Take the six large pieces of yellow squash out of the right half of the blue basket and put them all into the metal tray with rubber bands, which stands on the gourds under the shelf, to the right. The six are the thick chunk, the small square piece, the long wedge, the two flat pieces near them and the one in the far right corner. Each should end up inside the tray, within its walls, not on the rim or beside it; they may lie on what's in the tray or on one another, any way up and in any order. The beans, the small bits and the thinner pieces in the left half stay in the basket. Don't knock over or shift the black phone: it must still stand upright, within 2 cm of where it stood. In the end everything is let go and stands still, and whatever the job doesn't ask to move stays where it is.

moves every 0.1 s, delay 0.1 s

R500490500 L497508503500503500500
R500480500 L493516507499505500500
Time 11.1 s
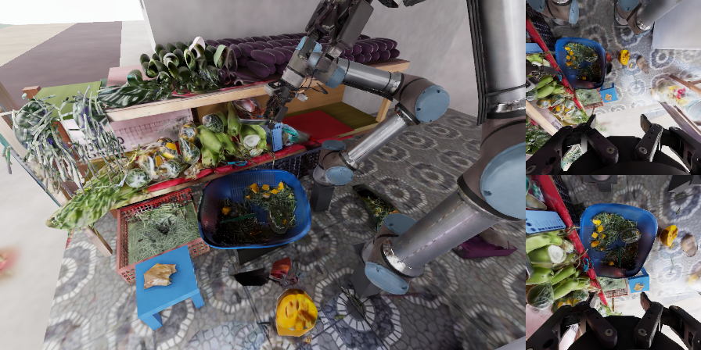C540 R500601449452587489523500403088 L520528360455589490520499402087

R500463500 L486534514499510500500
R500449500 L480548520498515500500
R500438500 L473565527498520499494
R500431500 L468577532497524499494
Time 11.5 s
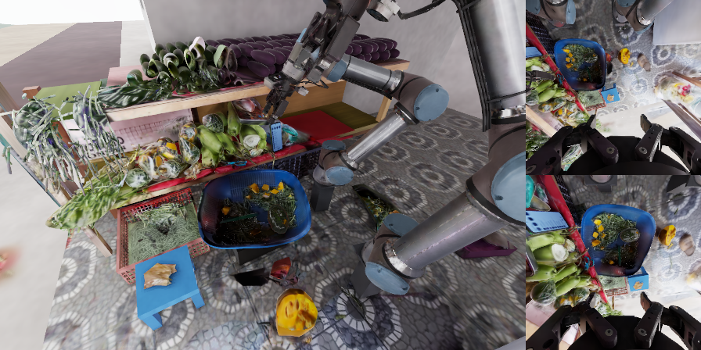C540 R500594449452587489523500403088 L517534363455589492512498401087

R500429500 L464586536497527499492
R500428500 L463591538497528499490
R500436500 L462594539497529499495
R500443500 L462595539497529499495
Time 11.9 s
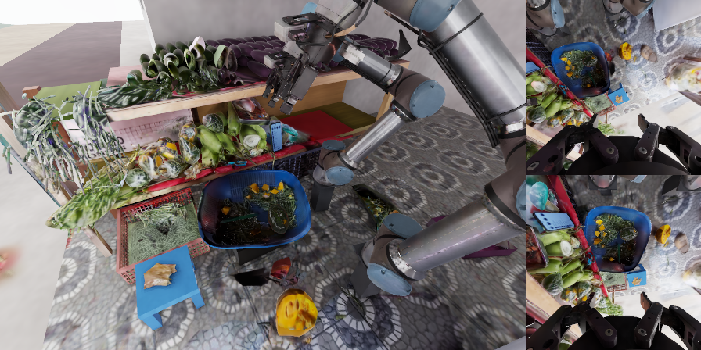C540 R500577449452587489523500403088 L508554372455589500491495400081

R500460500 L462595540497529499494
R500474500 L462595540497529499500
R500486500 L462595541497528499494
R500493500 L462596541497528499494
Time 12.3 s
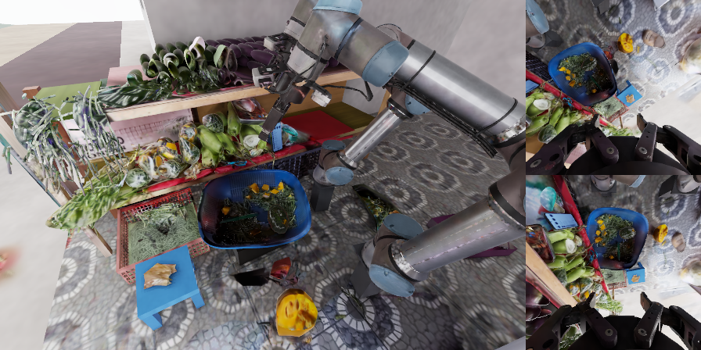C540 R500566449452587489523500403088 L499576381457590508468493406075

R500497500 L462595542497527499494
L463595542497527499495
L463595543497527499500
R500503500 L463595543497527499500
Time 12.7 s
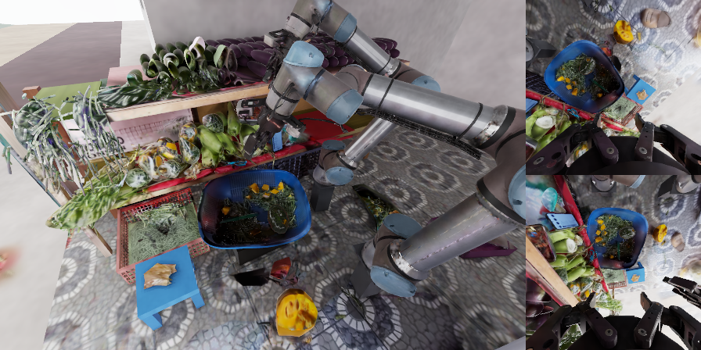C540 R500565449452587489523500403088 L489599392460590516447491416070

R500503500 L463595543497526499500
R500503500 L463595544497526499500
L464595544497526499500
L464595544497525499500
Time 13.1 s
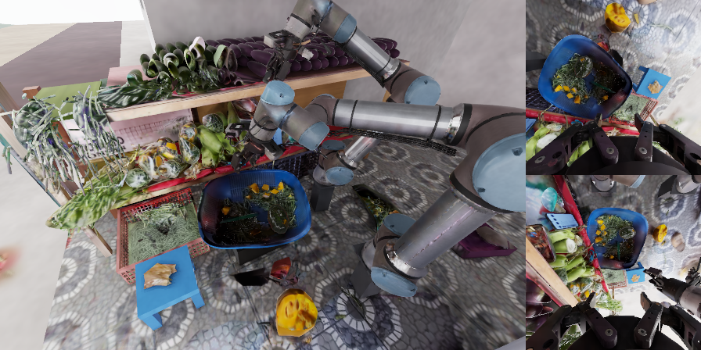C540 R500565449452587489523500403088 L480622402465591522430490430068

L464594545497525499500
L464594545497525499500
L465594546497525499500
L465594547497524499500
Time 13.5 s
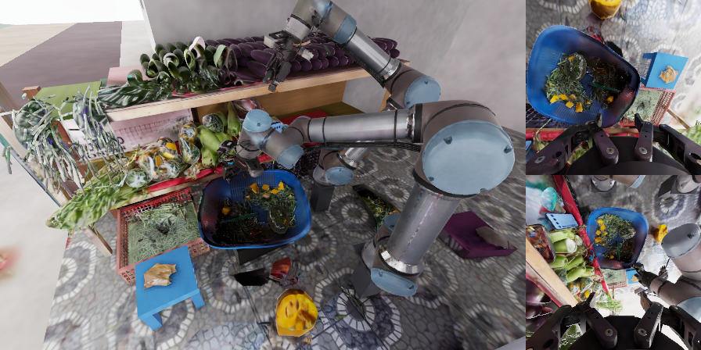C540 R500565449452587489523500403088 L471644412471592526416489446068

L465594548497524499500
L464593548497524499500
L465593548498524499500
L465593548498524499500
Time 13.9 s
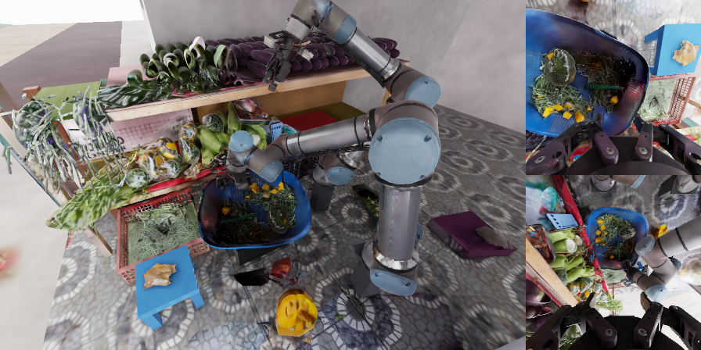C540 R500565449452587489523500403088 L462667424478593528407489464068

L465593549498523499500
L465593549498523500500
L467588546498522500500
L469583543498520500500
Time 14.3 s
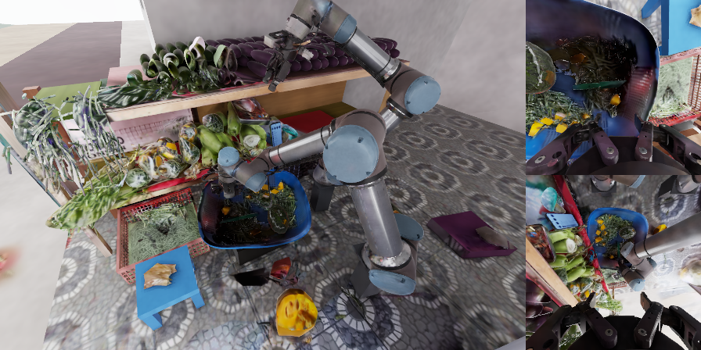C540 R500565449452587489523500403088 L454689435484594530402489483068

L474568535498517500500
L479556529498513499500
L486538520499509500500
L492523513499506500500
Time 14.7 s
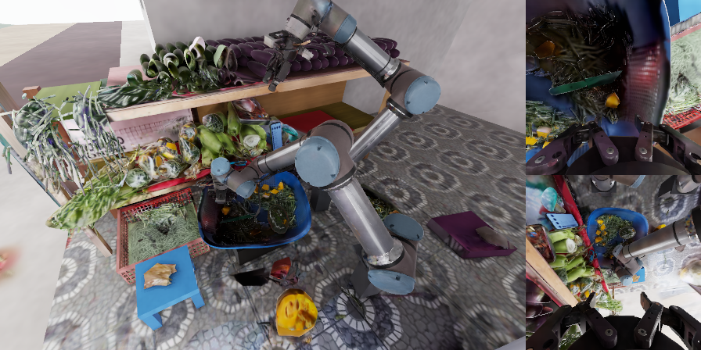C540 R500565449452587489523500403088 L447706443489594531401489498068

L496513507500503500500
L499506504
L500503502
L500502502
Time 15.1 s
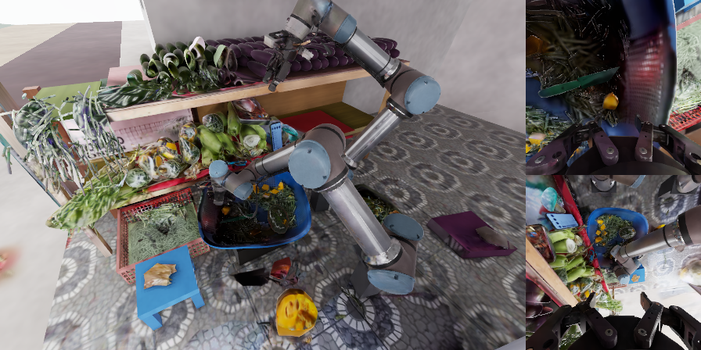C540 R500565449452587489523500403088 L445710446490595531401489501068

hold
hold
hold
hold
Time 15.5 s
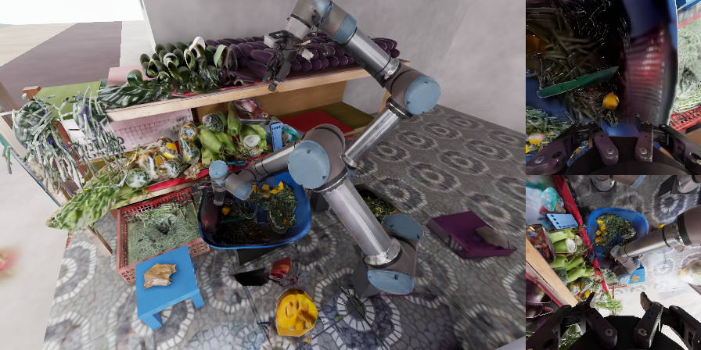C540 R500565449452587489523500403088 L445711446490595531401489501068

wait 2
L502507501500505499500
L504515502500509498500
L506527503500513497500
L508537503499516496500
L506539501499513497500
L504538500500509498500
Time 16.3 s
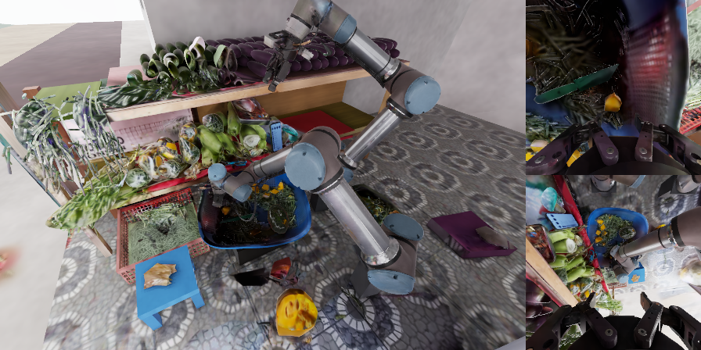C540 R500565449452587489523500403088 L447716447495595532401491511068

L502533499500505499500
L501529499
L500520499
L500513499
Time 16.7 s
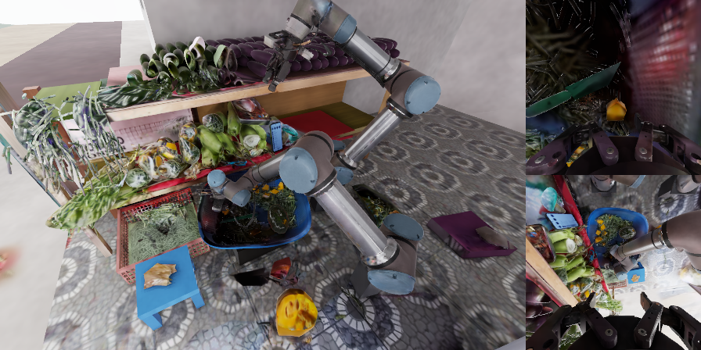C540 R500565449452587489523500403088 L448724447498595532402492517068

L500508499500500500460
L499504499500500500460
L499502499500500500460
hold
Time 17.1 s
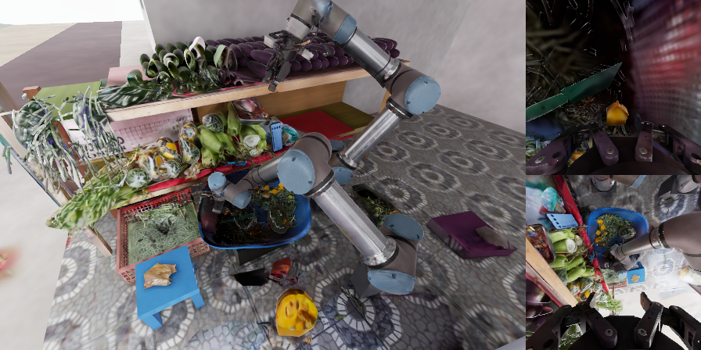C540 R500565449452587489523500403088 L448727447498595532402492517061

L500499499500500500460
L500499499500500500460
L500499500500500500460
L500499500500500500460
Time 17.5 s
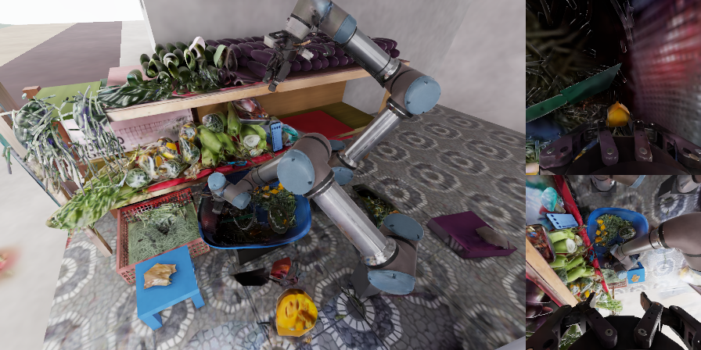C540 R500565449452587489523500403088 L447727447498595532402492517043

hold
L501489498
L502480496
L512462499504499500490
L522448503507498500490
L538435512513497500490
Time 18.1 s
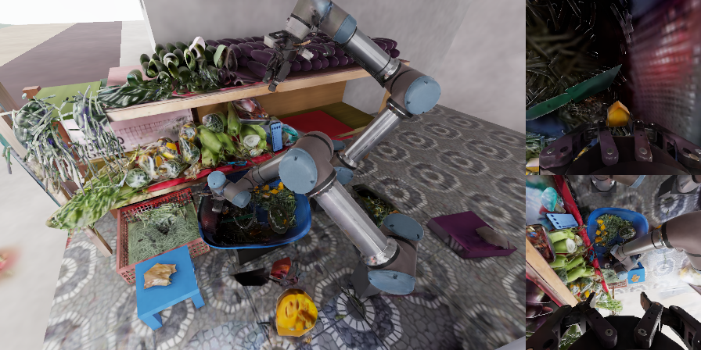C540 R500565449452587489523500403088 L448723447498595533402492517043

L550426520518495501490
L559420528522495501490
L563416534525494501490
L563413539527493501490
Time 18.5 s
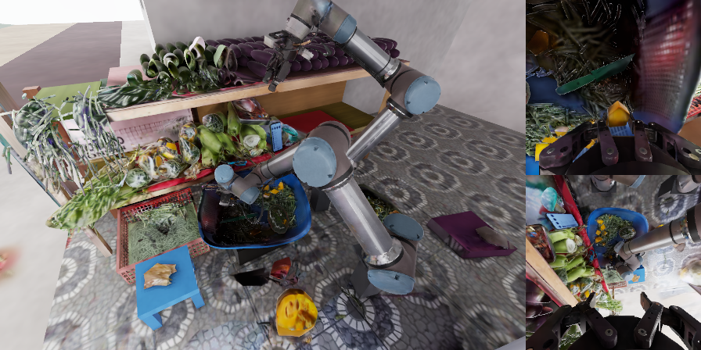C540 R500565449452587489523500403088 L458707451496589544401490512043

L562411542529493502490
L558409546531492502490
L555408549532492502490
L550407553534492501490
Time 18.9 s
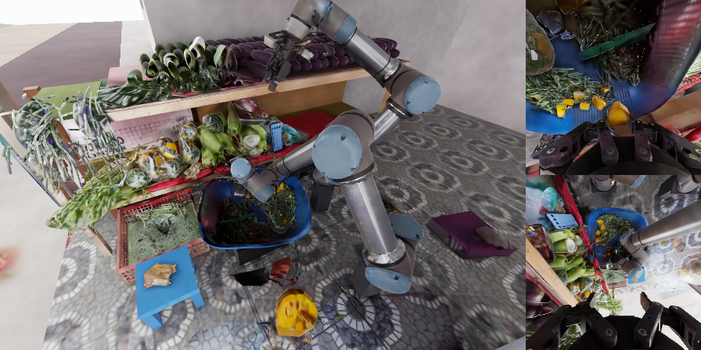C540 R500565449452587489523500403088 L472686461491577564401486503043

L547407556535492501490
L542407559537491501490
L538406562538491502490
L533407565539491502490
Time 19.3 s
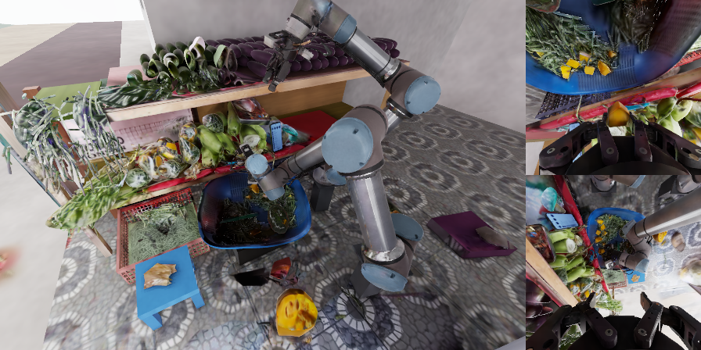C540 R500565449452587489523500403088 L483664474484555582402485491043

L528407568540491502490
L521415574537491501490
L514419579535491502490
L505429587529493502490
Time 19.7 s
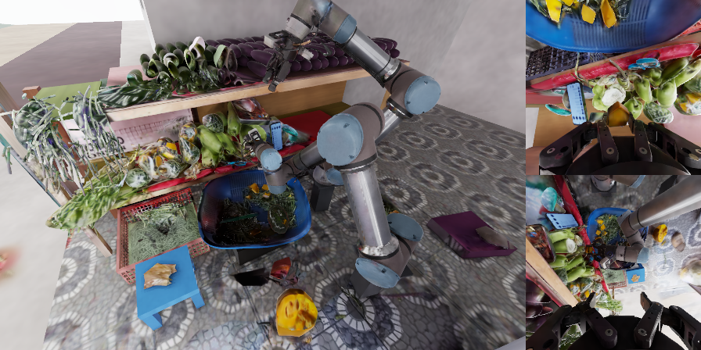C540 R500565449452587489523500403088 L489642491476527593403487478043

L497438593524494502490
L486453599515496502490
L478465603509497502490
L471478605502498502490
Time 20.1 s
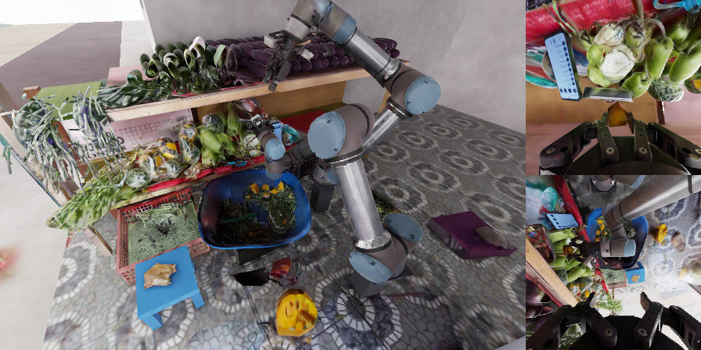C540 R500565449452587489523500403088 L488626512470507595405491471043

L465487606497499502490
L463494605493500503490
L461498604490500503490
L466506590486501504490
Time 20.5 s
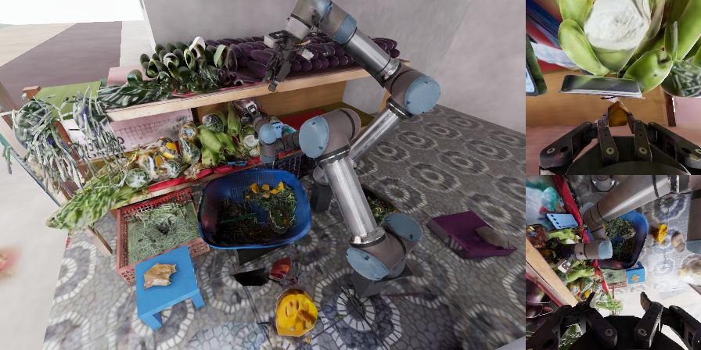C540 R500565449452587489523500403088 L479622537469507595405489470043

L472514577482501504490
L480520556480502504490
L487524540479502504490
L493522525482502504490
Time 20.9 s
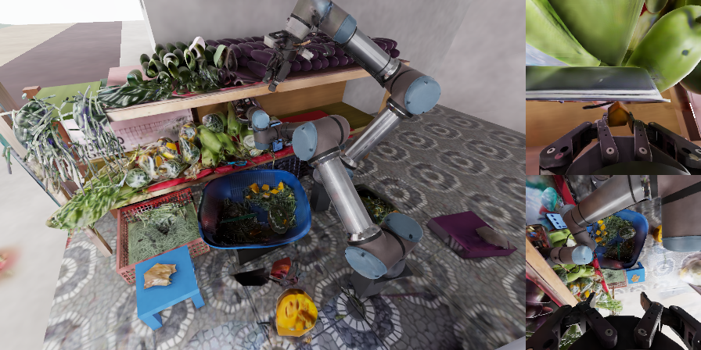C540 R500565449452587489523500403088 L472624556469518593406482473043

L496519515486502503490
L499513509490501502490
L500509505494501501490
L501505503497501501490
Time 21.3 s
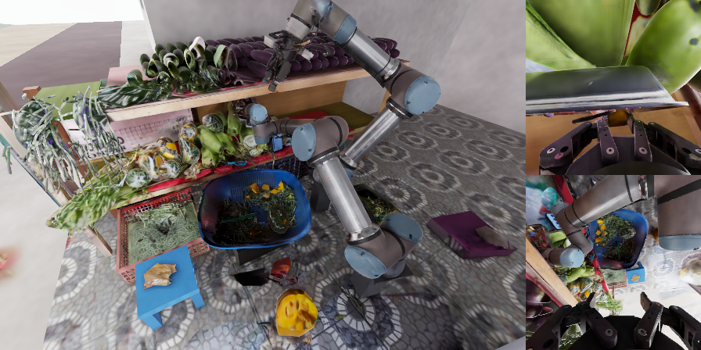C540 R500565449452587489523500403088 L470629561470530591406476477043

L501503502
L501502502
L501502502
L501502501
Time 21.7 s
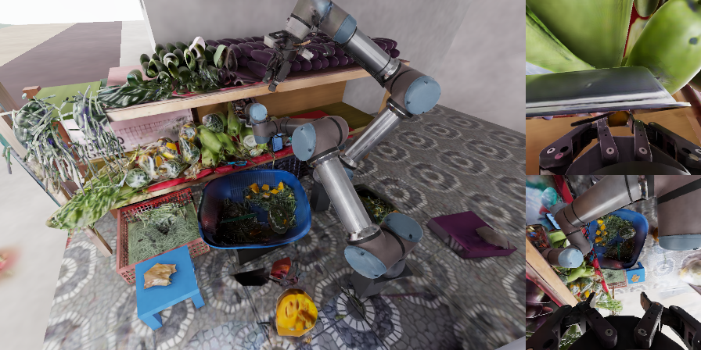C540 R500565449452587489523500403088 L470629561470531590406475477043

L501502501
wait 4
L501501500500500499514
L501501500500500499512
L502498494502499498512
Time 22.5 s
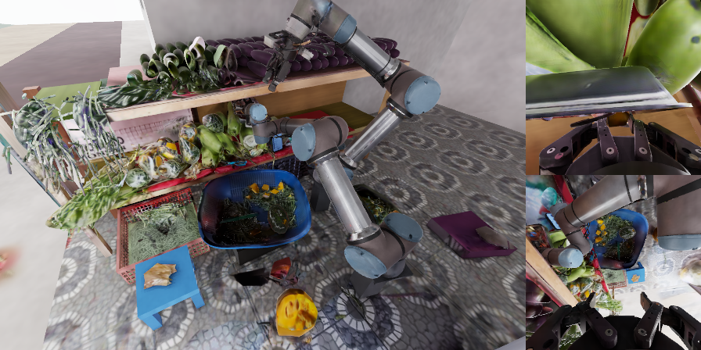C540 R500565449452587489523500403088 L470630561470531590406475478043

L504495489504498496512
L510490472508497494508
L516482457512497492500
L525482436515497493500
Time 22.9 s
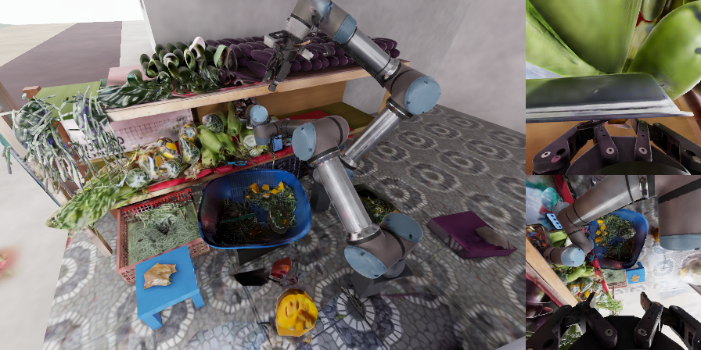C540 R500565449452587489523500403088 L472630559470529591405478476055

L532486420516497493500
L539491409515498495500
L543495402515498496500
L545503400513500497500
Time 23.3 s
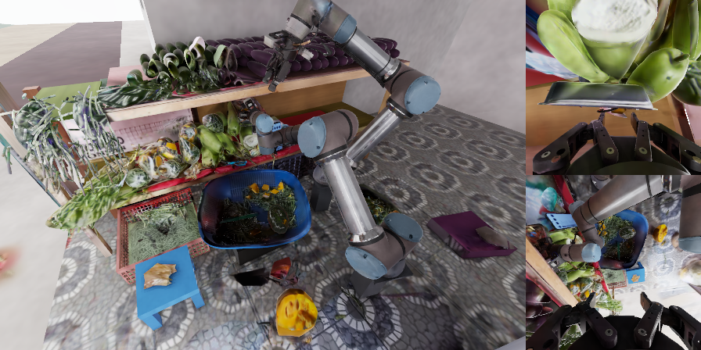C540 R500565449452587489523500403088 L479628543470520593405487472055

L547509399511501498500
L548519401508503499500
L548527403505505500500
L547539408501508502500
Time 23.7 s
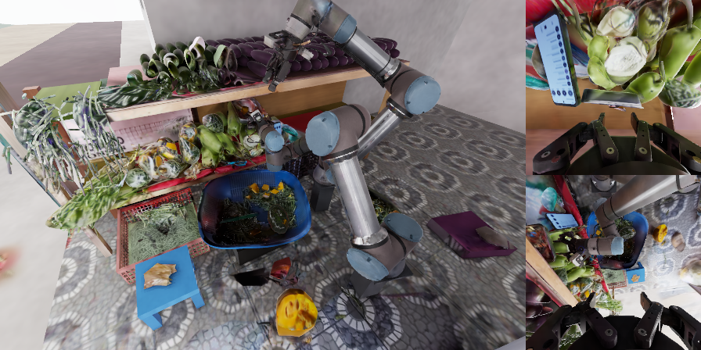C540 R500565449452587489523500403088 L490631519471512595404492472055

L546549413498510503500
L543561421494513504500
L539571427491516505500
L532582439487520507500
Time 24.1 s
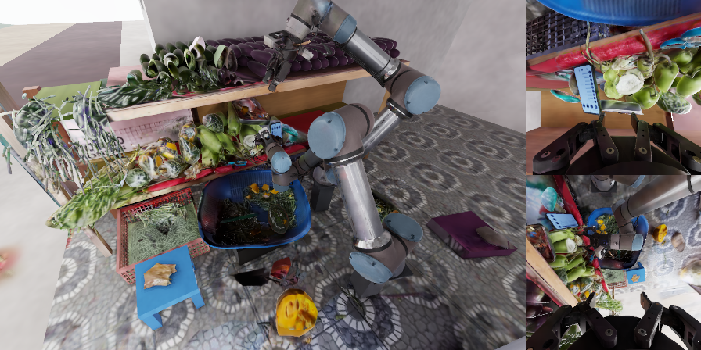C540 R500565449452587489523500403088 L501643499479513597403490480055

L525592448484523508500
L515599462481527509500
L507604473479530509500
L498607486478532510500
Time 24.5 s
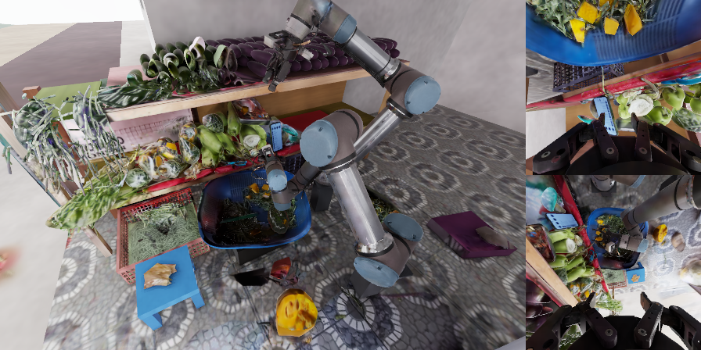C540 R500565449452587489523500403088 L508664486496525597402482500055

L490606495478533510500
L485600504479532510500
L482593509480531509500
L483576511483526507500
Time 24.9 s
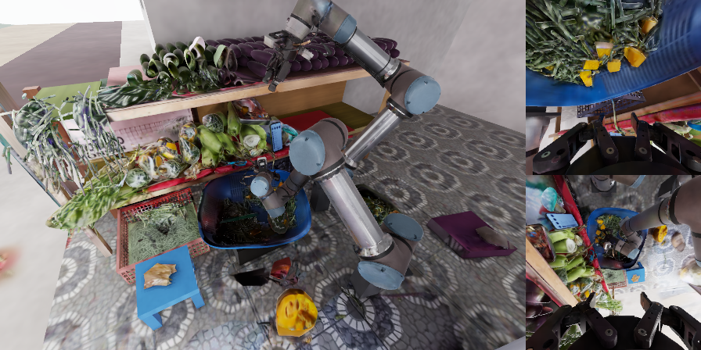C540 R500565449452587489523500403088 L507690485518544588407477530055

L484562510486521506500
L489541507491514504500
L492525504494509503500
L495513502497505502500
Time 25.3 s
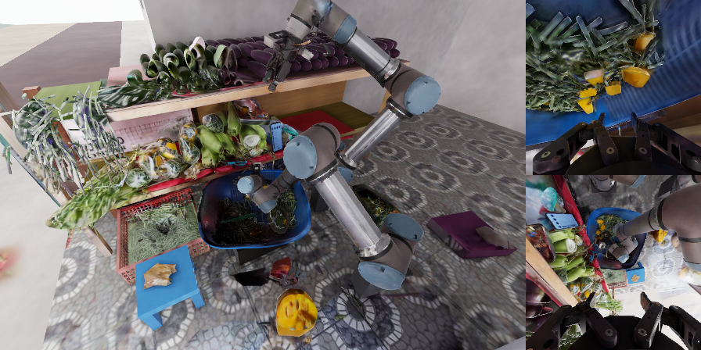C540 R500565449452587489523500403088 L503706487531556577416478550055

L497506501
L498502500
hold
hold
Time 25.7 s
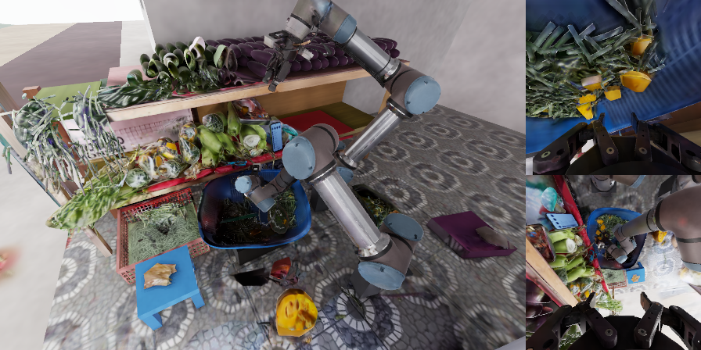C540 R500565449452587489523500403088 L502709488533557575418478553055

hold
hold
L499501499498496499500
L499504498496492499500
L499508496494488498500
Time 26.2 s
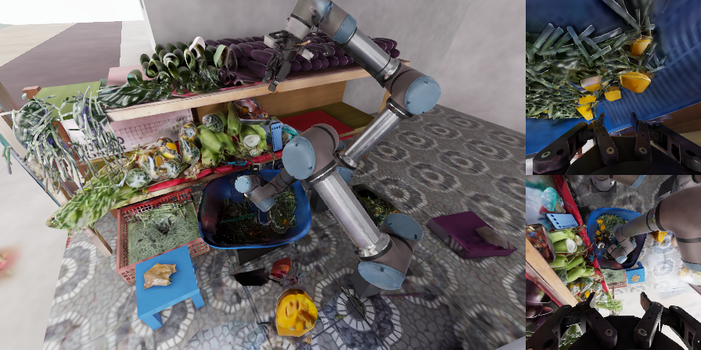C540 R500565449452587489523500403088 L502709488533558575418478553055

L500511496492485498500
L501514497491483498500
L501517498490482497500
L503523504492485498500
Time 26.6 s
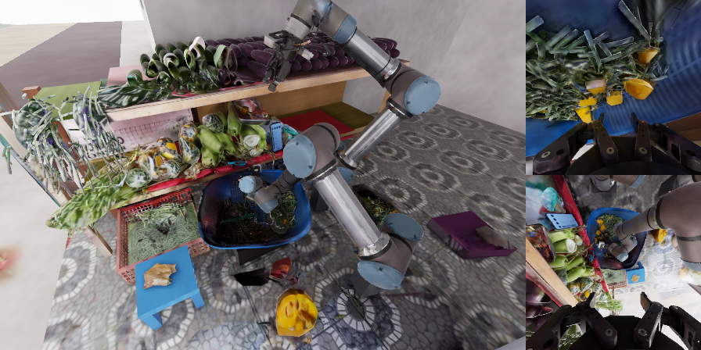C540 R500565449452587489523500403088 L502712487525562574412483544055

L504528510494488498500
L505529513496493499500
L506530514498496499500
L505525513
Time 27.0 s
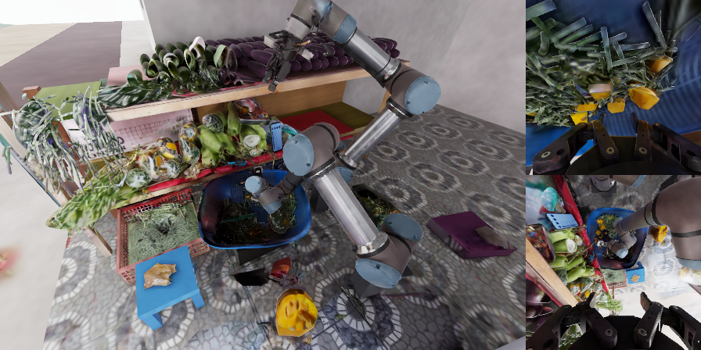C540 R500565449452587489523500403088 L502718488518566573407486535055

L504521512
L503515509
L502510506
L502506504500500500460
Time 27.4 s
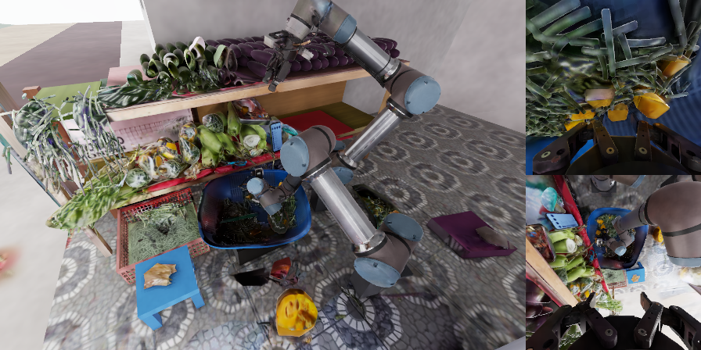C540 R500565449452587489523500403088 L503723491517566573407487534055

L501504502500500500460
L501502501500500500460
hold
L501500500500500500460
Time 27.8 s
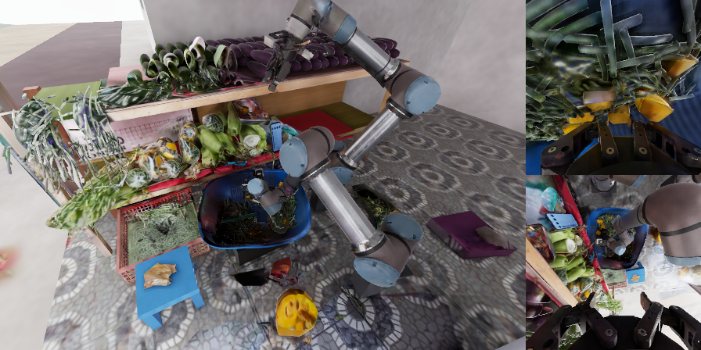C540 R500565449452587489523500403088 L503724492517566573407487534040

L500499500500500500461
L500499500500500500461
L499491494
L498483489
L499466482505496499490
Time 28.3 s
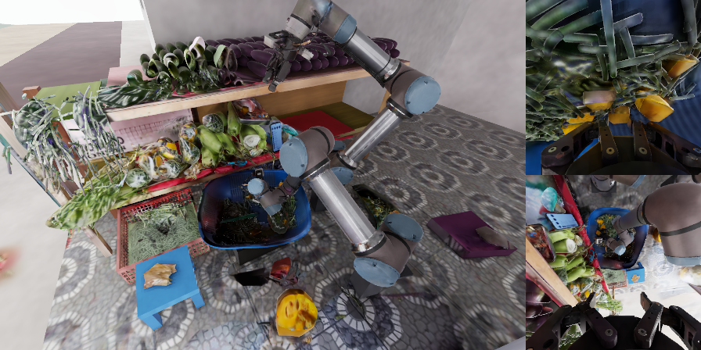C540 R500565449452587489523500403088 L504724492517566573407487534040

L498450476510492498490
L501433475518487497490
L504420475524482497490
L506408477529479497490
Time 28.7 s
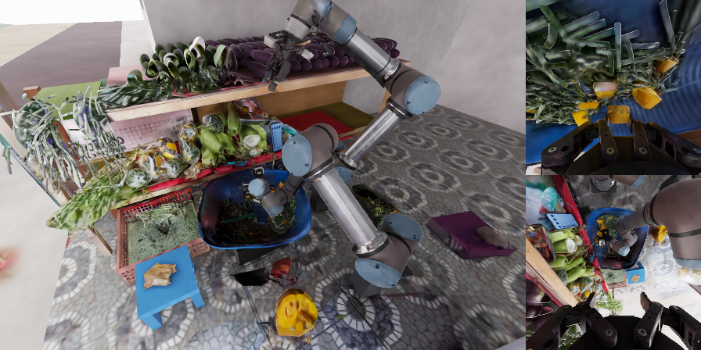C540 R500565449452587489523500403088 L503714487514561578405486528040

L506400480532476496490
L505394485533476496490
L504390490534476496490
L500388499532478496490
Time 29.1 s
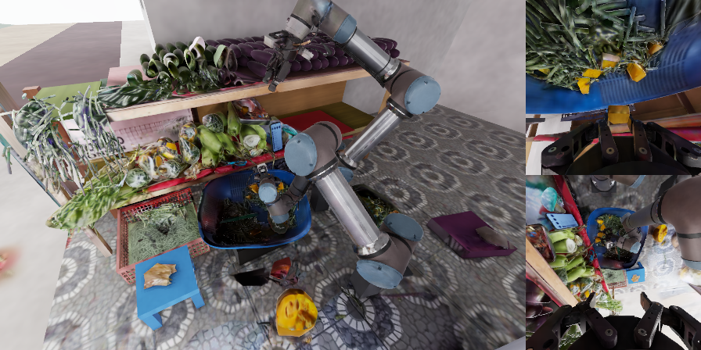C540 R500565449452587489523500403088 L504692483499540592401484505040

L499387507530480497490
L494389517526482497490
L491391525523484497490
L487395535519487498490
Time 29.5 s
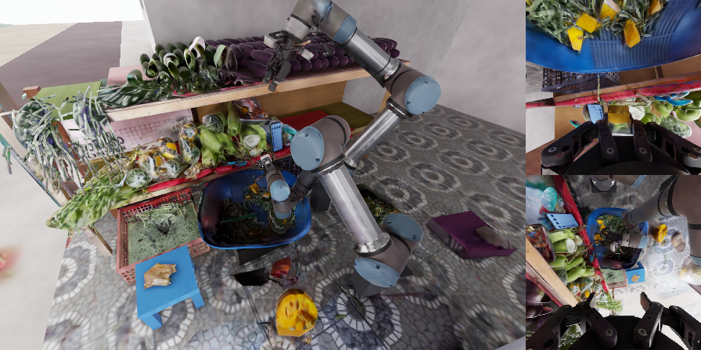C540 R500565449452587489523500403088 L504666484483516597402488485040

L484398544515489498490
L482406556511492499490
L482414565507493500490
L483427577503495500490
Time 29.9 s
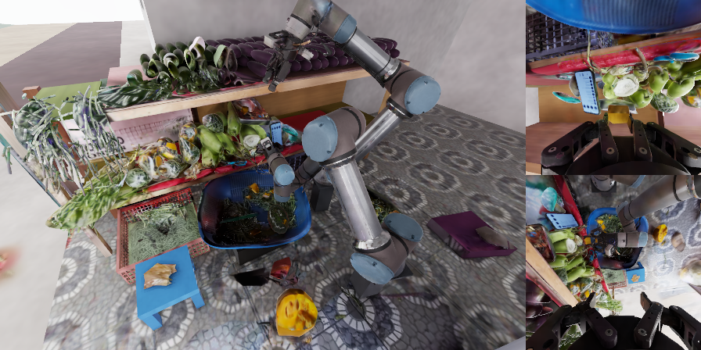C540 R500565449452587489523500403088 L500642495473504596404492474040

L485437586499496501490
L488453594495497502490
L491465600491498503490
L493479600488499503490
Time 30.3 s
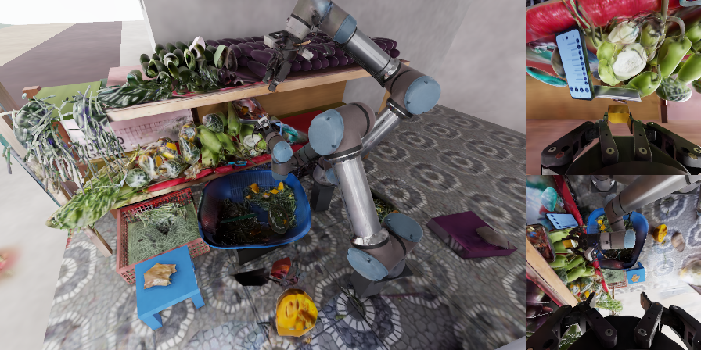C540 R500565449452587489523500403088 L496627515470504595405492470040

L494491600486500503490
L494501588485500503490
L493508576484501503490
L492513564484501503490
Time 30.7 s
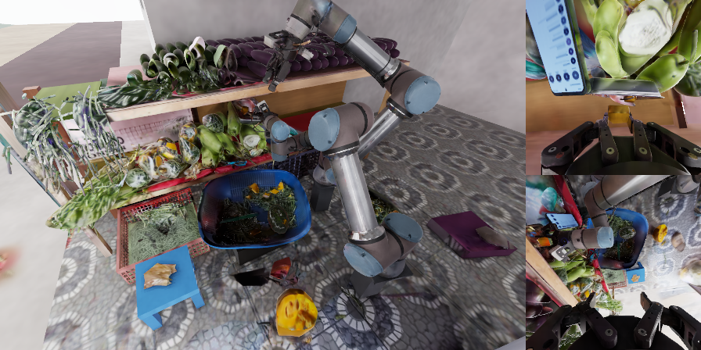C540 R500565449452587489523500403088 L494624538469513594405486471039

L490517556483502502490
L489520550483502502490
L488522546482502502490
L488521540484502502490
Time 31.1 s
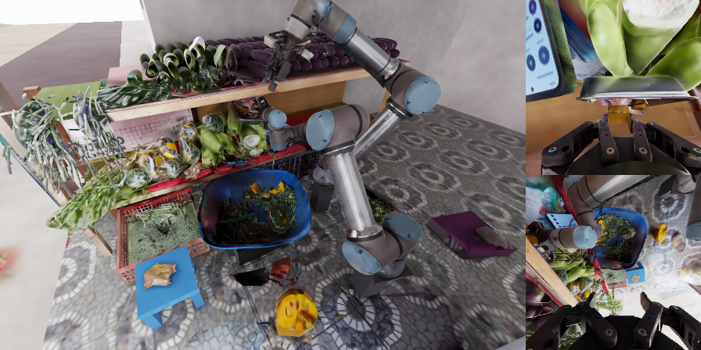C540 R500565449452587489523500403088 L492628552470526592405481475039

L489520534486501502490
L492514524490501501490
L495509515493501501490
L497505508496500501490
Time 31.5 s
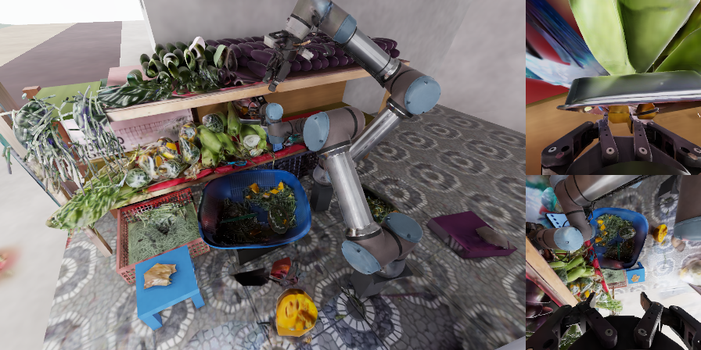C540 R500565449452587489523500403088 L489633561471536589405477478039

L498502504
L499501502
hold
hold
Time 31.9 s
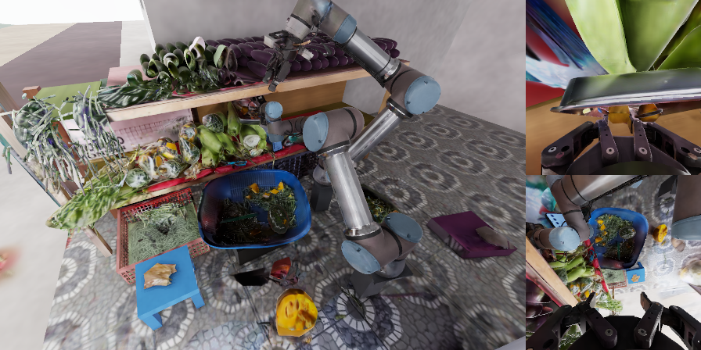C540 R500565449452587489523500403088 L489633562471538588405476479039

hold
hold
hold
L500500499500500500514
L500500499500500500512
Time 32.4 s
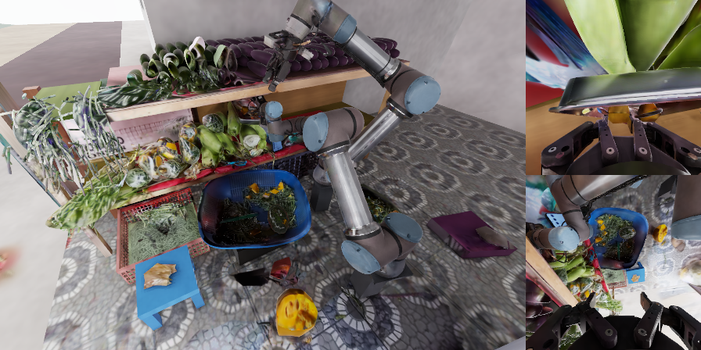C540 R500565449452587489523500403088 L489633563470538588405476479039

L502497493502500499512
L504494486504500498512
L509487470508499497508
L512480457512498495500
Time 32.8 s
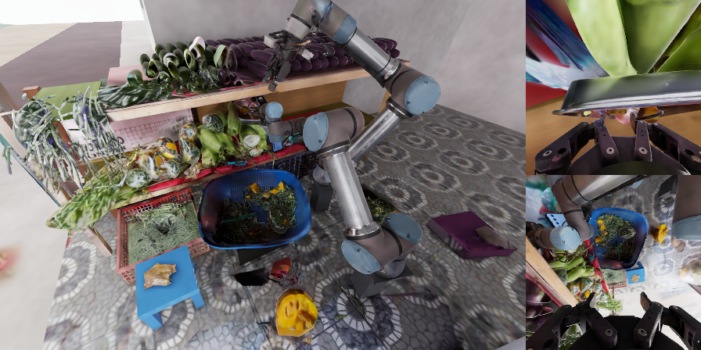C540 R500565449452587489523500403088 L489634561471537588405476479051

L516478443514497495500
L519477433515497494500
L523480419515497494500
L526483409515497494500
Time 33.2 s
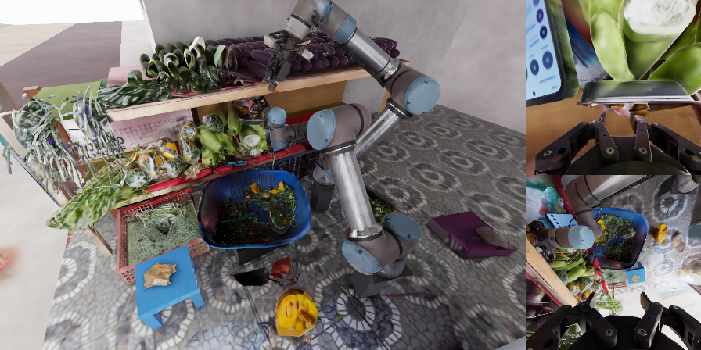C540 R500565449452587489523500403088 L493629549470529591405483474051

L526490400513497493500
L525497394511496492500
L519510393505495489500
L514521393501493486500
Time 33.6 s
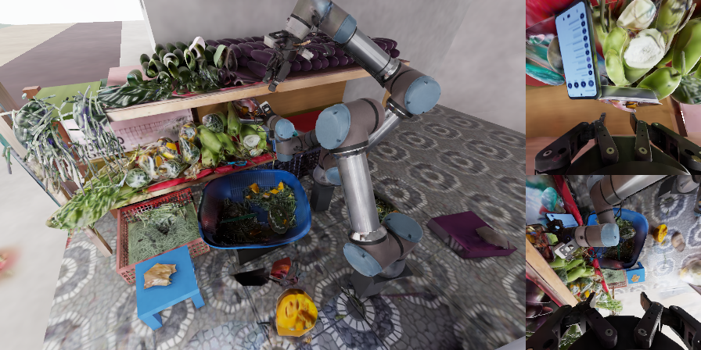C540 R500565449452587489523500403088 L499627527469521593405491470051

L503540401493491481505
L494556409486489477505
L487572422482488475508
L483584432479488474508
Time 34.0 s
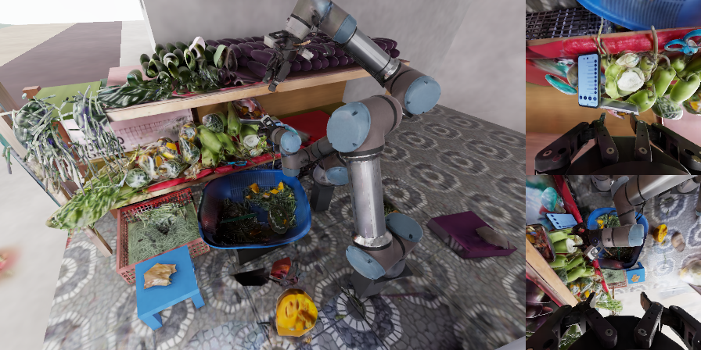C540 R500565449452587489523500403088 L501636503466529590407503464054

L482594444478488474500
L482600452479488475500
L483604461480489477500
L484609468481490478500
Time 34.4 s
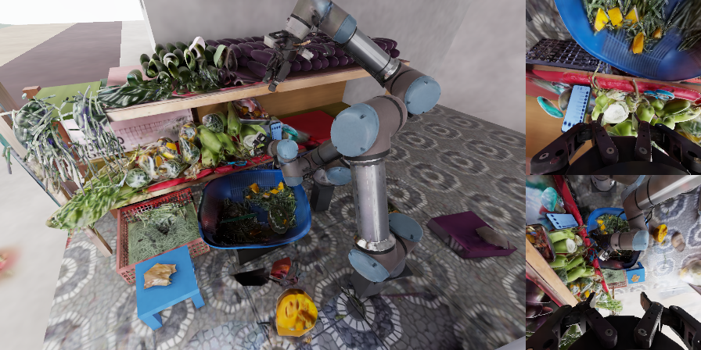C540 R500565449452587489523500403088 L497657489467551579413515453060

L485611475482491480500
L486612480483491481500
L487606486485492483500
L488600489487493485500
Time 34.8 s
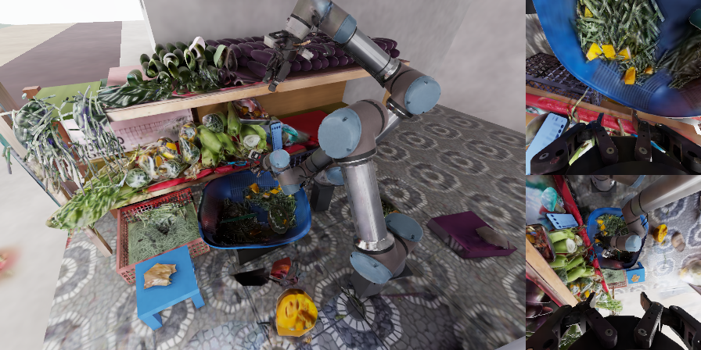C540 R500565449452587489523500403088 L493683483471568568420522444060

L490584492489494488500
L492569494492495490500
L495547496494497494500
L497529498497498496500
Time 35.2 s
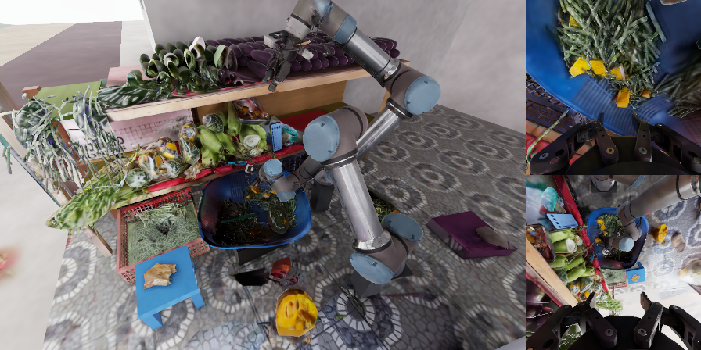C540 R500565449452587489523500403088 L491704481476577560426525438060

L498516499498499498500
L498508499
L499503499
L499502499
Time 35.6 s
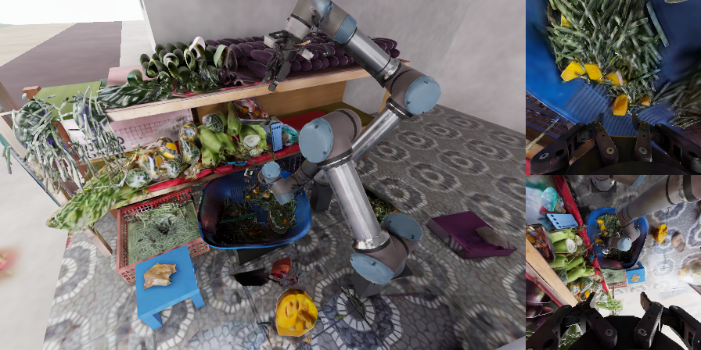C540 R500565449452587489523500403088 L490710480477578558427525437060

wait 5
L495507507500499500500
L491514514500498500500
L488524519500497501500
L488532522500497501500
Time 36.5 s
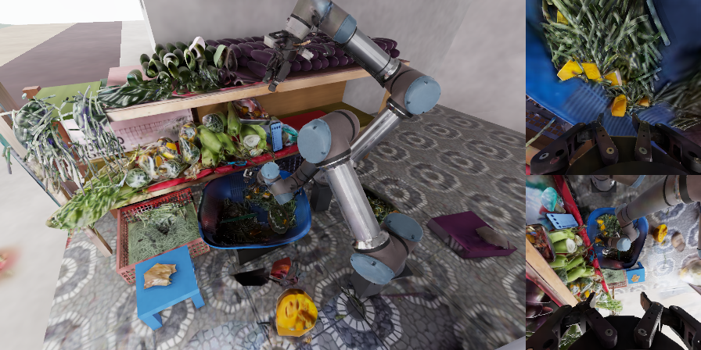C540 R500565449452587489523500403088 L489712481477579557428525436060

L490533519
L493532515
L496528511
L498525508
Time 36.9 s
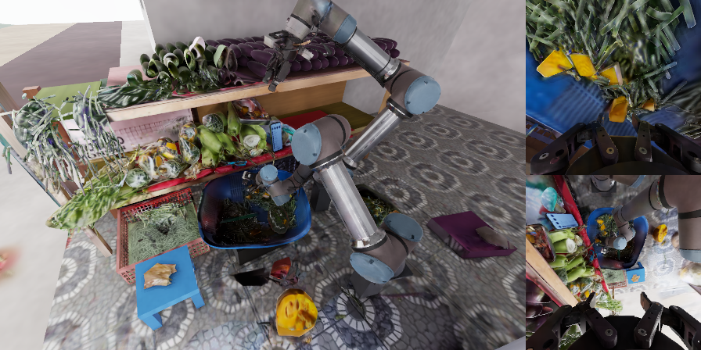C540 R500565449452587489523500403088 L486719485475579556429525434060

L499518506
L500512504
L500507503500500500460
L501503502500500500460
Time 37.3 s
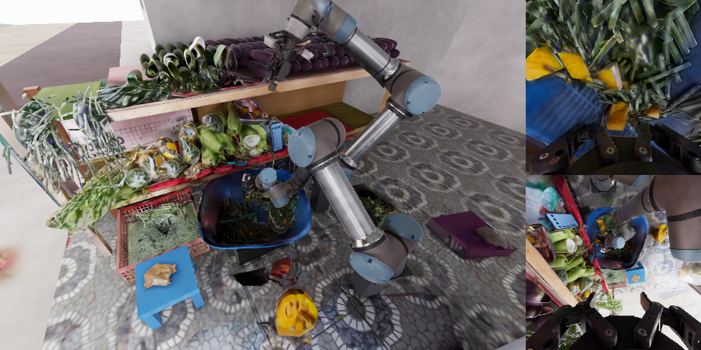C540 R500565449452587489523500403088 L486724487475579556429525434060

L501501502500500500460
hold
L501500501500500500460
L500500501500500500461
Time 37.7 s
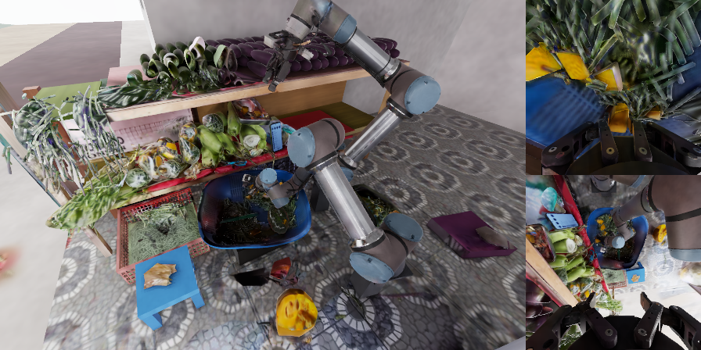C540 R500565449452587489523500403088 L486725487475579556429525434039

L500500500500500500461
L502491496500500500461
L504483491
L509466484503502503490
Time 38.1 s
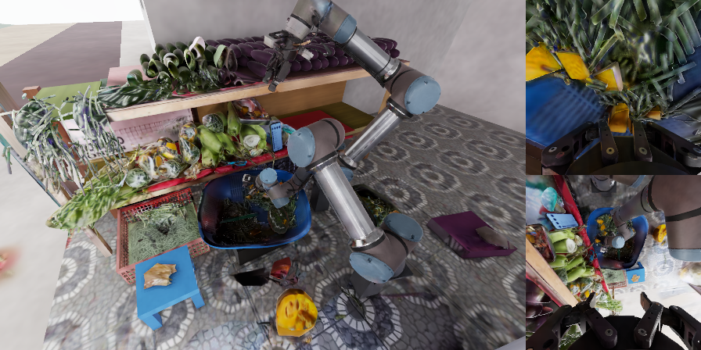C540 R500565449452587489523500403088 L486725487475579556429525434039

L512450479506503506490
L517432473512505512490
L521418470517507518490
L523407469521508522490
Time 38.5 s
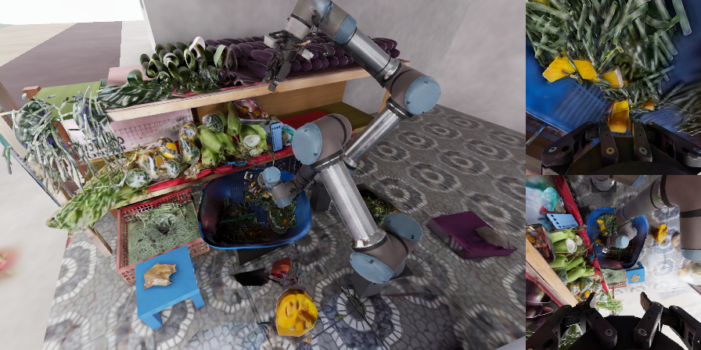C540 R500565449452587489523500403088 L489714483473575560427524436039

L525400469523509524490
L525395473524510525490
L524392477525510526490
L521390485525510526490
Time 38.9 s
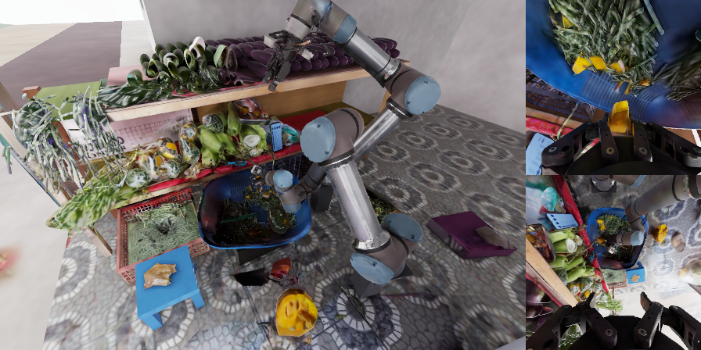C540 R500565449452587489523500403088 L495691477465557575418520446039

L519389492524510525490
L515389503523509524490
L511389513522509523490
L505393526520508521490
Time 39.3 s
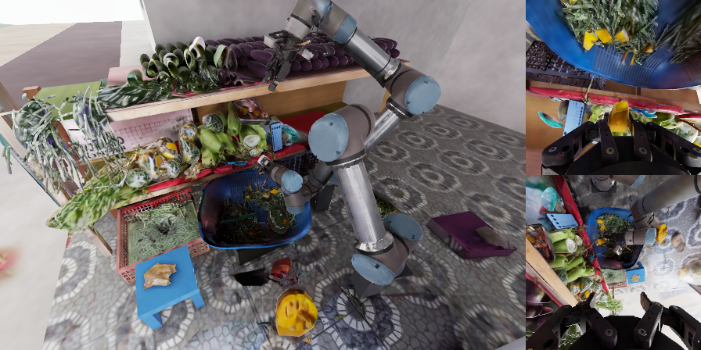C540 R500565449452587489523500403088 L499665475462533587411512457039

L501395537519508520490
L495402550516507518490
L490409560514506516490
L483421571511505514490
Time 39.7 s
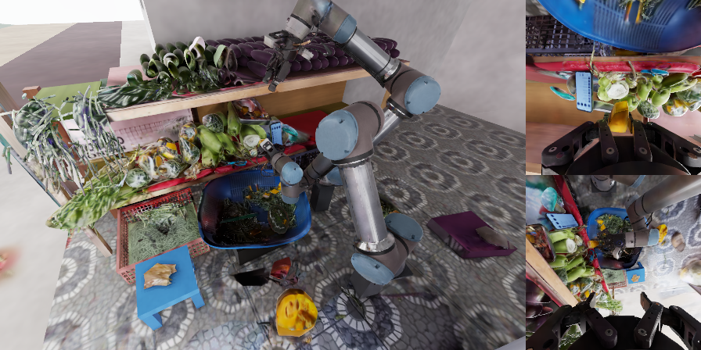C540 R500565449452587489523500403088 L499641483465512593407503464039

L477433580509504512490
L471449588505503511490
L466464594503502509490
L462478597500502508490
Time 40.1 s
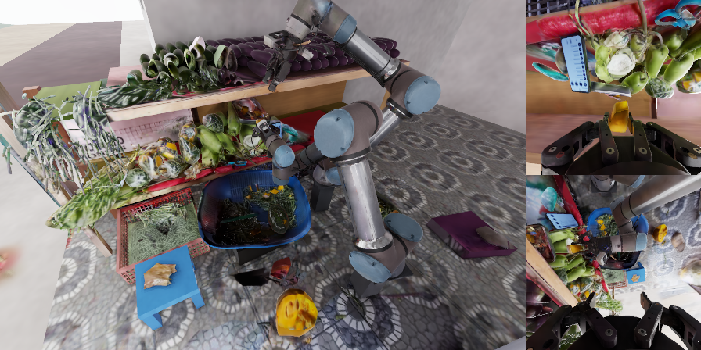C540 R500565449452587489523500403088 L494624502467501595406495468039

L459489598498501507490
L458497597497501506490
L457503595496500505490
L463509582490500504490
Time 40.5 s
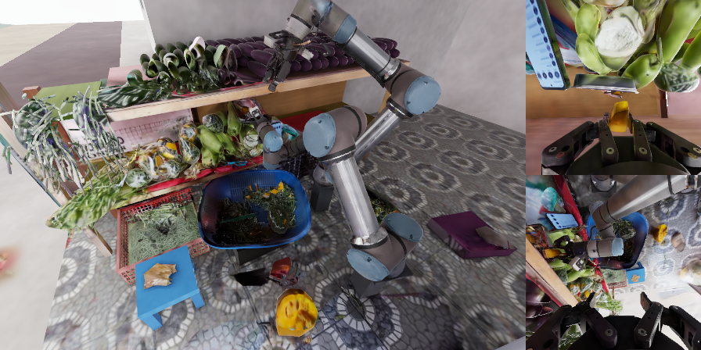C540 R500565449452587489523500403088 L484620526469500595406489469039

L468514569485501503490
L477516549481501501490
L484517533478501500490
L490517519478501500490
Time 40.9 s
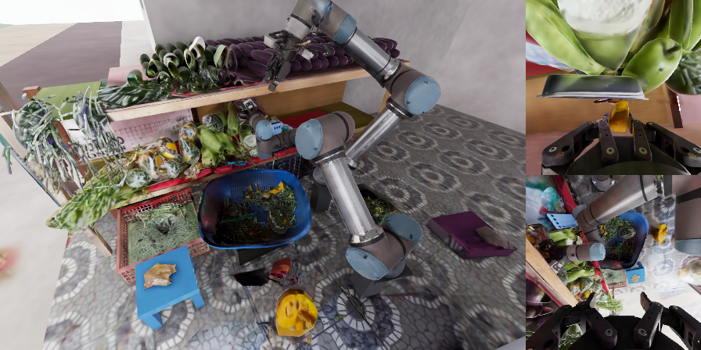C540 R500565449452587489523500403088 L476623543469509595406484471039

L494516510478501499490
L497512503479501499490
L499511499480501499490
L500510497482501499490
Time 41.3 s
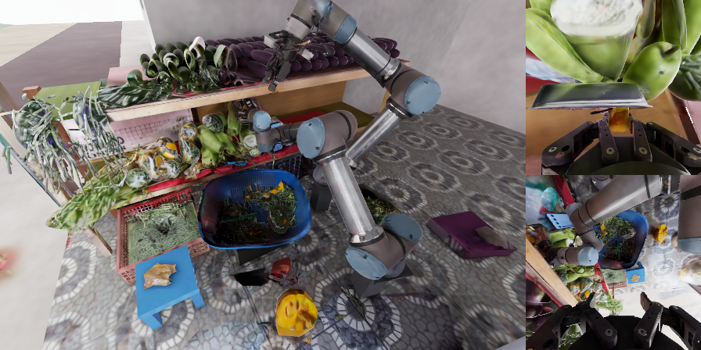C540 R500565449452587489523500403088 L474628547470527592405480475039

L500508496484501499490
L500506496487501500490
L500504496489501500490
L500501497493501500490
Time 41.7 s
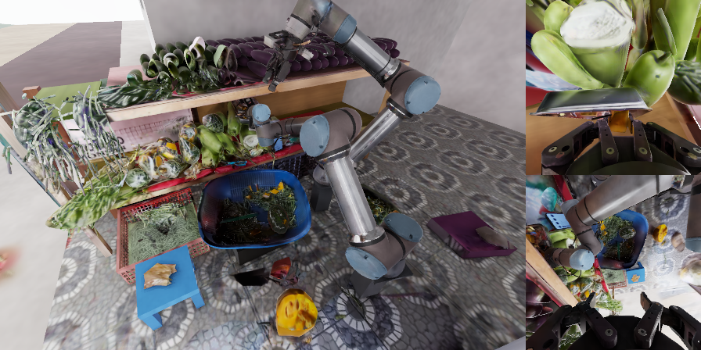C540 R500565449452587489523500403088 L475631546471540587405478479039

L499500497495500500490
L499499498
L499499498
L499498498
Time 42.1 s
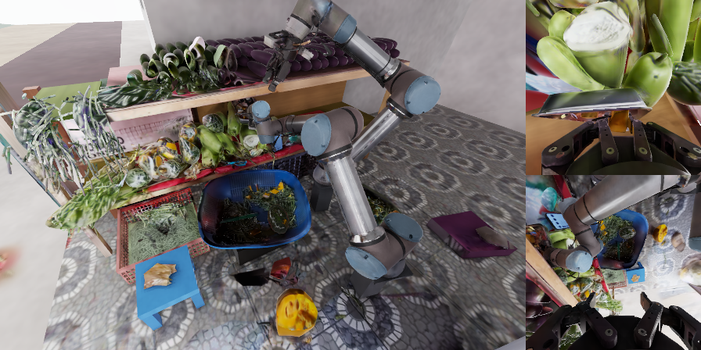C540 R500565449452587489523500403088 L475631546472544585405477481039

L499498498
L499498498
hold
hold
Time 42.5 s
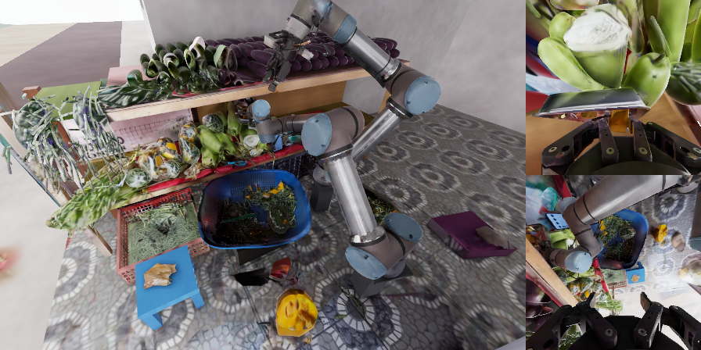C540 R500565449452587489523500403088 L475631546472545585405477480039

hold
hold
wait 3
L500501501500501500514
L500501501500500500512
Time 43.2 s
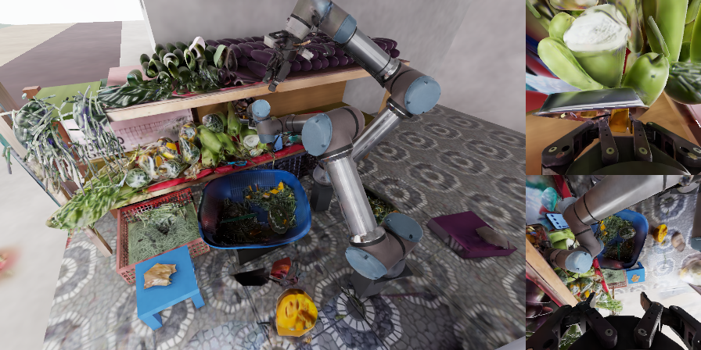C540 R500565449452587489523500403088 L475631545472544585405477480039

L500500500502500500512
L500499499503500500512
L502497495508499499507
L503496491512499499500
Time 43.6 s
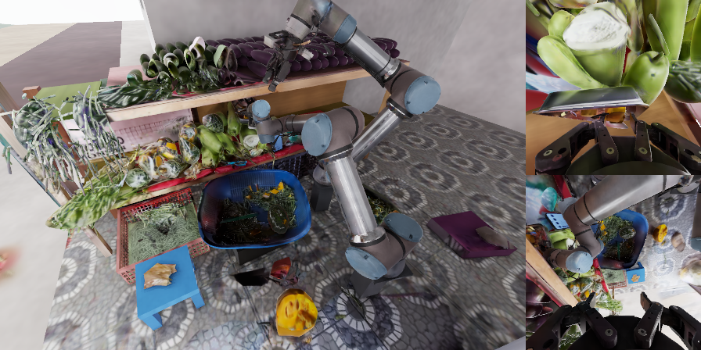C540 R500565449452587489523500403088 L475630545472543586405477480051

L507493483518498498500
L511490475523497498500
L522489458523497496500
L531489443522497495500
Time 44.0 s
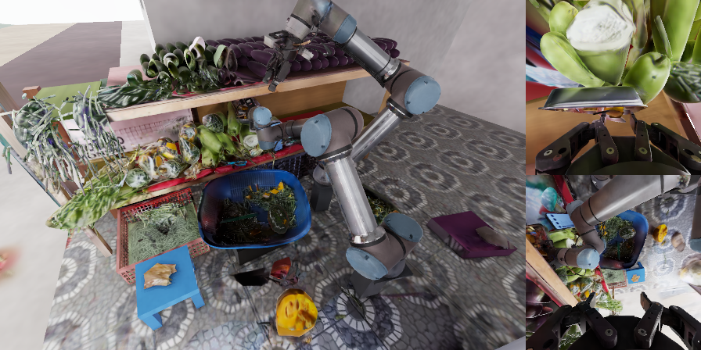C540 R500565449452587489523500403088 L476628542471531590405481476050

L543494430516498494500
L552497420510500494500
L560510418502503494500
L565520418497506494500
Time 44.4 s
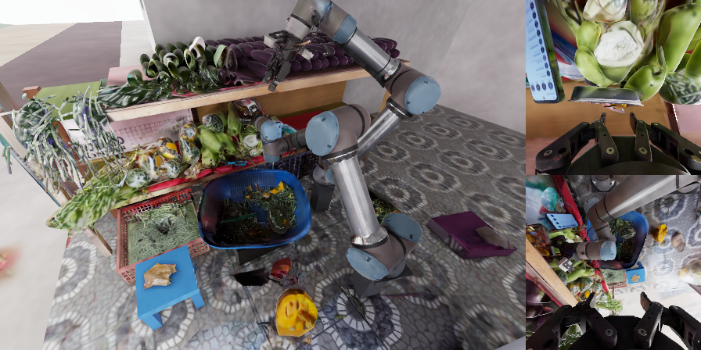C540 R500565449452587489523500403088 L485627527470519594405489472050

L568534424490510495507
L570545429485514496507
L569557437479517497511
L568567442475520498511
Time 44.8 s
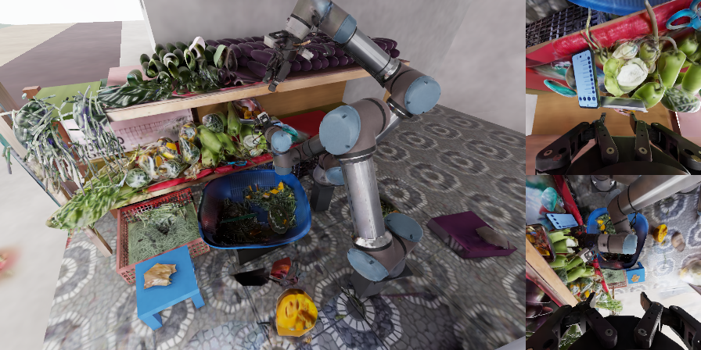C540 R500565449452587489523500403088 L501634509478526594402491480054

L562576447472522498508
L556583451469524499508
L545589455468525498507
L536592458467526498506
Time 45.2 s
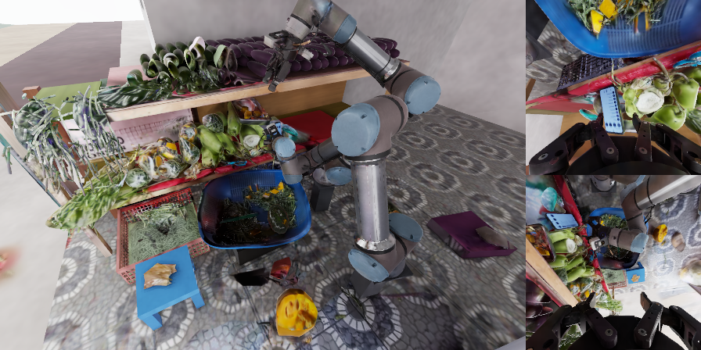C540 R500565449452587489523500403088 L516652497495547588400491499063

L524595462467527498500
L514597465466527498500
L503599470466527498500
L494601473466527498500
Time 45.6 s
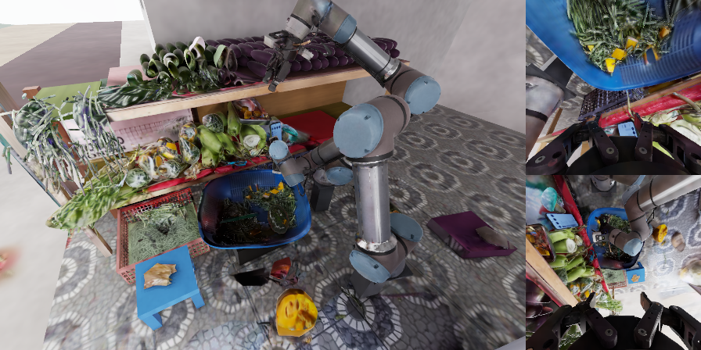C540 R500565449452587489523500403088 L523674488513570571403495523068

L486596477468526498500
L481591480469524498500
L481576484475520499500
L482562487479517499500
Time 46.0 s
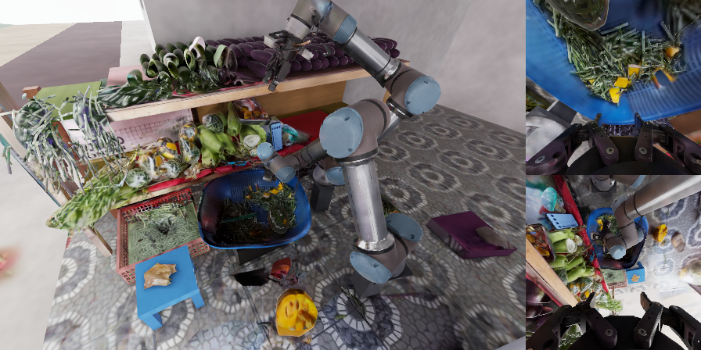C540 R500565449452587489523500403088 L520698482527585545410506543068

L487542491486511499500
L492526494491507499500
L495515496495504500500
L498508498497502500500
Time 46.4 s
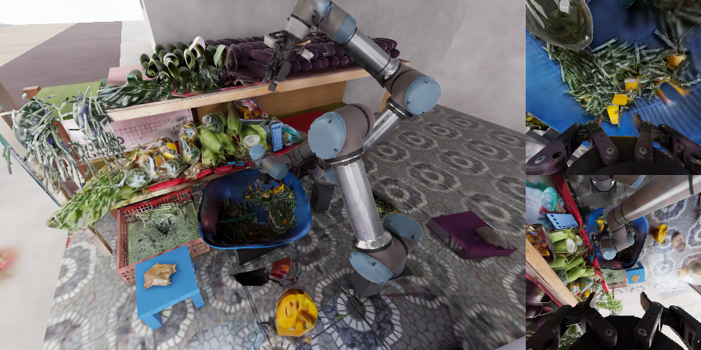C540 R500565449452587489523500403088 L517709480532590530415513551068

L499504498
L499502499
hold
hold
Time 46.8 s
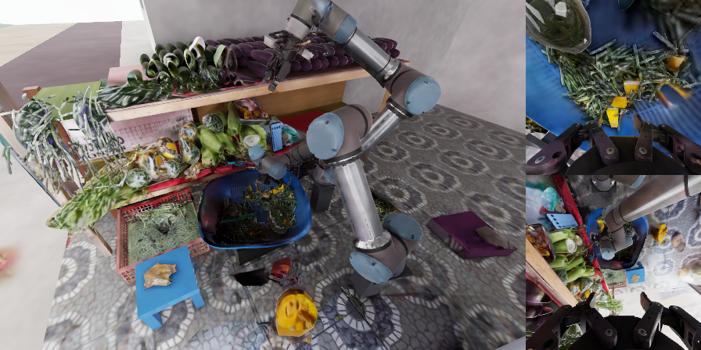C540 R500565449452587489523500403088 L516711480532590528416514552068

hold
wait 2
L500504500502504499500
L500508500504507498500
L499515500506513497495
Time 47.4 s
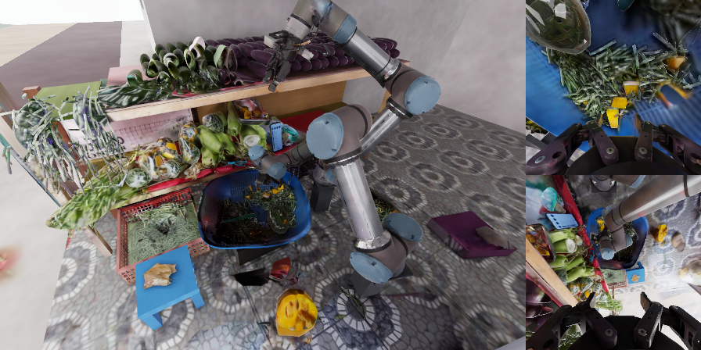C540 R500565449452587489523500403088 L516711479532590528416514553068

L498522499508517496495
L497528499508517496494
L497534499508516496490
L498533499506511497500
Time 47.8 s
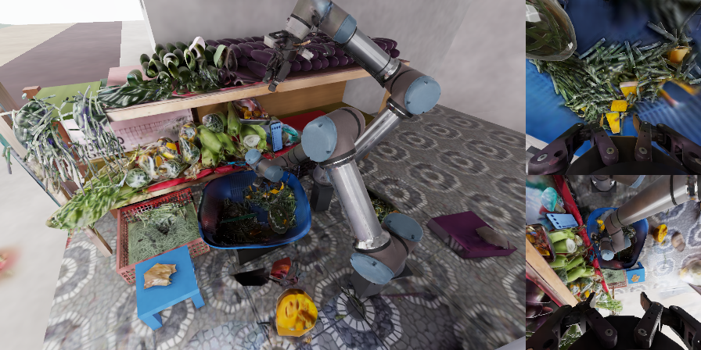C540 R500565449452587489523500403088 L516716479538588528424513563063

L499531499504507498500
L499527499502504499500
L499523500
L499516500
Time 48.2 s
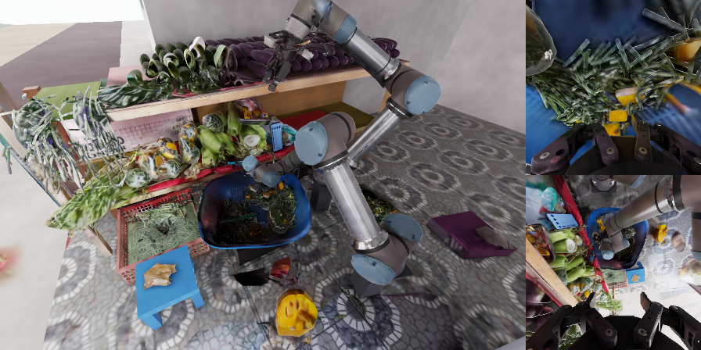C540 R500565449452587489523500403088 L516723479542586529429512570058

L499511500
L499506500500500500460
L499503500500500500460
L499502500500500500460
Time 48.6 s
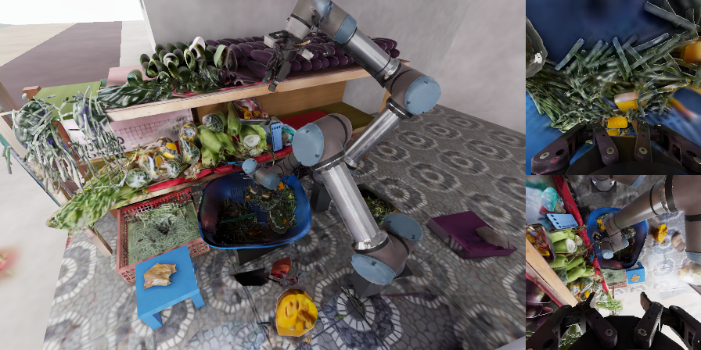C540 R500565449452587489523500403088 L516726479542586528430512570058

hold
L499500499500500500460
L499500499500500500460
L500500499500500500460
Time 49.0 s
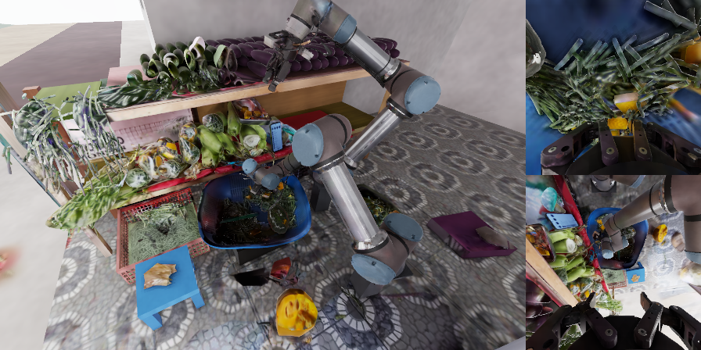C540 R500565449452587489523500403088 L515727479542586528430512570040

L500500500500500500460
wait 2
L501490500
L502480501501499500490
L509461499504495499490
L515445498508491499490
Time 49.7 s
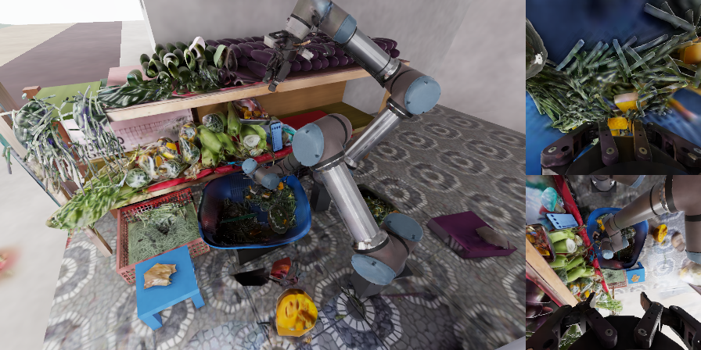C540 R500565449452587489523500403088 L515725479542586528429512570040

L525428495514484499490
L532415493520477499490
L533406493524473499490
L532400494527470498490
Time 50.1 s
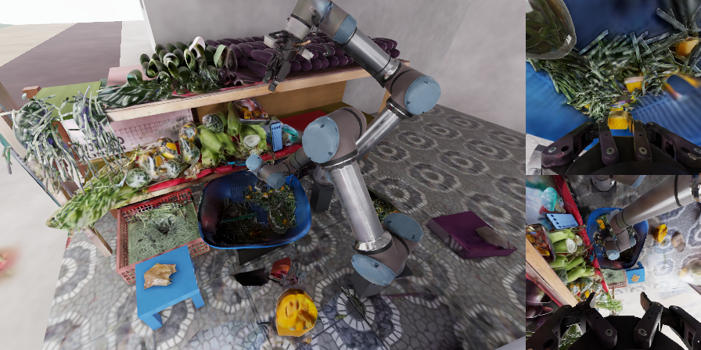C540 R500565449452587489523500403088 L520710479538582542422505562040

L526397498528468498490
L519395502529468498490
L508394508529467498490
L499393514529467498490
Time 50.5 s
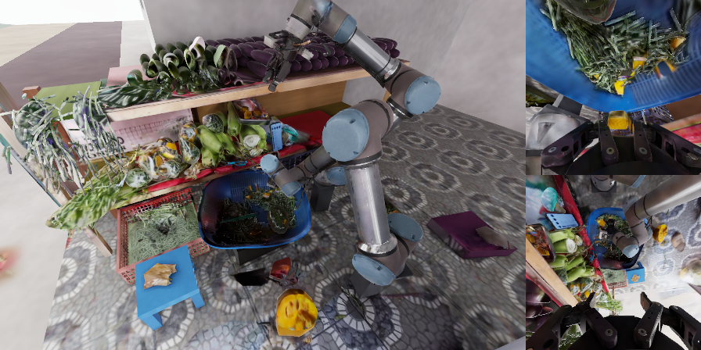C540 R500565449452587489523500403088 L526687478524570567408494539040

L485395522529468497490
L474397529529469497490
L462402536527470498490
L453407541526472498490
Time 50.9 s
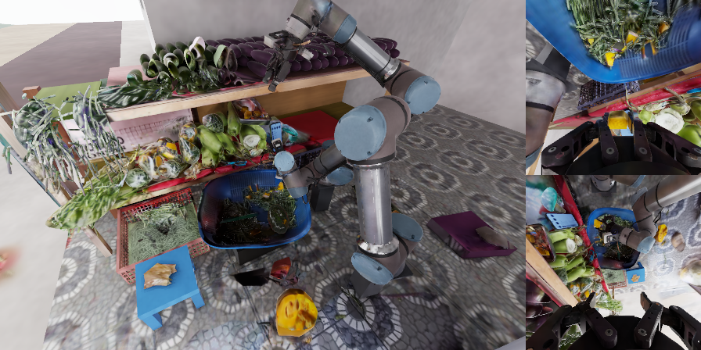C540 R500565449452587489523500403088 L523662483504552585401490511040

L447413549524474499490
L443419556523476499490
L446430567520480499490
L449438576519483500490
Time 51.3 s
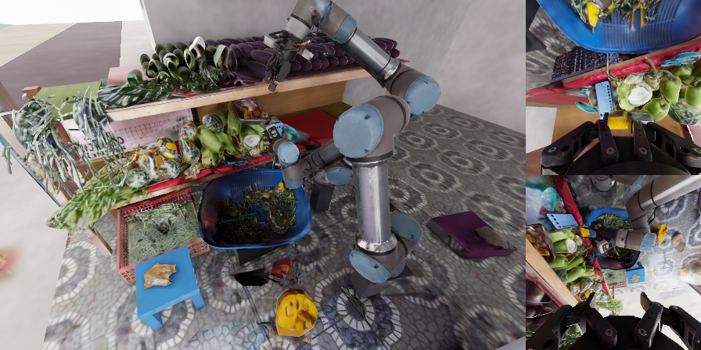C540 R500565449452587489523500403088 L510641494484534593401490486040

L456449586516487501490
L463458593513490502490
L471468600510493503490
L477477605508496504490
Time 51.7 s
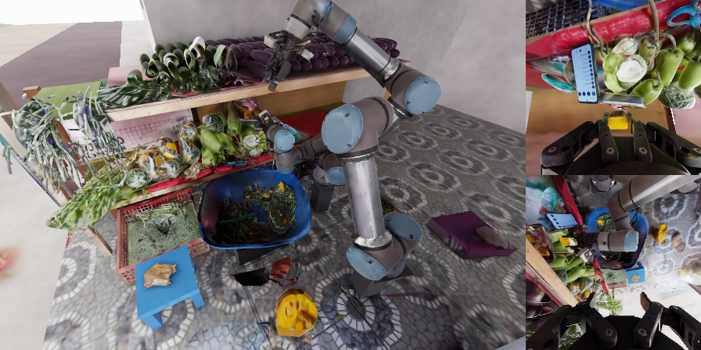C540 R500565449452587489523500403088 L498628514472521594404492473040

L483485602505498503490
L487492598502499503490
L491502578496500501490
L495510560489501500490
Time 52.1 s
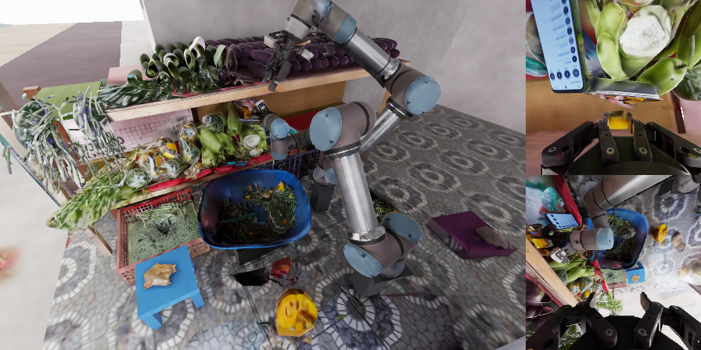C540 R500565449452587489523500403088 L493624538469515594405491470040

L498517539485501499490
L500521524482501498490
L502523512480501497490
L503523504480501496490
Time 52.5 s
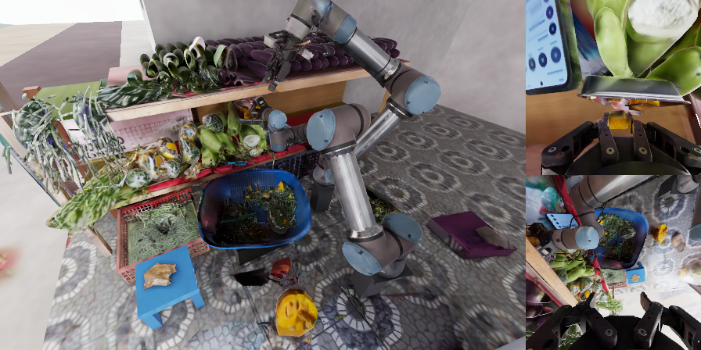C540 R500565449452587489523500403088 L492628549469526592405488472040

L504519498480502496490
L504519495481502496490
L504516495484501497490
L504512495487501498490
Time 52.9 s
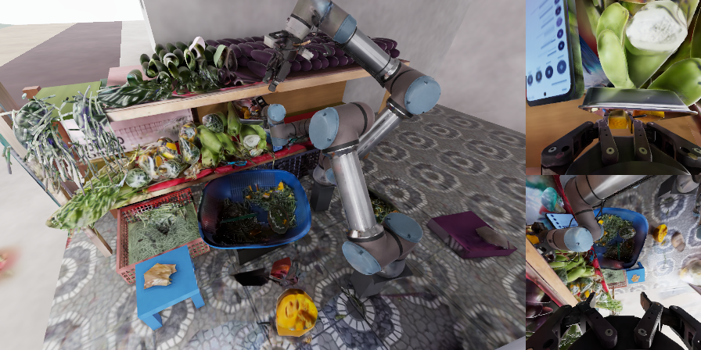C540 R500565449452587489523500403088 L492634549472542586404487475040

L503507497491501499490
L503503498495501499490
L502500499
L502498500
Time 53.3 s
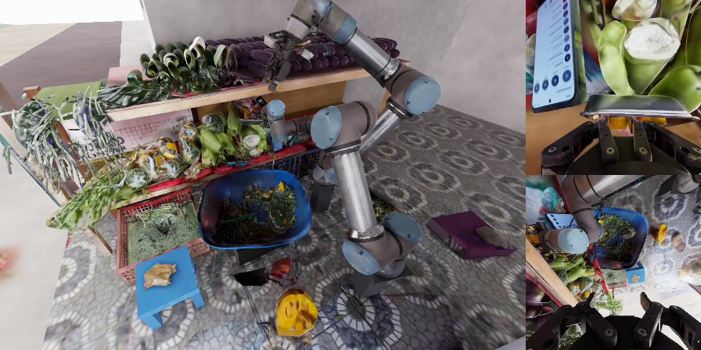C540 R500565449452587489523500403088 L492637548473550582404487476040

L502497500
L501496500
L501496500
L501497500
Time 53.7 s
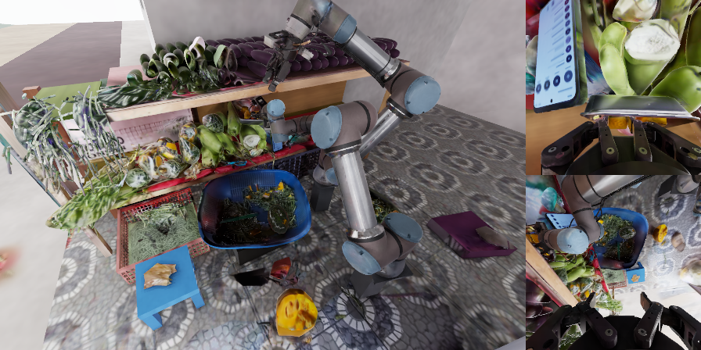C540 R500565449452587489523500403088 L493637548473550582404487477040

hold
hold
hold
hold
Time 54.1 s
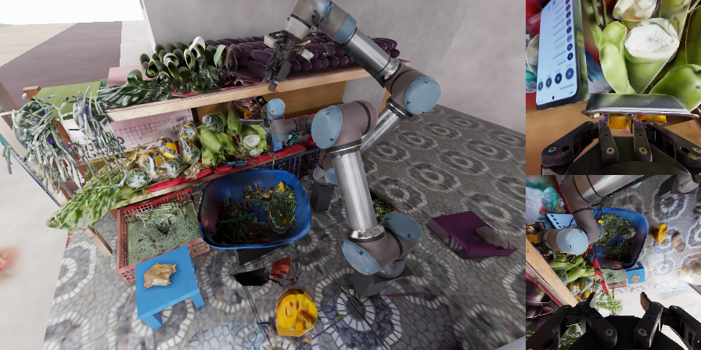C540 R500565449452587489523500403088 L493636548473550582404487477040

hold
L500501500500499500514
L500501500500499500512
L500498500502499501512
L500495500504499501512
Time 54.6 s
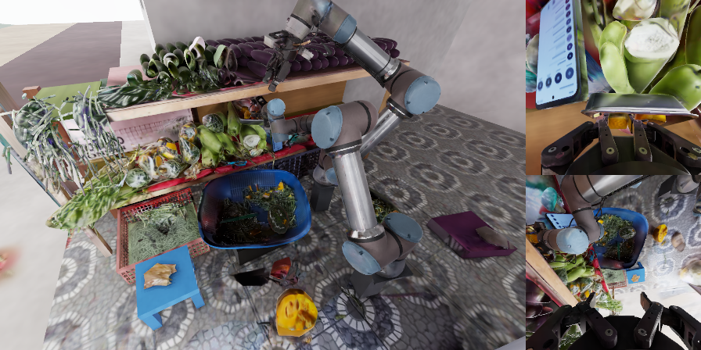C540 R500565449452587489523500403088 L493636548473550582404487477042

L500487499510499502508
L501480498515499502500
L504474488521499502500
L507471479524498502500
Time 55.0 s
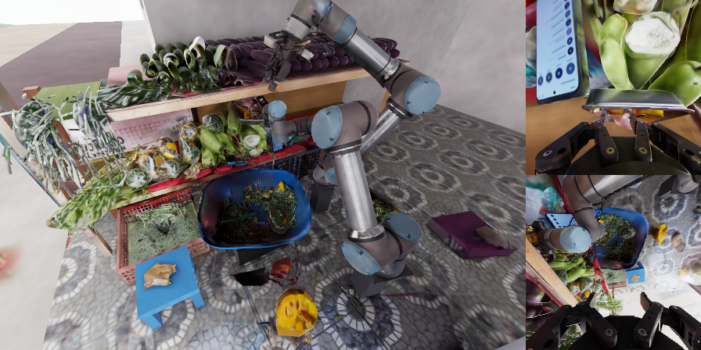C540 R500565449452587489523500403088 L493632548471543585404487475051

L513478456521498501500
L519484437517498500500
L525493419512500499500
L528503407507501498500
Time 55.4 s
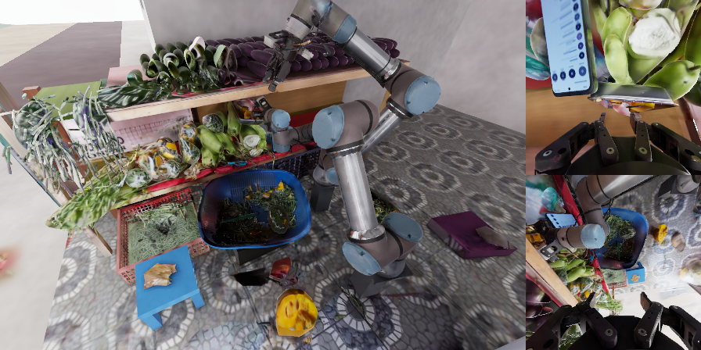C540 R500565449452587489523500403088 L496627540470528591405491471051

L530516401503503497500
L531526399500504496500
L530540402497507495500
L528551406494510494500
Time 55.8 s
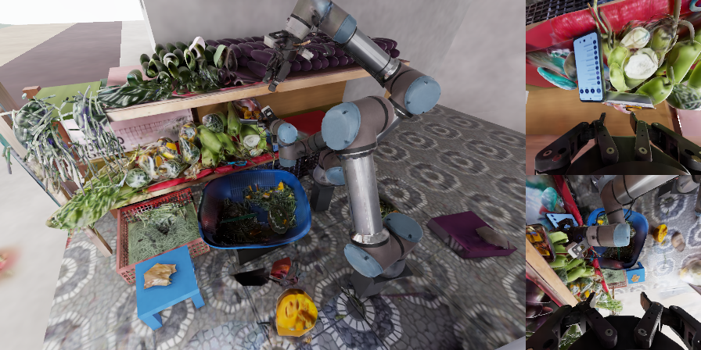C540 R500565449452587489523500403088 L503630517472525593404494473051

L526564414491513494500
L525574421489516493500
L524584431486519492500
L524591440484521491500
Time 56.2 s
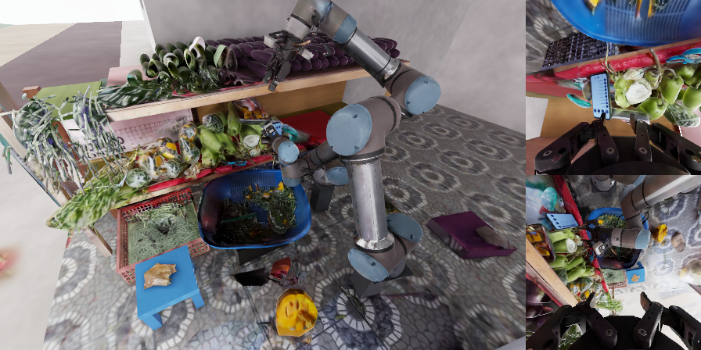C540 R500565449452587489523500403088 L510644496483532593402497482051

L525600452482524490500
L525604462480526489500
L526607476479528488500
L526609487478530487500
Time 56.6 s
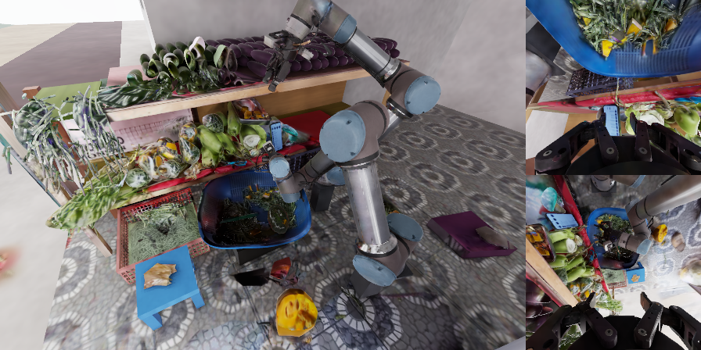C540 R500565449452587489523500403088 L516667484503546589400503502051

L524603499478529487500
L522598506479528488500
L518581510482524490500
L515566511486520491500
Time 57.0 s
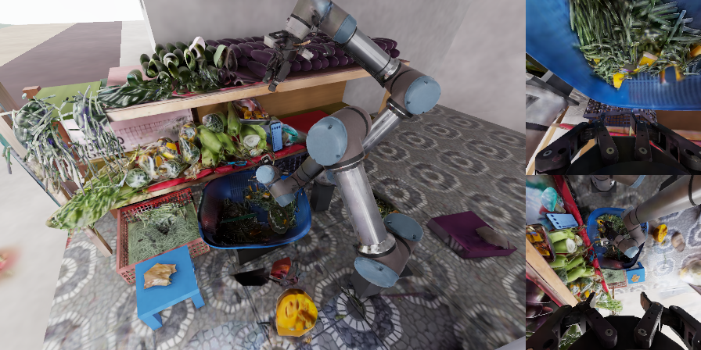C540 R500565449452587489523500403088 L521692483528560575404516523051

L511545509490514494500
L507528506494509496500
L504515504497505498500
L502508502498502499500
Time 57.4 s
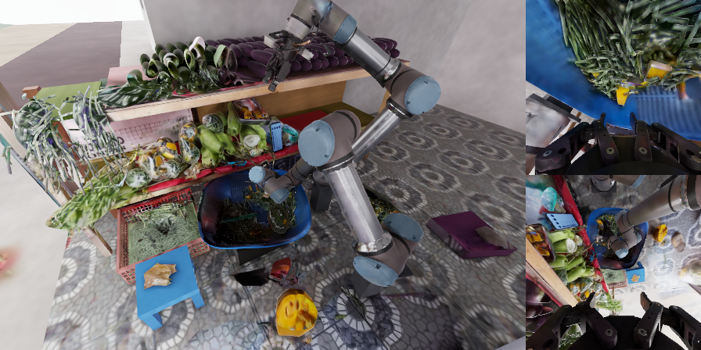C540 R500565449452587489523500403088 L524705485541565565409524534051

L501504501
L501503500
L500502500
hold
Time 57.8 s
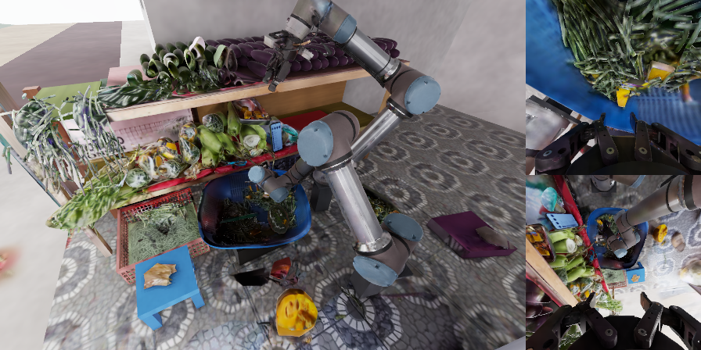C540 R500565449452587489523500403088 L524706486542565563410525535051

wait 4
L495507495500502498500
L490514490499504496500
L487525487498507494500
L484533485497508492500
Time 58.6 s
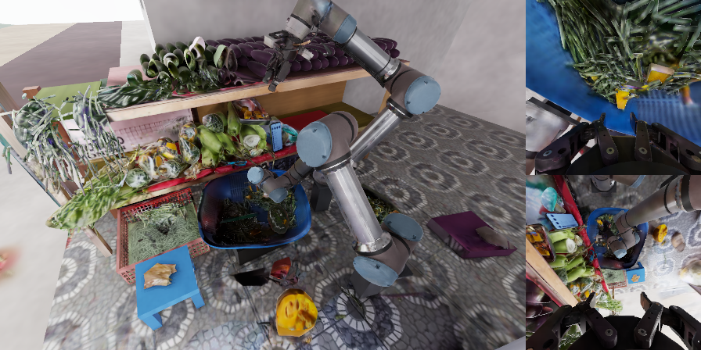C540 R500565449452587489523500403088 L524708485544565562410526536051

L493535494497507493500
L502535503498505495500
L508530509499503497500
L512525513
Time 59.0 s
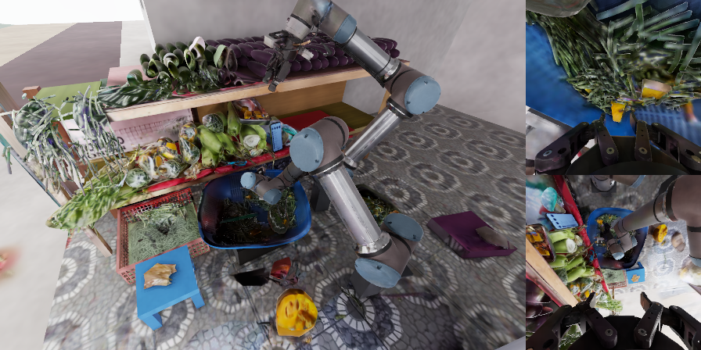C540 R500565449452587489523500403088 L521716483551564558414532540051

L513519514
L512516513
L509511510
L506507507
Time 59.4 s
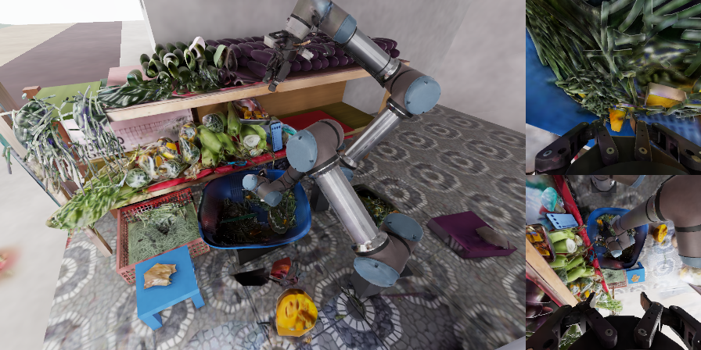C540 R500565449452587489523500403088 L524721486552563557415533541051

L504504504500500500460
L502502502500500500460
L501501501500500500460
hold
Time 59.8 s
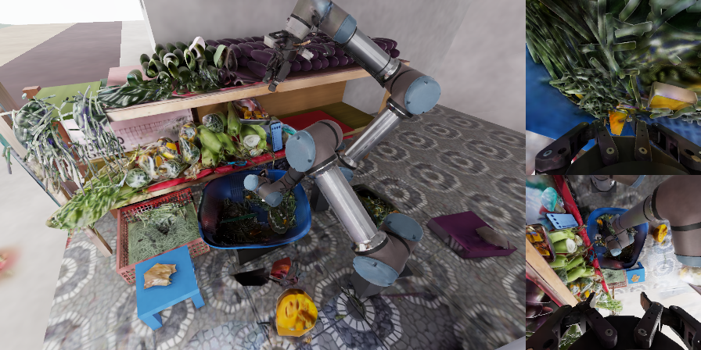C540 R500565449452587489523500403088 L525722487552563557415533541044

L500500500500500500464
L500500499500500500466
L500500499500500500466
L496491495500500500466
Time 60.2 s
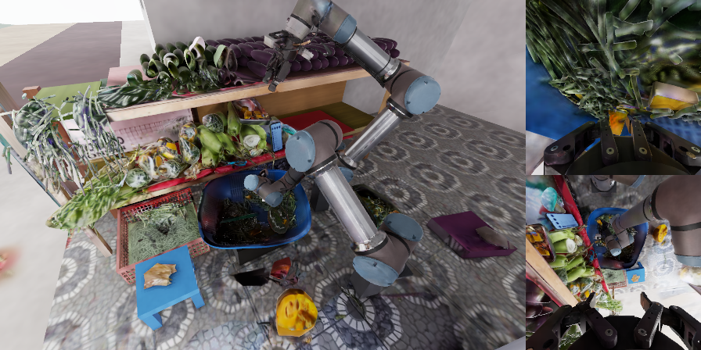C540 R500565449452587489523500403088 L525723487552563557415533541034

L492483490
L488465486505495502490
L485448483509490504490
L486431484516483507490
L487419486521477509490
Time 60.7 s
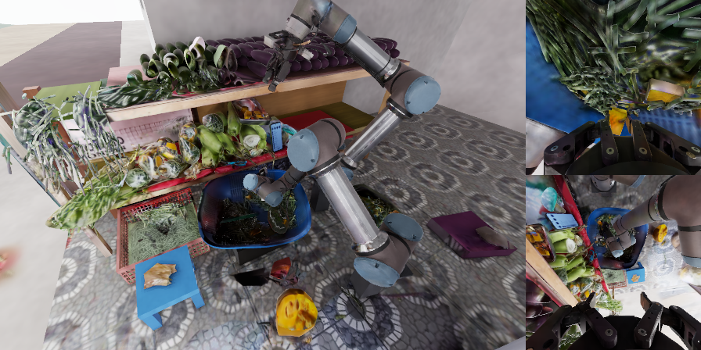C540 R500565449452587489523500403088 L523716485549562561413530539034

L488409490525473511490
L488402493527470511490
L486396498528469512490
L484391502529469512490
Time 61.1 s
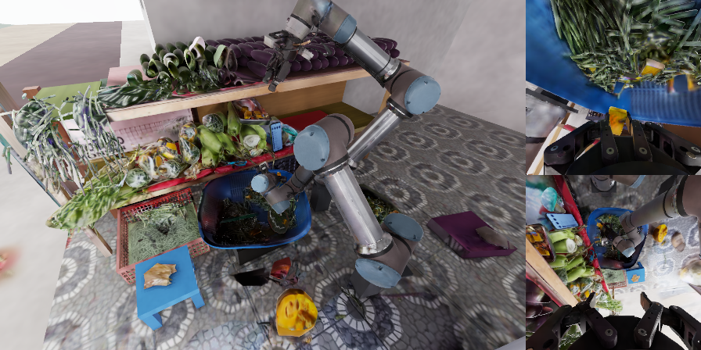C540 R500565449452587489523500403088 L520697483529553580404516524034

L482389509528470512490
L479387514527471511490
L475388522525473510490
L472390528524475509490
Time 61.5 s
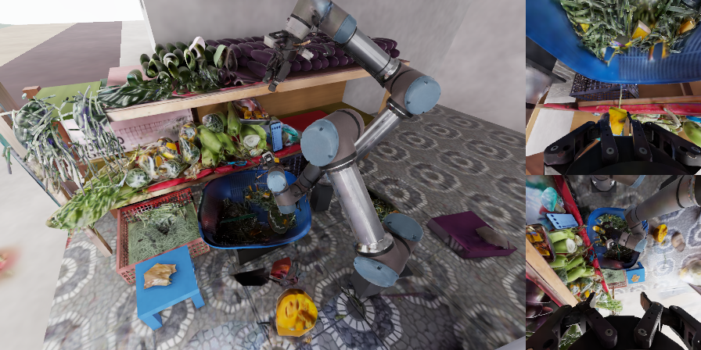C540 R500565449452587489523500403088 L516671485502535594400503501034

L469395537521478508490
L466399545519481508490
L463408556515484507490
L461416565512486507490
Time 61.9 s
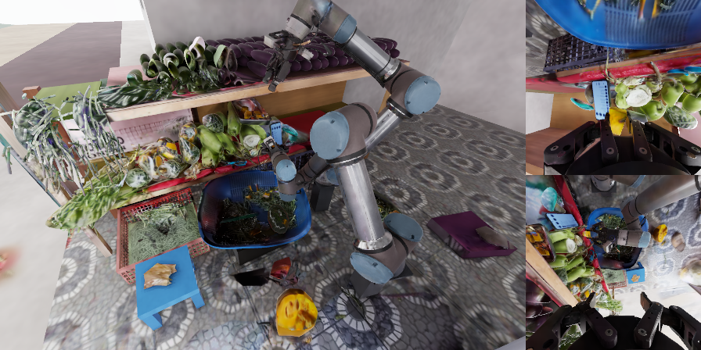C540 R500565449452587489523500403088 L508647494482517597402497482034

L459430576508489506490
L458442584505491506490
L459457592502494505490
L459471597499496505490
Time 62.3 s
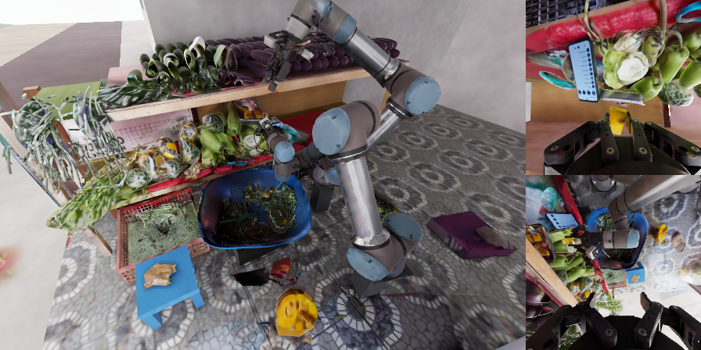C540 R500565449452587489523500403088 L499629512472508596404494472034

L460480600497498505490
L460487602495499504490
L462493599494500504490
L463496596492500504490
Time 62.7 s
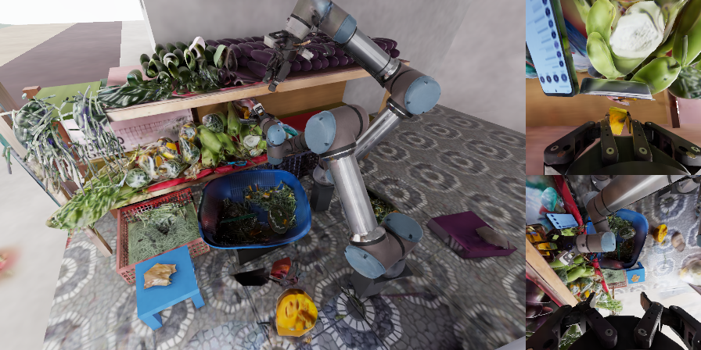C540 R500565449452587489523500403088 L489624536469508595405490470034

L470503578488501505490
L476509562484501505490
L484514539482502505490
L490517522480502505490
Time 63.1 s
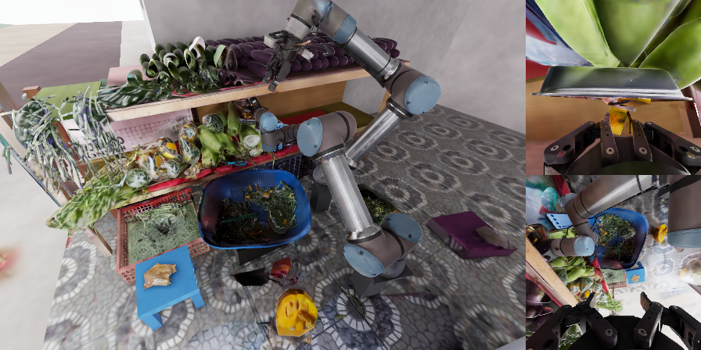C540 R500565449452587489523500403088 L481624556469516594405484472034

L495515509483502504490
L497513502486501503490
L499506499490501502490
L499501498494500502490
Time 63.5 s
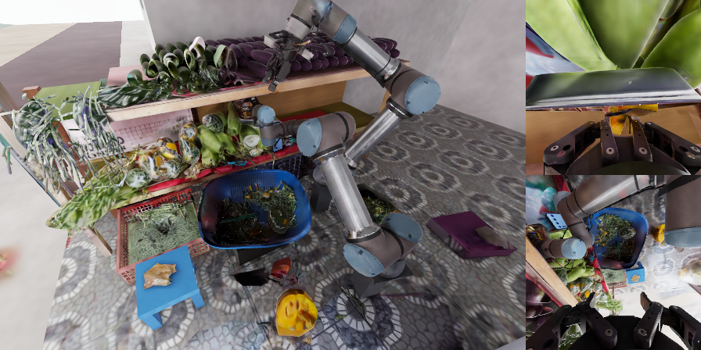C540 R500565449452587489523500403088 L480629560470528591406477476034

L498500497497500501490
L498499497
L498498497
L498498497
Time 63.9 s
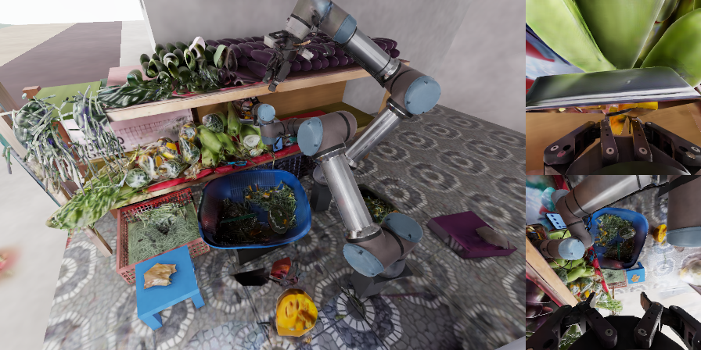C540 R500565449452587489523500403088 L480630560470531590406476477034

L498498498
L498498498
L498498499
hold
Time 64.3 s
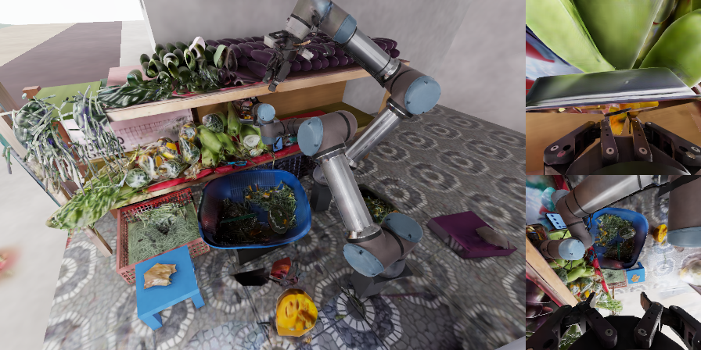C540 R500565449452587489523500403088 L479629559470531590406476477034

hold
hold
hold
hold
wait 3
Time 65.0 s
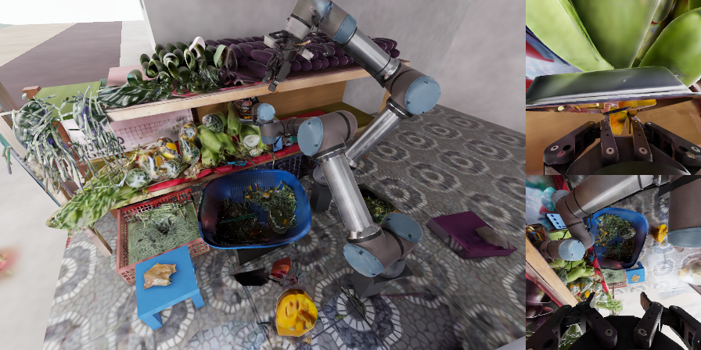C540 R500565449452587489523500403088 L479629559470531590406475477034

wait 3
L501502500499500500516
L501501500499500500516
L501500498501500499516
L502498495503499498516
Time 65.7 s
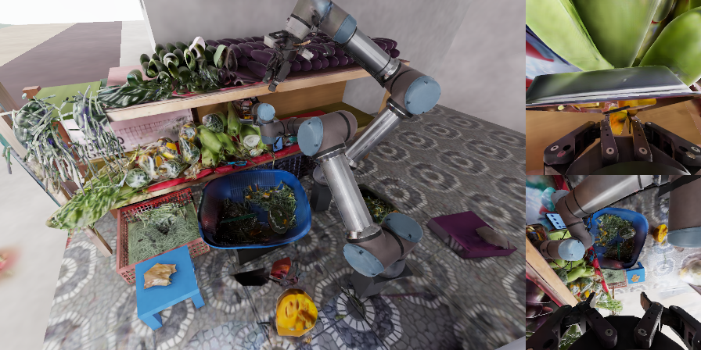C540 R500565449452587489523500403088 L479629559470531590406476477036

L505493482509498496511
L507488470514497494500
L511486446516497493500
L513487426515497493500
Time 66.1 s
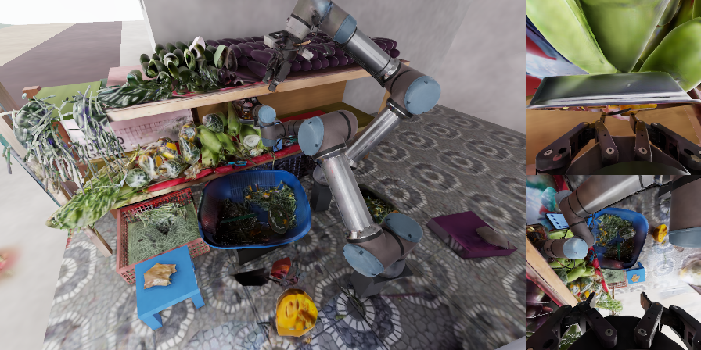C540 R500565449452587489523500403088 L481629556470527591405480475050

L516493410512498493500
L517497399509499493500
L517506393505500494500
L516514391502501494500
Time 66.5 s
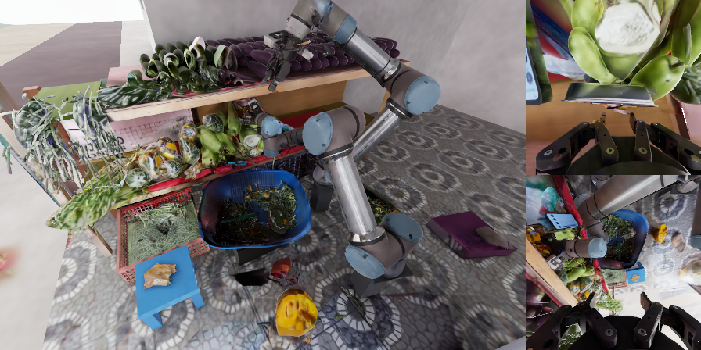C540 R500565449452587489523500403088 L484627537469519593405488471050

L514526392498502495505
L512535395495504495505
L508547400491505495510
L506557405487507496510
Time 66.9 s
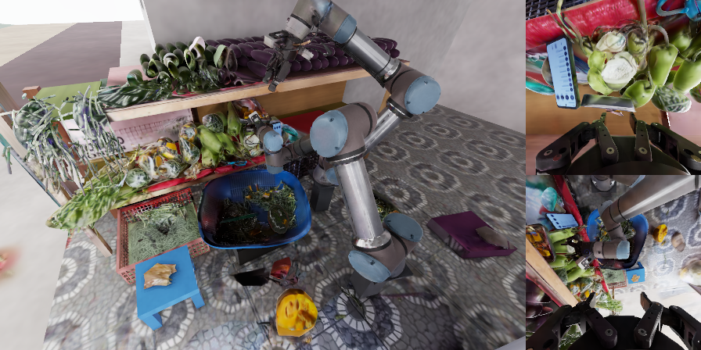C540 R500565449452587489523500403088 L488633512472521594404493473052

L505568413483509496511
L505576419480511496510
L508584428477513495511
L510590436474514495511
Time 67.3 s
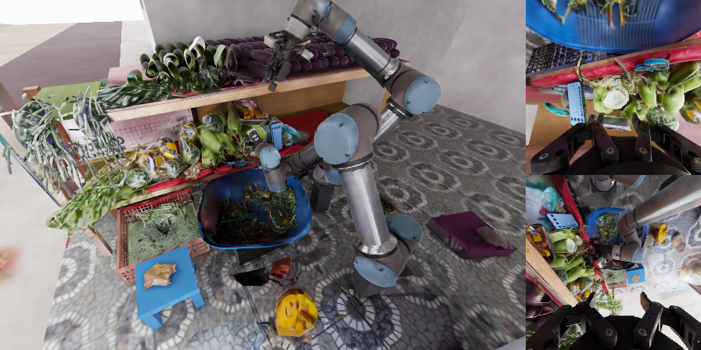C540 R500565449452587489523500403088 L489649491479535591402493481062

L515596448471516494507
L519601457469517494507
L524604471466518494500
L528607481464519493500
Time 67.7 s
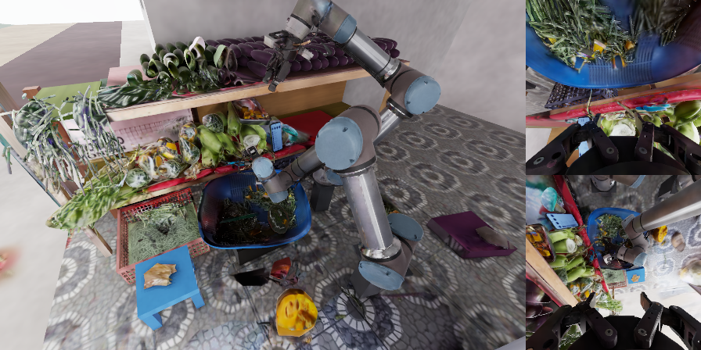C540 R500565449452587489523500403088 L492672478492556582400495495071

L529603492465519493500
L530596501466519494500
L526579505472516495500
L523564507477513496500
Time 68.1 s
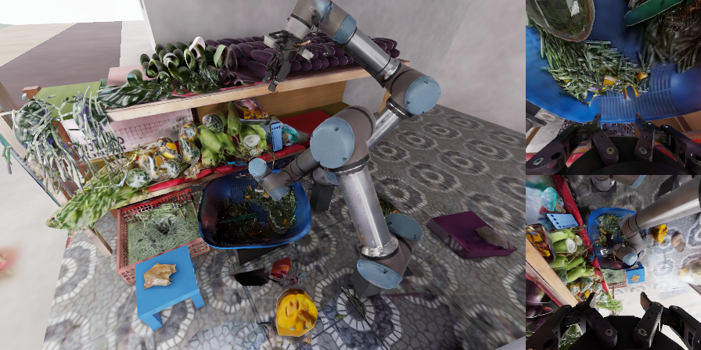C540 R500565449452587489523500403088 L499697475508577563401501510072

L516542506484509497500
L510526504490505498500
L505513503495503499500
L502506501
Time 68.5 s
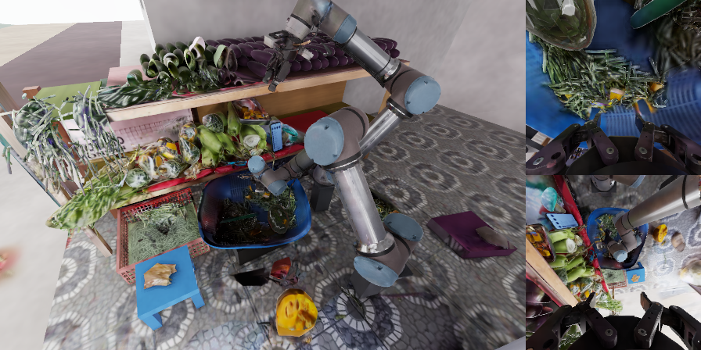C540 R500565449452587489523500403088 L503709476515586549402507518072

L500502501
hold
hold
hold
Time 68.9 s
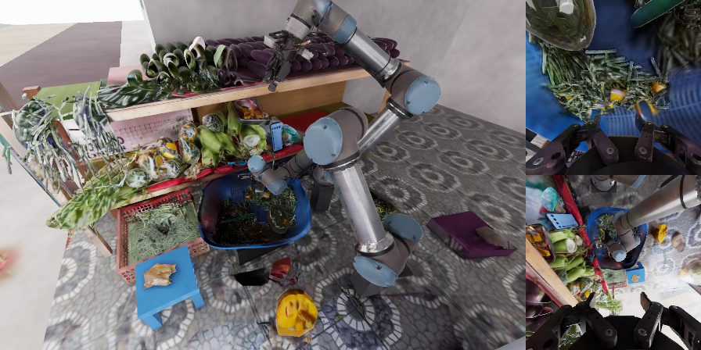C540 R500565449452587489523500403088 L504710477516586548402507519072

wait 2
L500511498
L499521497
L499532497500500500496
L499541497
L500539499
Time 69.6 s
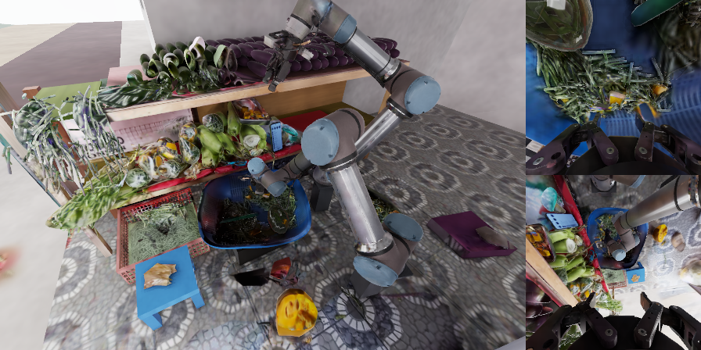C540 R500565449452587489523500403088 L503714477516586548402507520072

L501536501
L501529502
L501525503
L501517502
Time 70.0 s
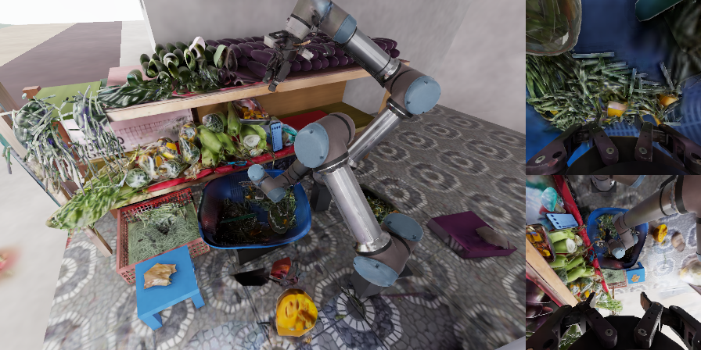C540 R500565449452587489523500403088 L503723476516586548402507520068

L501512502
L501507501500500500460
L500504501500500500460
L500502501500500500460
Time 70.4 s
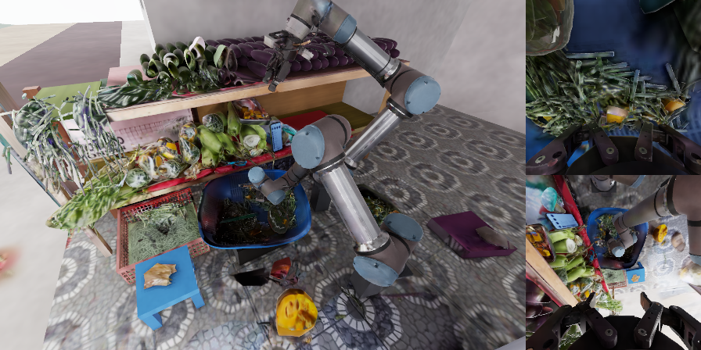C540 R500565449452587489523500403088 L504727477516586548402507520067

hold
L500500500500500500460
L500500500500500500460
L500500500500500500460
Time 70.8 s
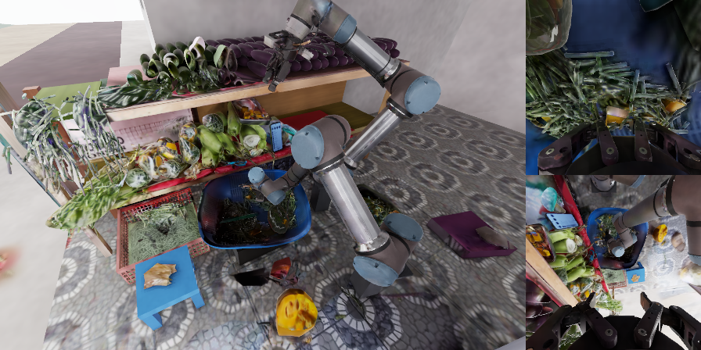C540 R500565449452587489523500403088 L503727477516586548402507520046

L499491496500499500460
L498481493
L496463490506497501490
L494446487511494502490
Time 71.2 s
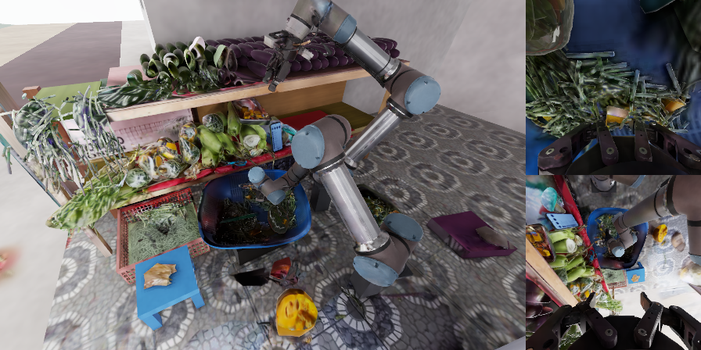C540 R500565449452587489523500403088 L503726477516586548402507519046

L493427490520490503490
L493412493527487505490
L493400499532484505490
L494392504534483506490
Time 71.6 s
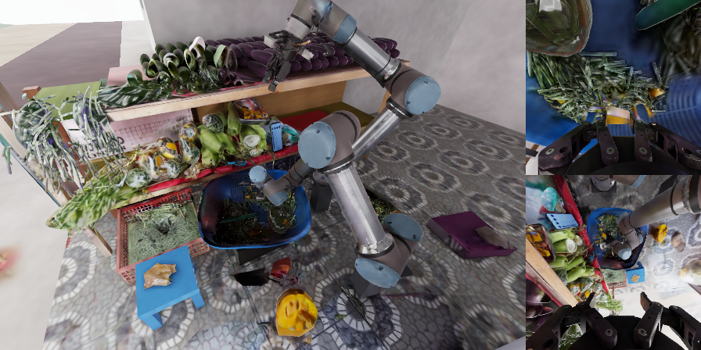C540 R500565449452587489523500403088 L502711475510579560401502513046

L496389511535483506490
L497387516534483506490
L499388523532484505490
L500389529531485505490
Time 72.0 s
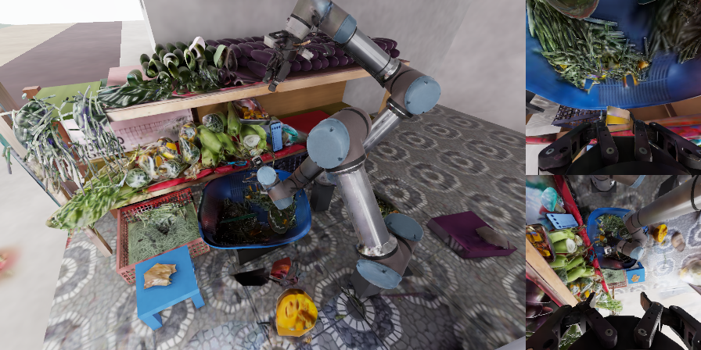C540 R500565449452587489523500403088 L500685477495560580400495498046

L501391536528486505490
L502393541527487504490
L502396547524488504490
L502398553523489504490
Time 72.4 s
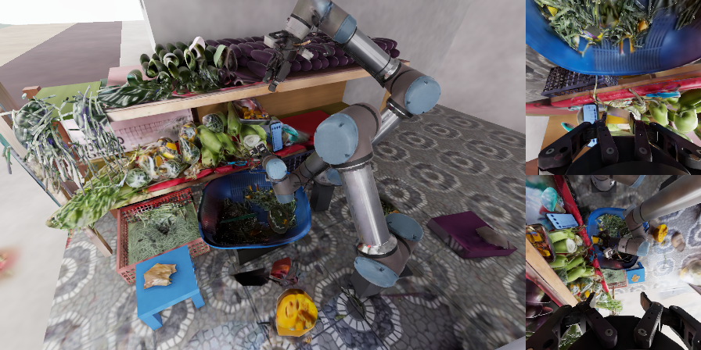C540 R500565449452587489523500403088 L500660486483539591401493484046

L499405561520490504490
L495411569519491503490
L489424578515493503490
L484435586513494502490
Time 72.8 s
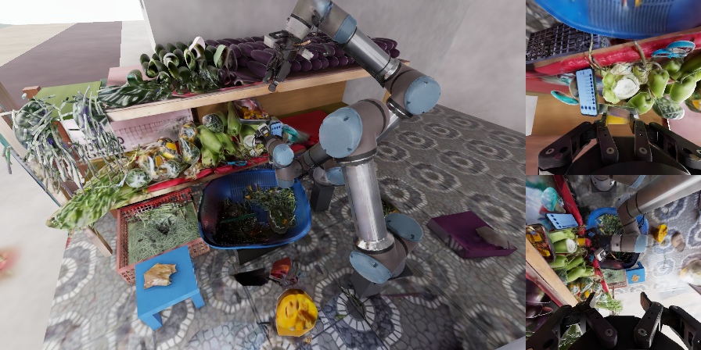C540 R500565449452587489523500403088 L499637500474522594404493475046

L477454593509496501490
L472469598506497500490
L469484596501498499490
L468496593496499498490
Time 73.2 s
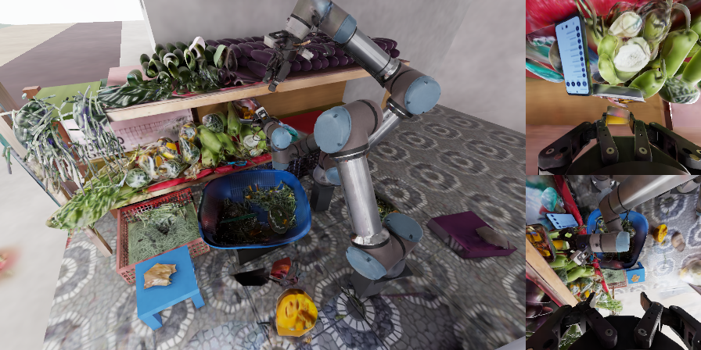C540 R500565449452587489523500403088 L494625522470513594405494470046

L473506578490499497490
L477512565486499496490
L483515549483500495490
L487516537481500494490
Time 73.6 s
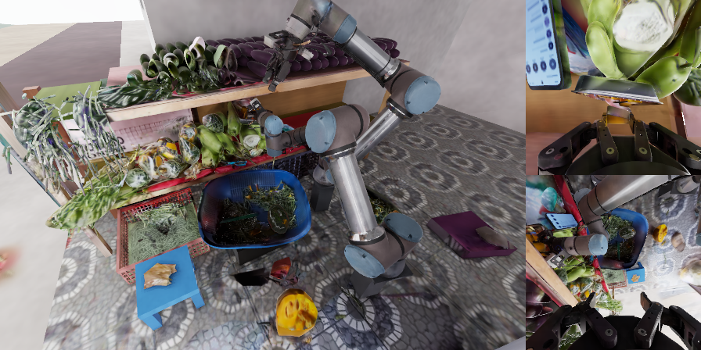C540 R500565449452587489523500403088 L487625541469520593405495470046

L491514526483500495490
L494512518486500496490
L497508511490500497490
L498505506494500498490
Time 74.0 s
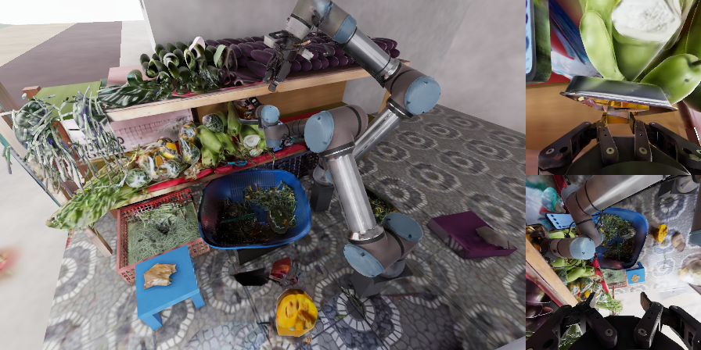C540 R500565449452587489523500403088 L484628549470534589405495470046

L499503503497500499490
hold
hold
hold
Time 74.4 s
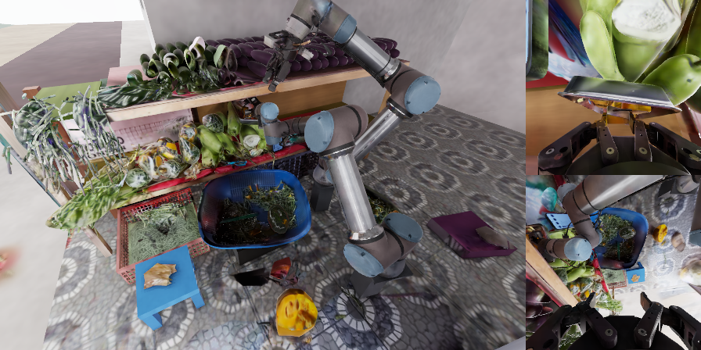C540 R500565449452587489523500403088 L484629550471537588405495470046

hold
L500500500500500500514
L500500500500500500512
L503498492503500501512
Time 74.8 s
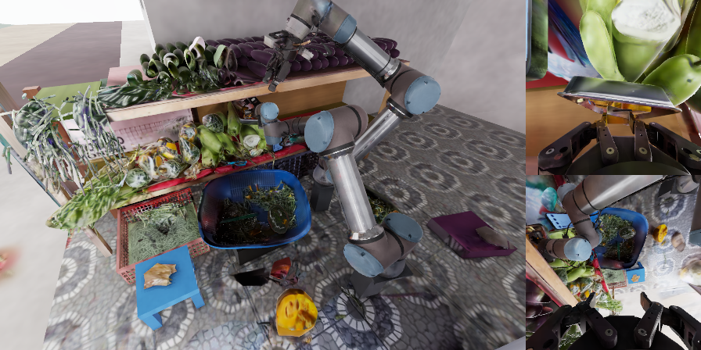C540 R500565449452587489523500403088 L484629550471538588405495470046

L505495484507500502512
L510491468514500504508
L514485454520500506500
L517481441521500507500
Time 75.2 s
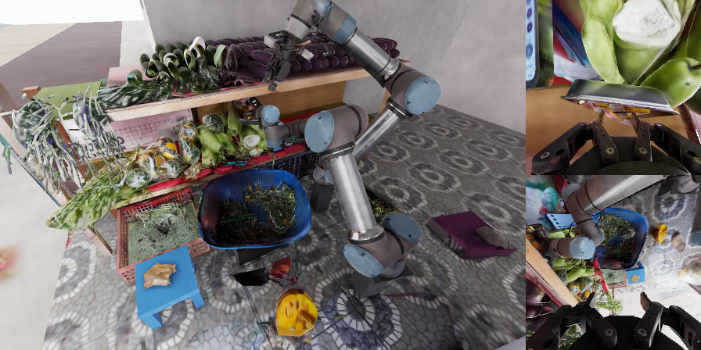C540 R500565449452587489523500403088 L485630547470533590405495470057

L520479433521500507500
L523475423511500504500
L526472416503500501500
L527470412491500497500
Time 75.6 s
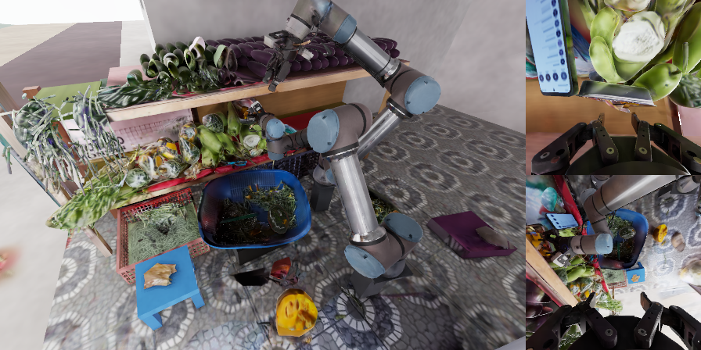C540 R500565449452587489523500403088 L489625532469518593405495469057

L527469410483500494500
L524473420481500494500
L521477431481500494500
L515484451487500496500
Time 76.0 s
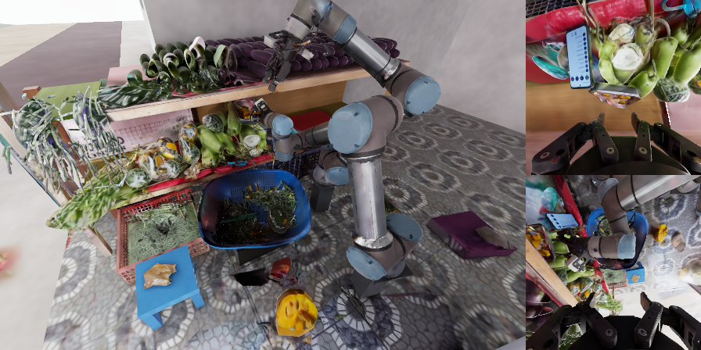C540 R500565449452587489523500403088 L495618512470528591405495470057

L510490468491500497500
L505494482496500498500
L503496490
L501497494
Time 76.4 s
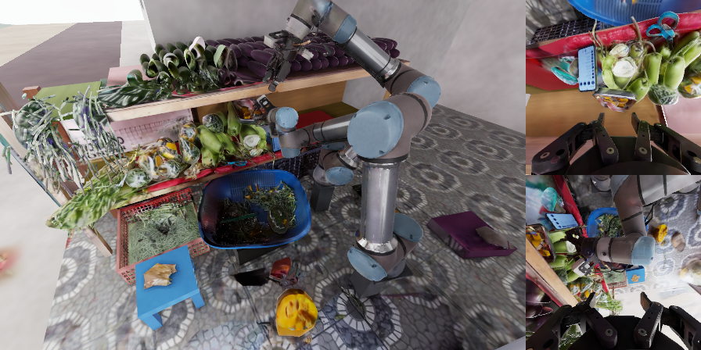C540 R500565449452587489523500403088 L498616503471538588405495470057

L501498496
L500498498
hold
hold
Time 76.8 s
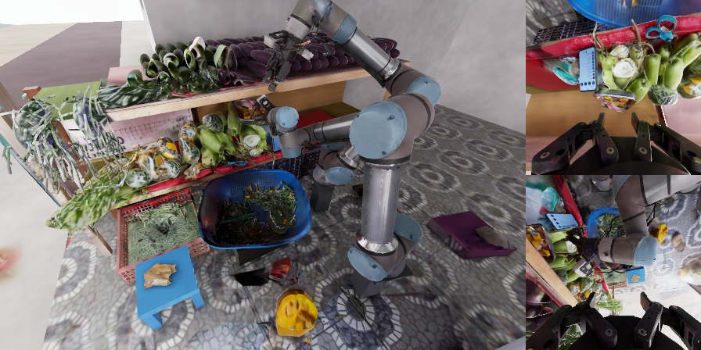C540 R500565449452587489523500403088 L499615502471538588405495470057

hold
hold
hold
hold
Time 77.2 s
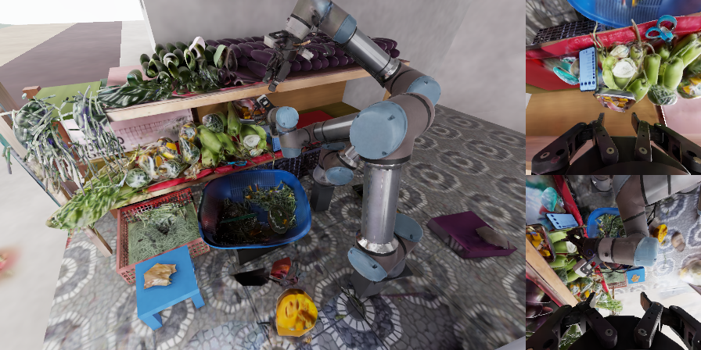C540 R500565449452587489523500403088 L499615502471538588405496470057

hold
hold
hold
hold
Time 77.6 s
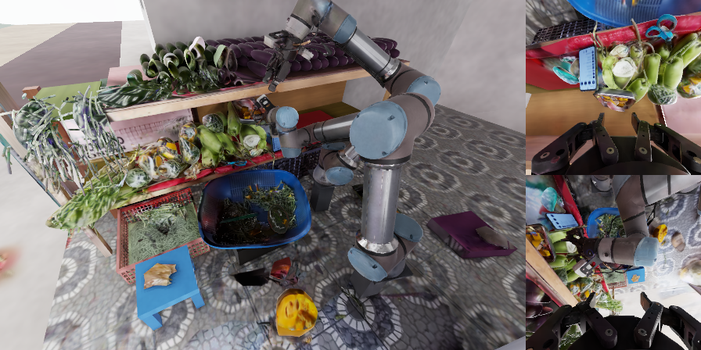C540 R500565449452587489523500403088 L499615502471537588405496470057

hold
hold
hold
hold
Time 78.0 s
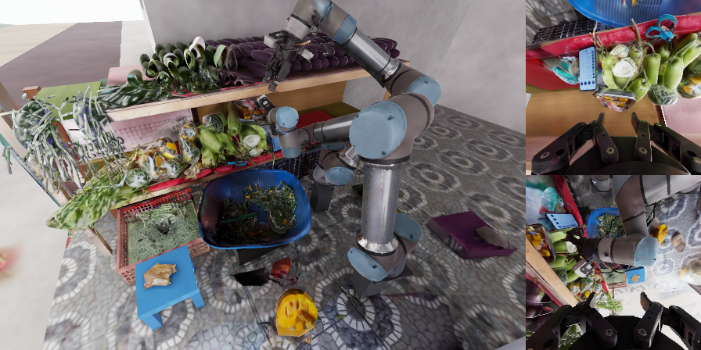C540 R500565449452587489523500403088 L498615502471538588405496470057

done
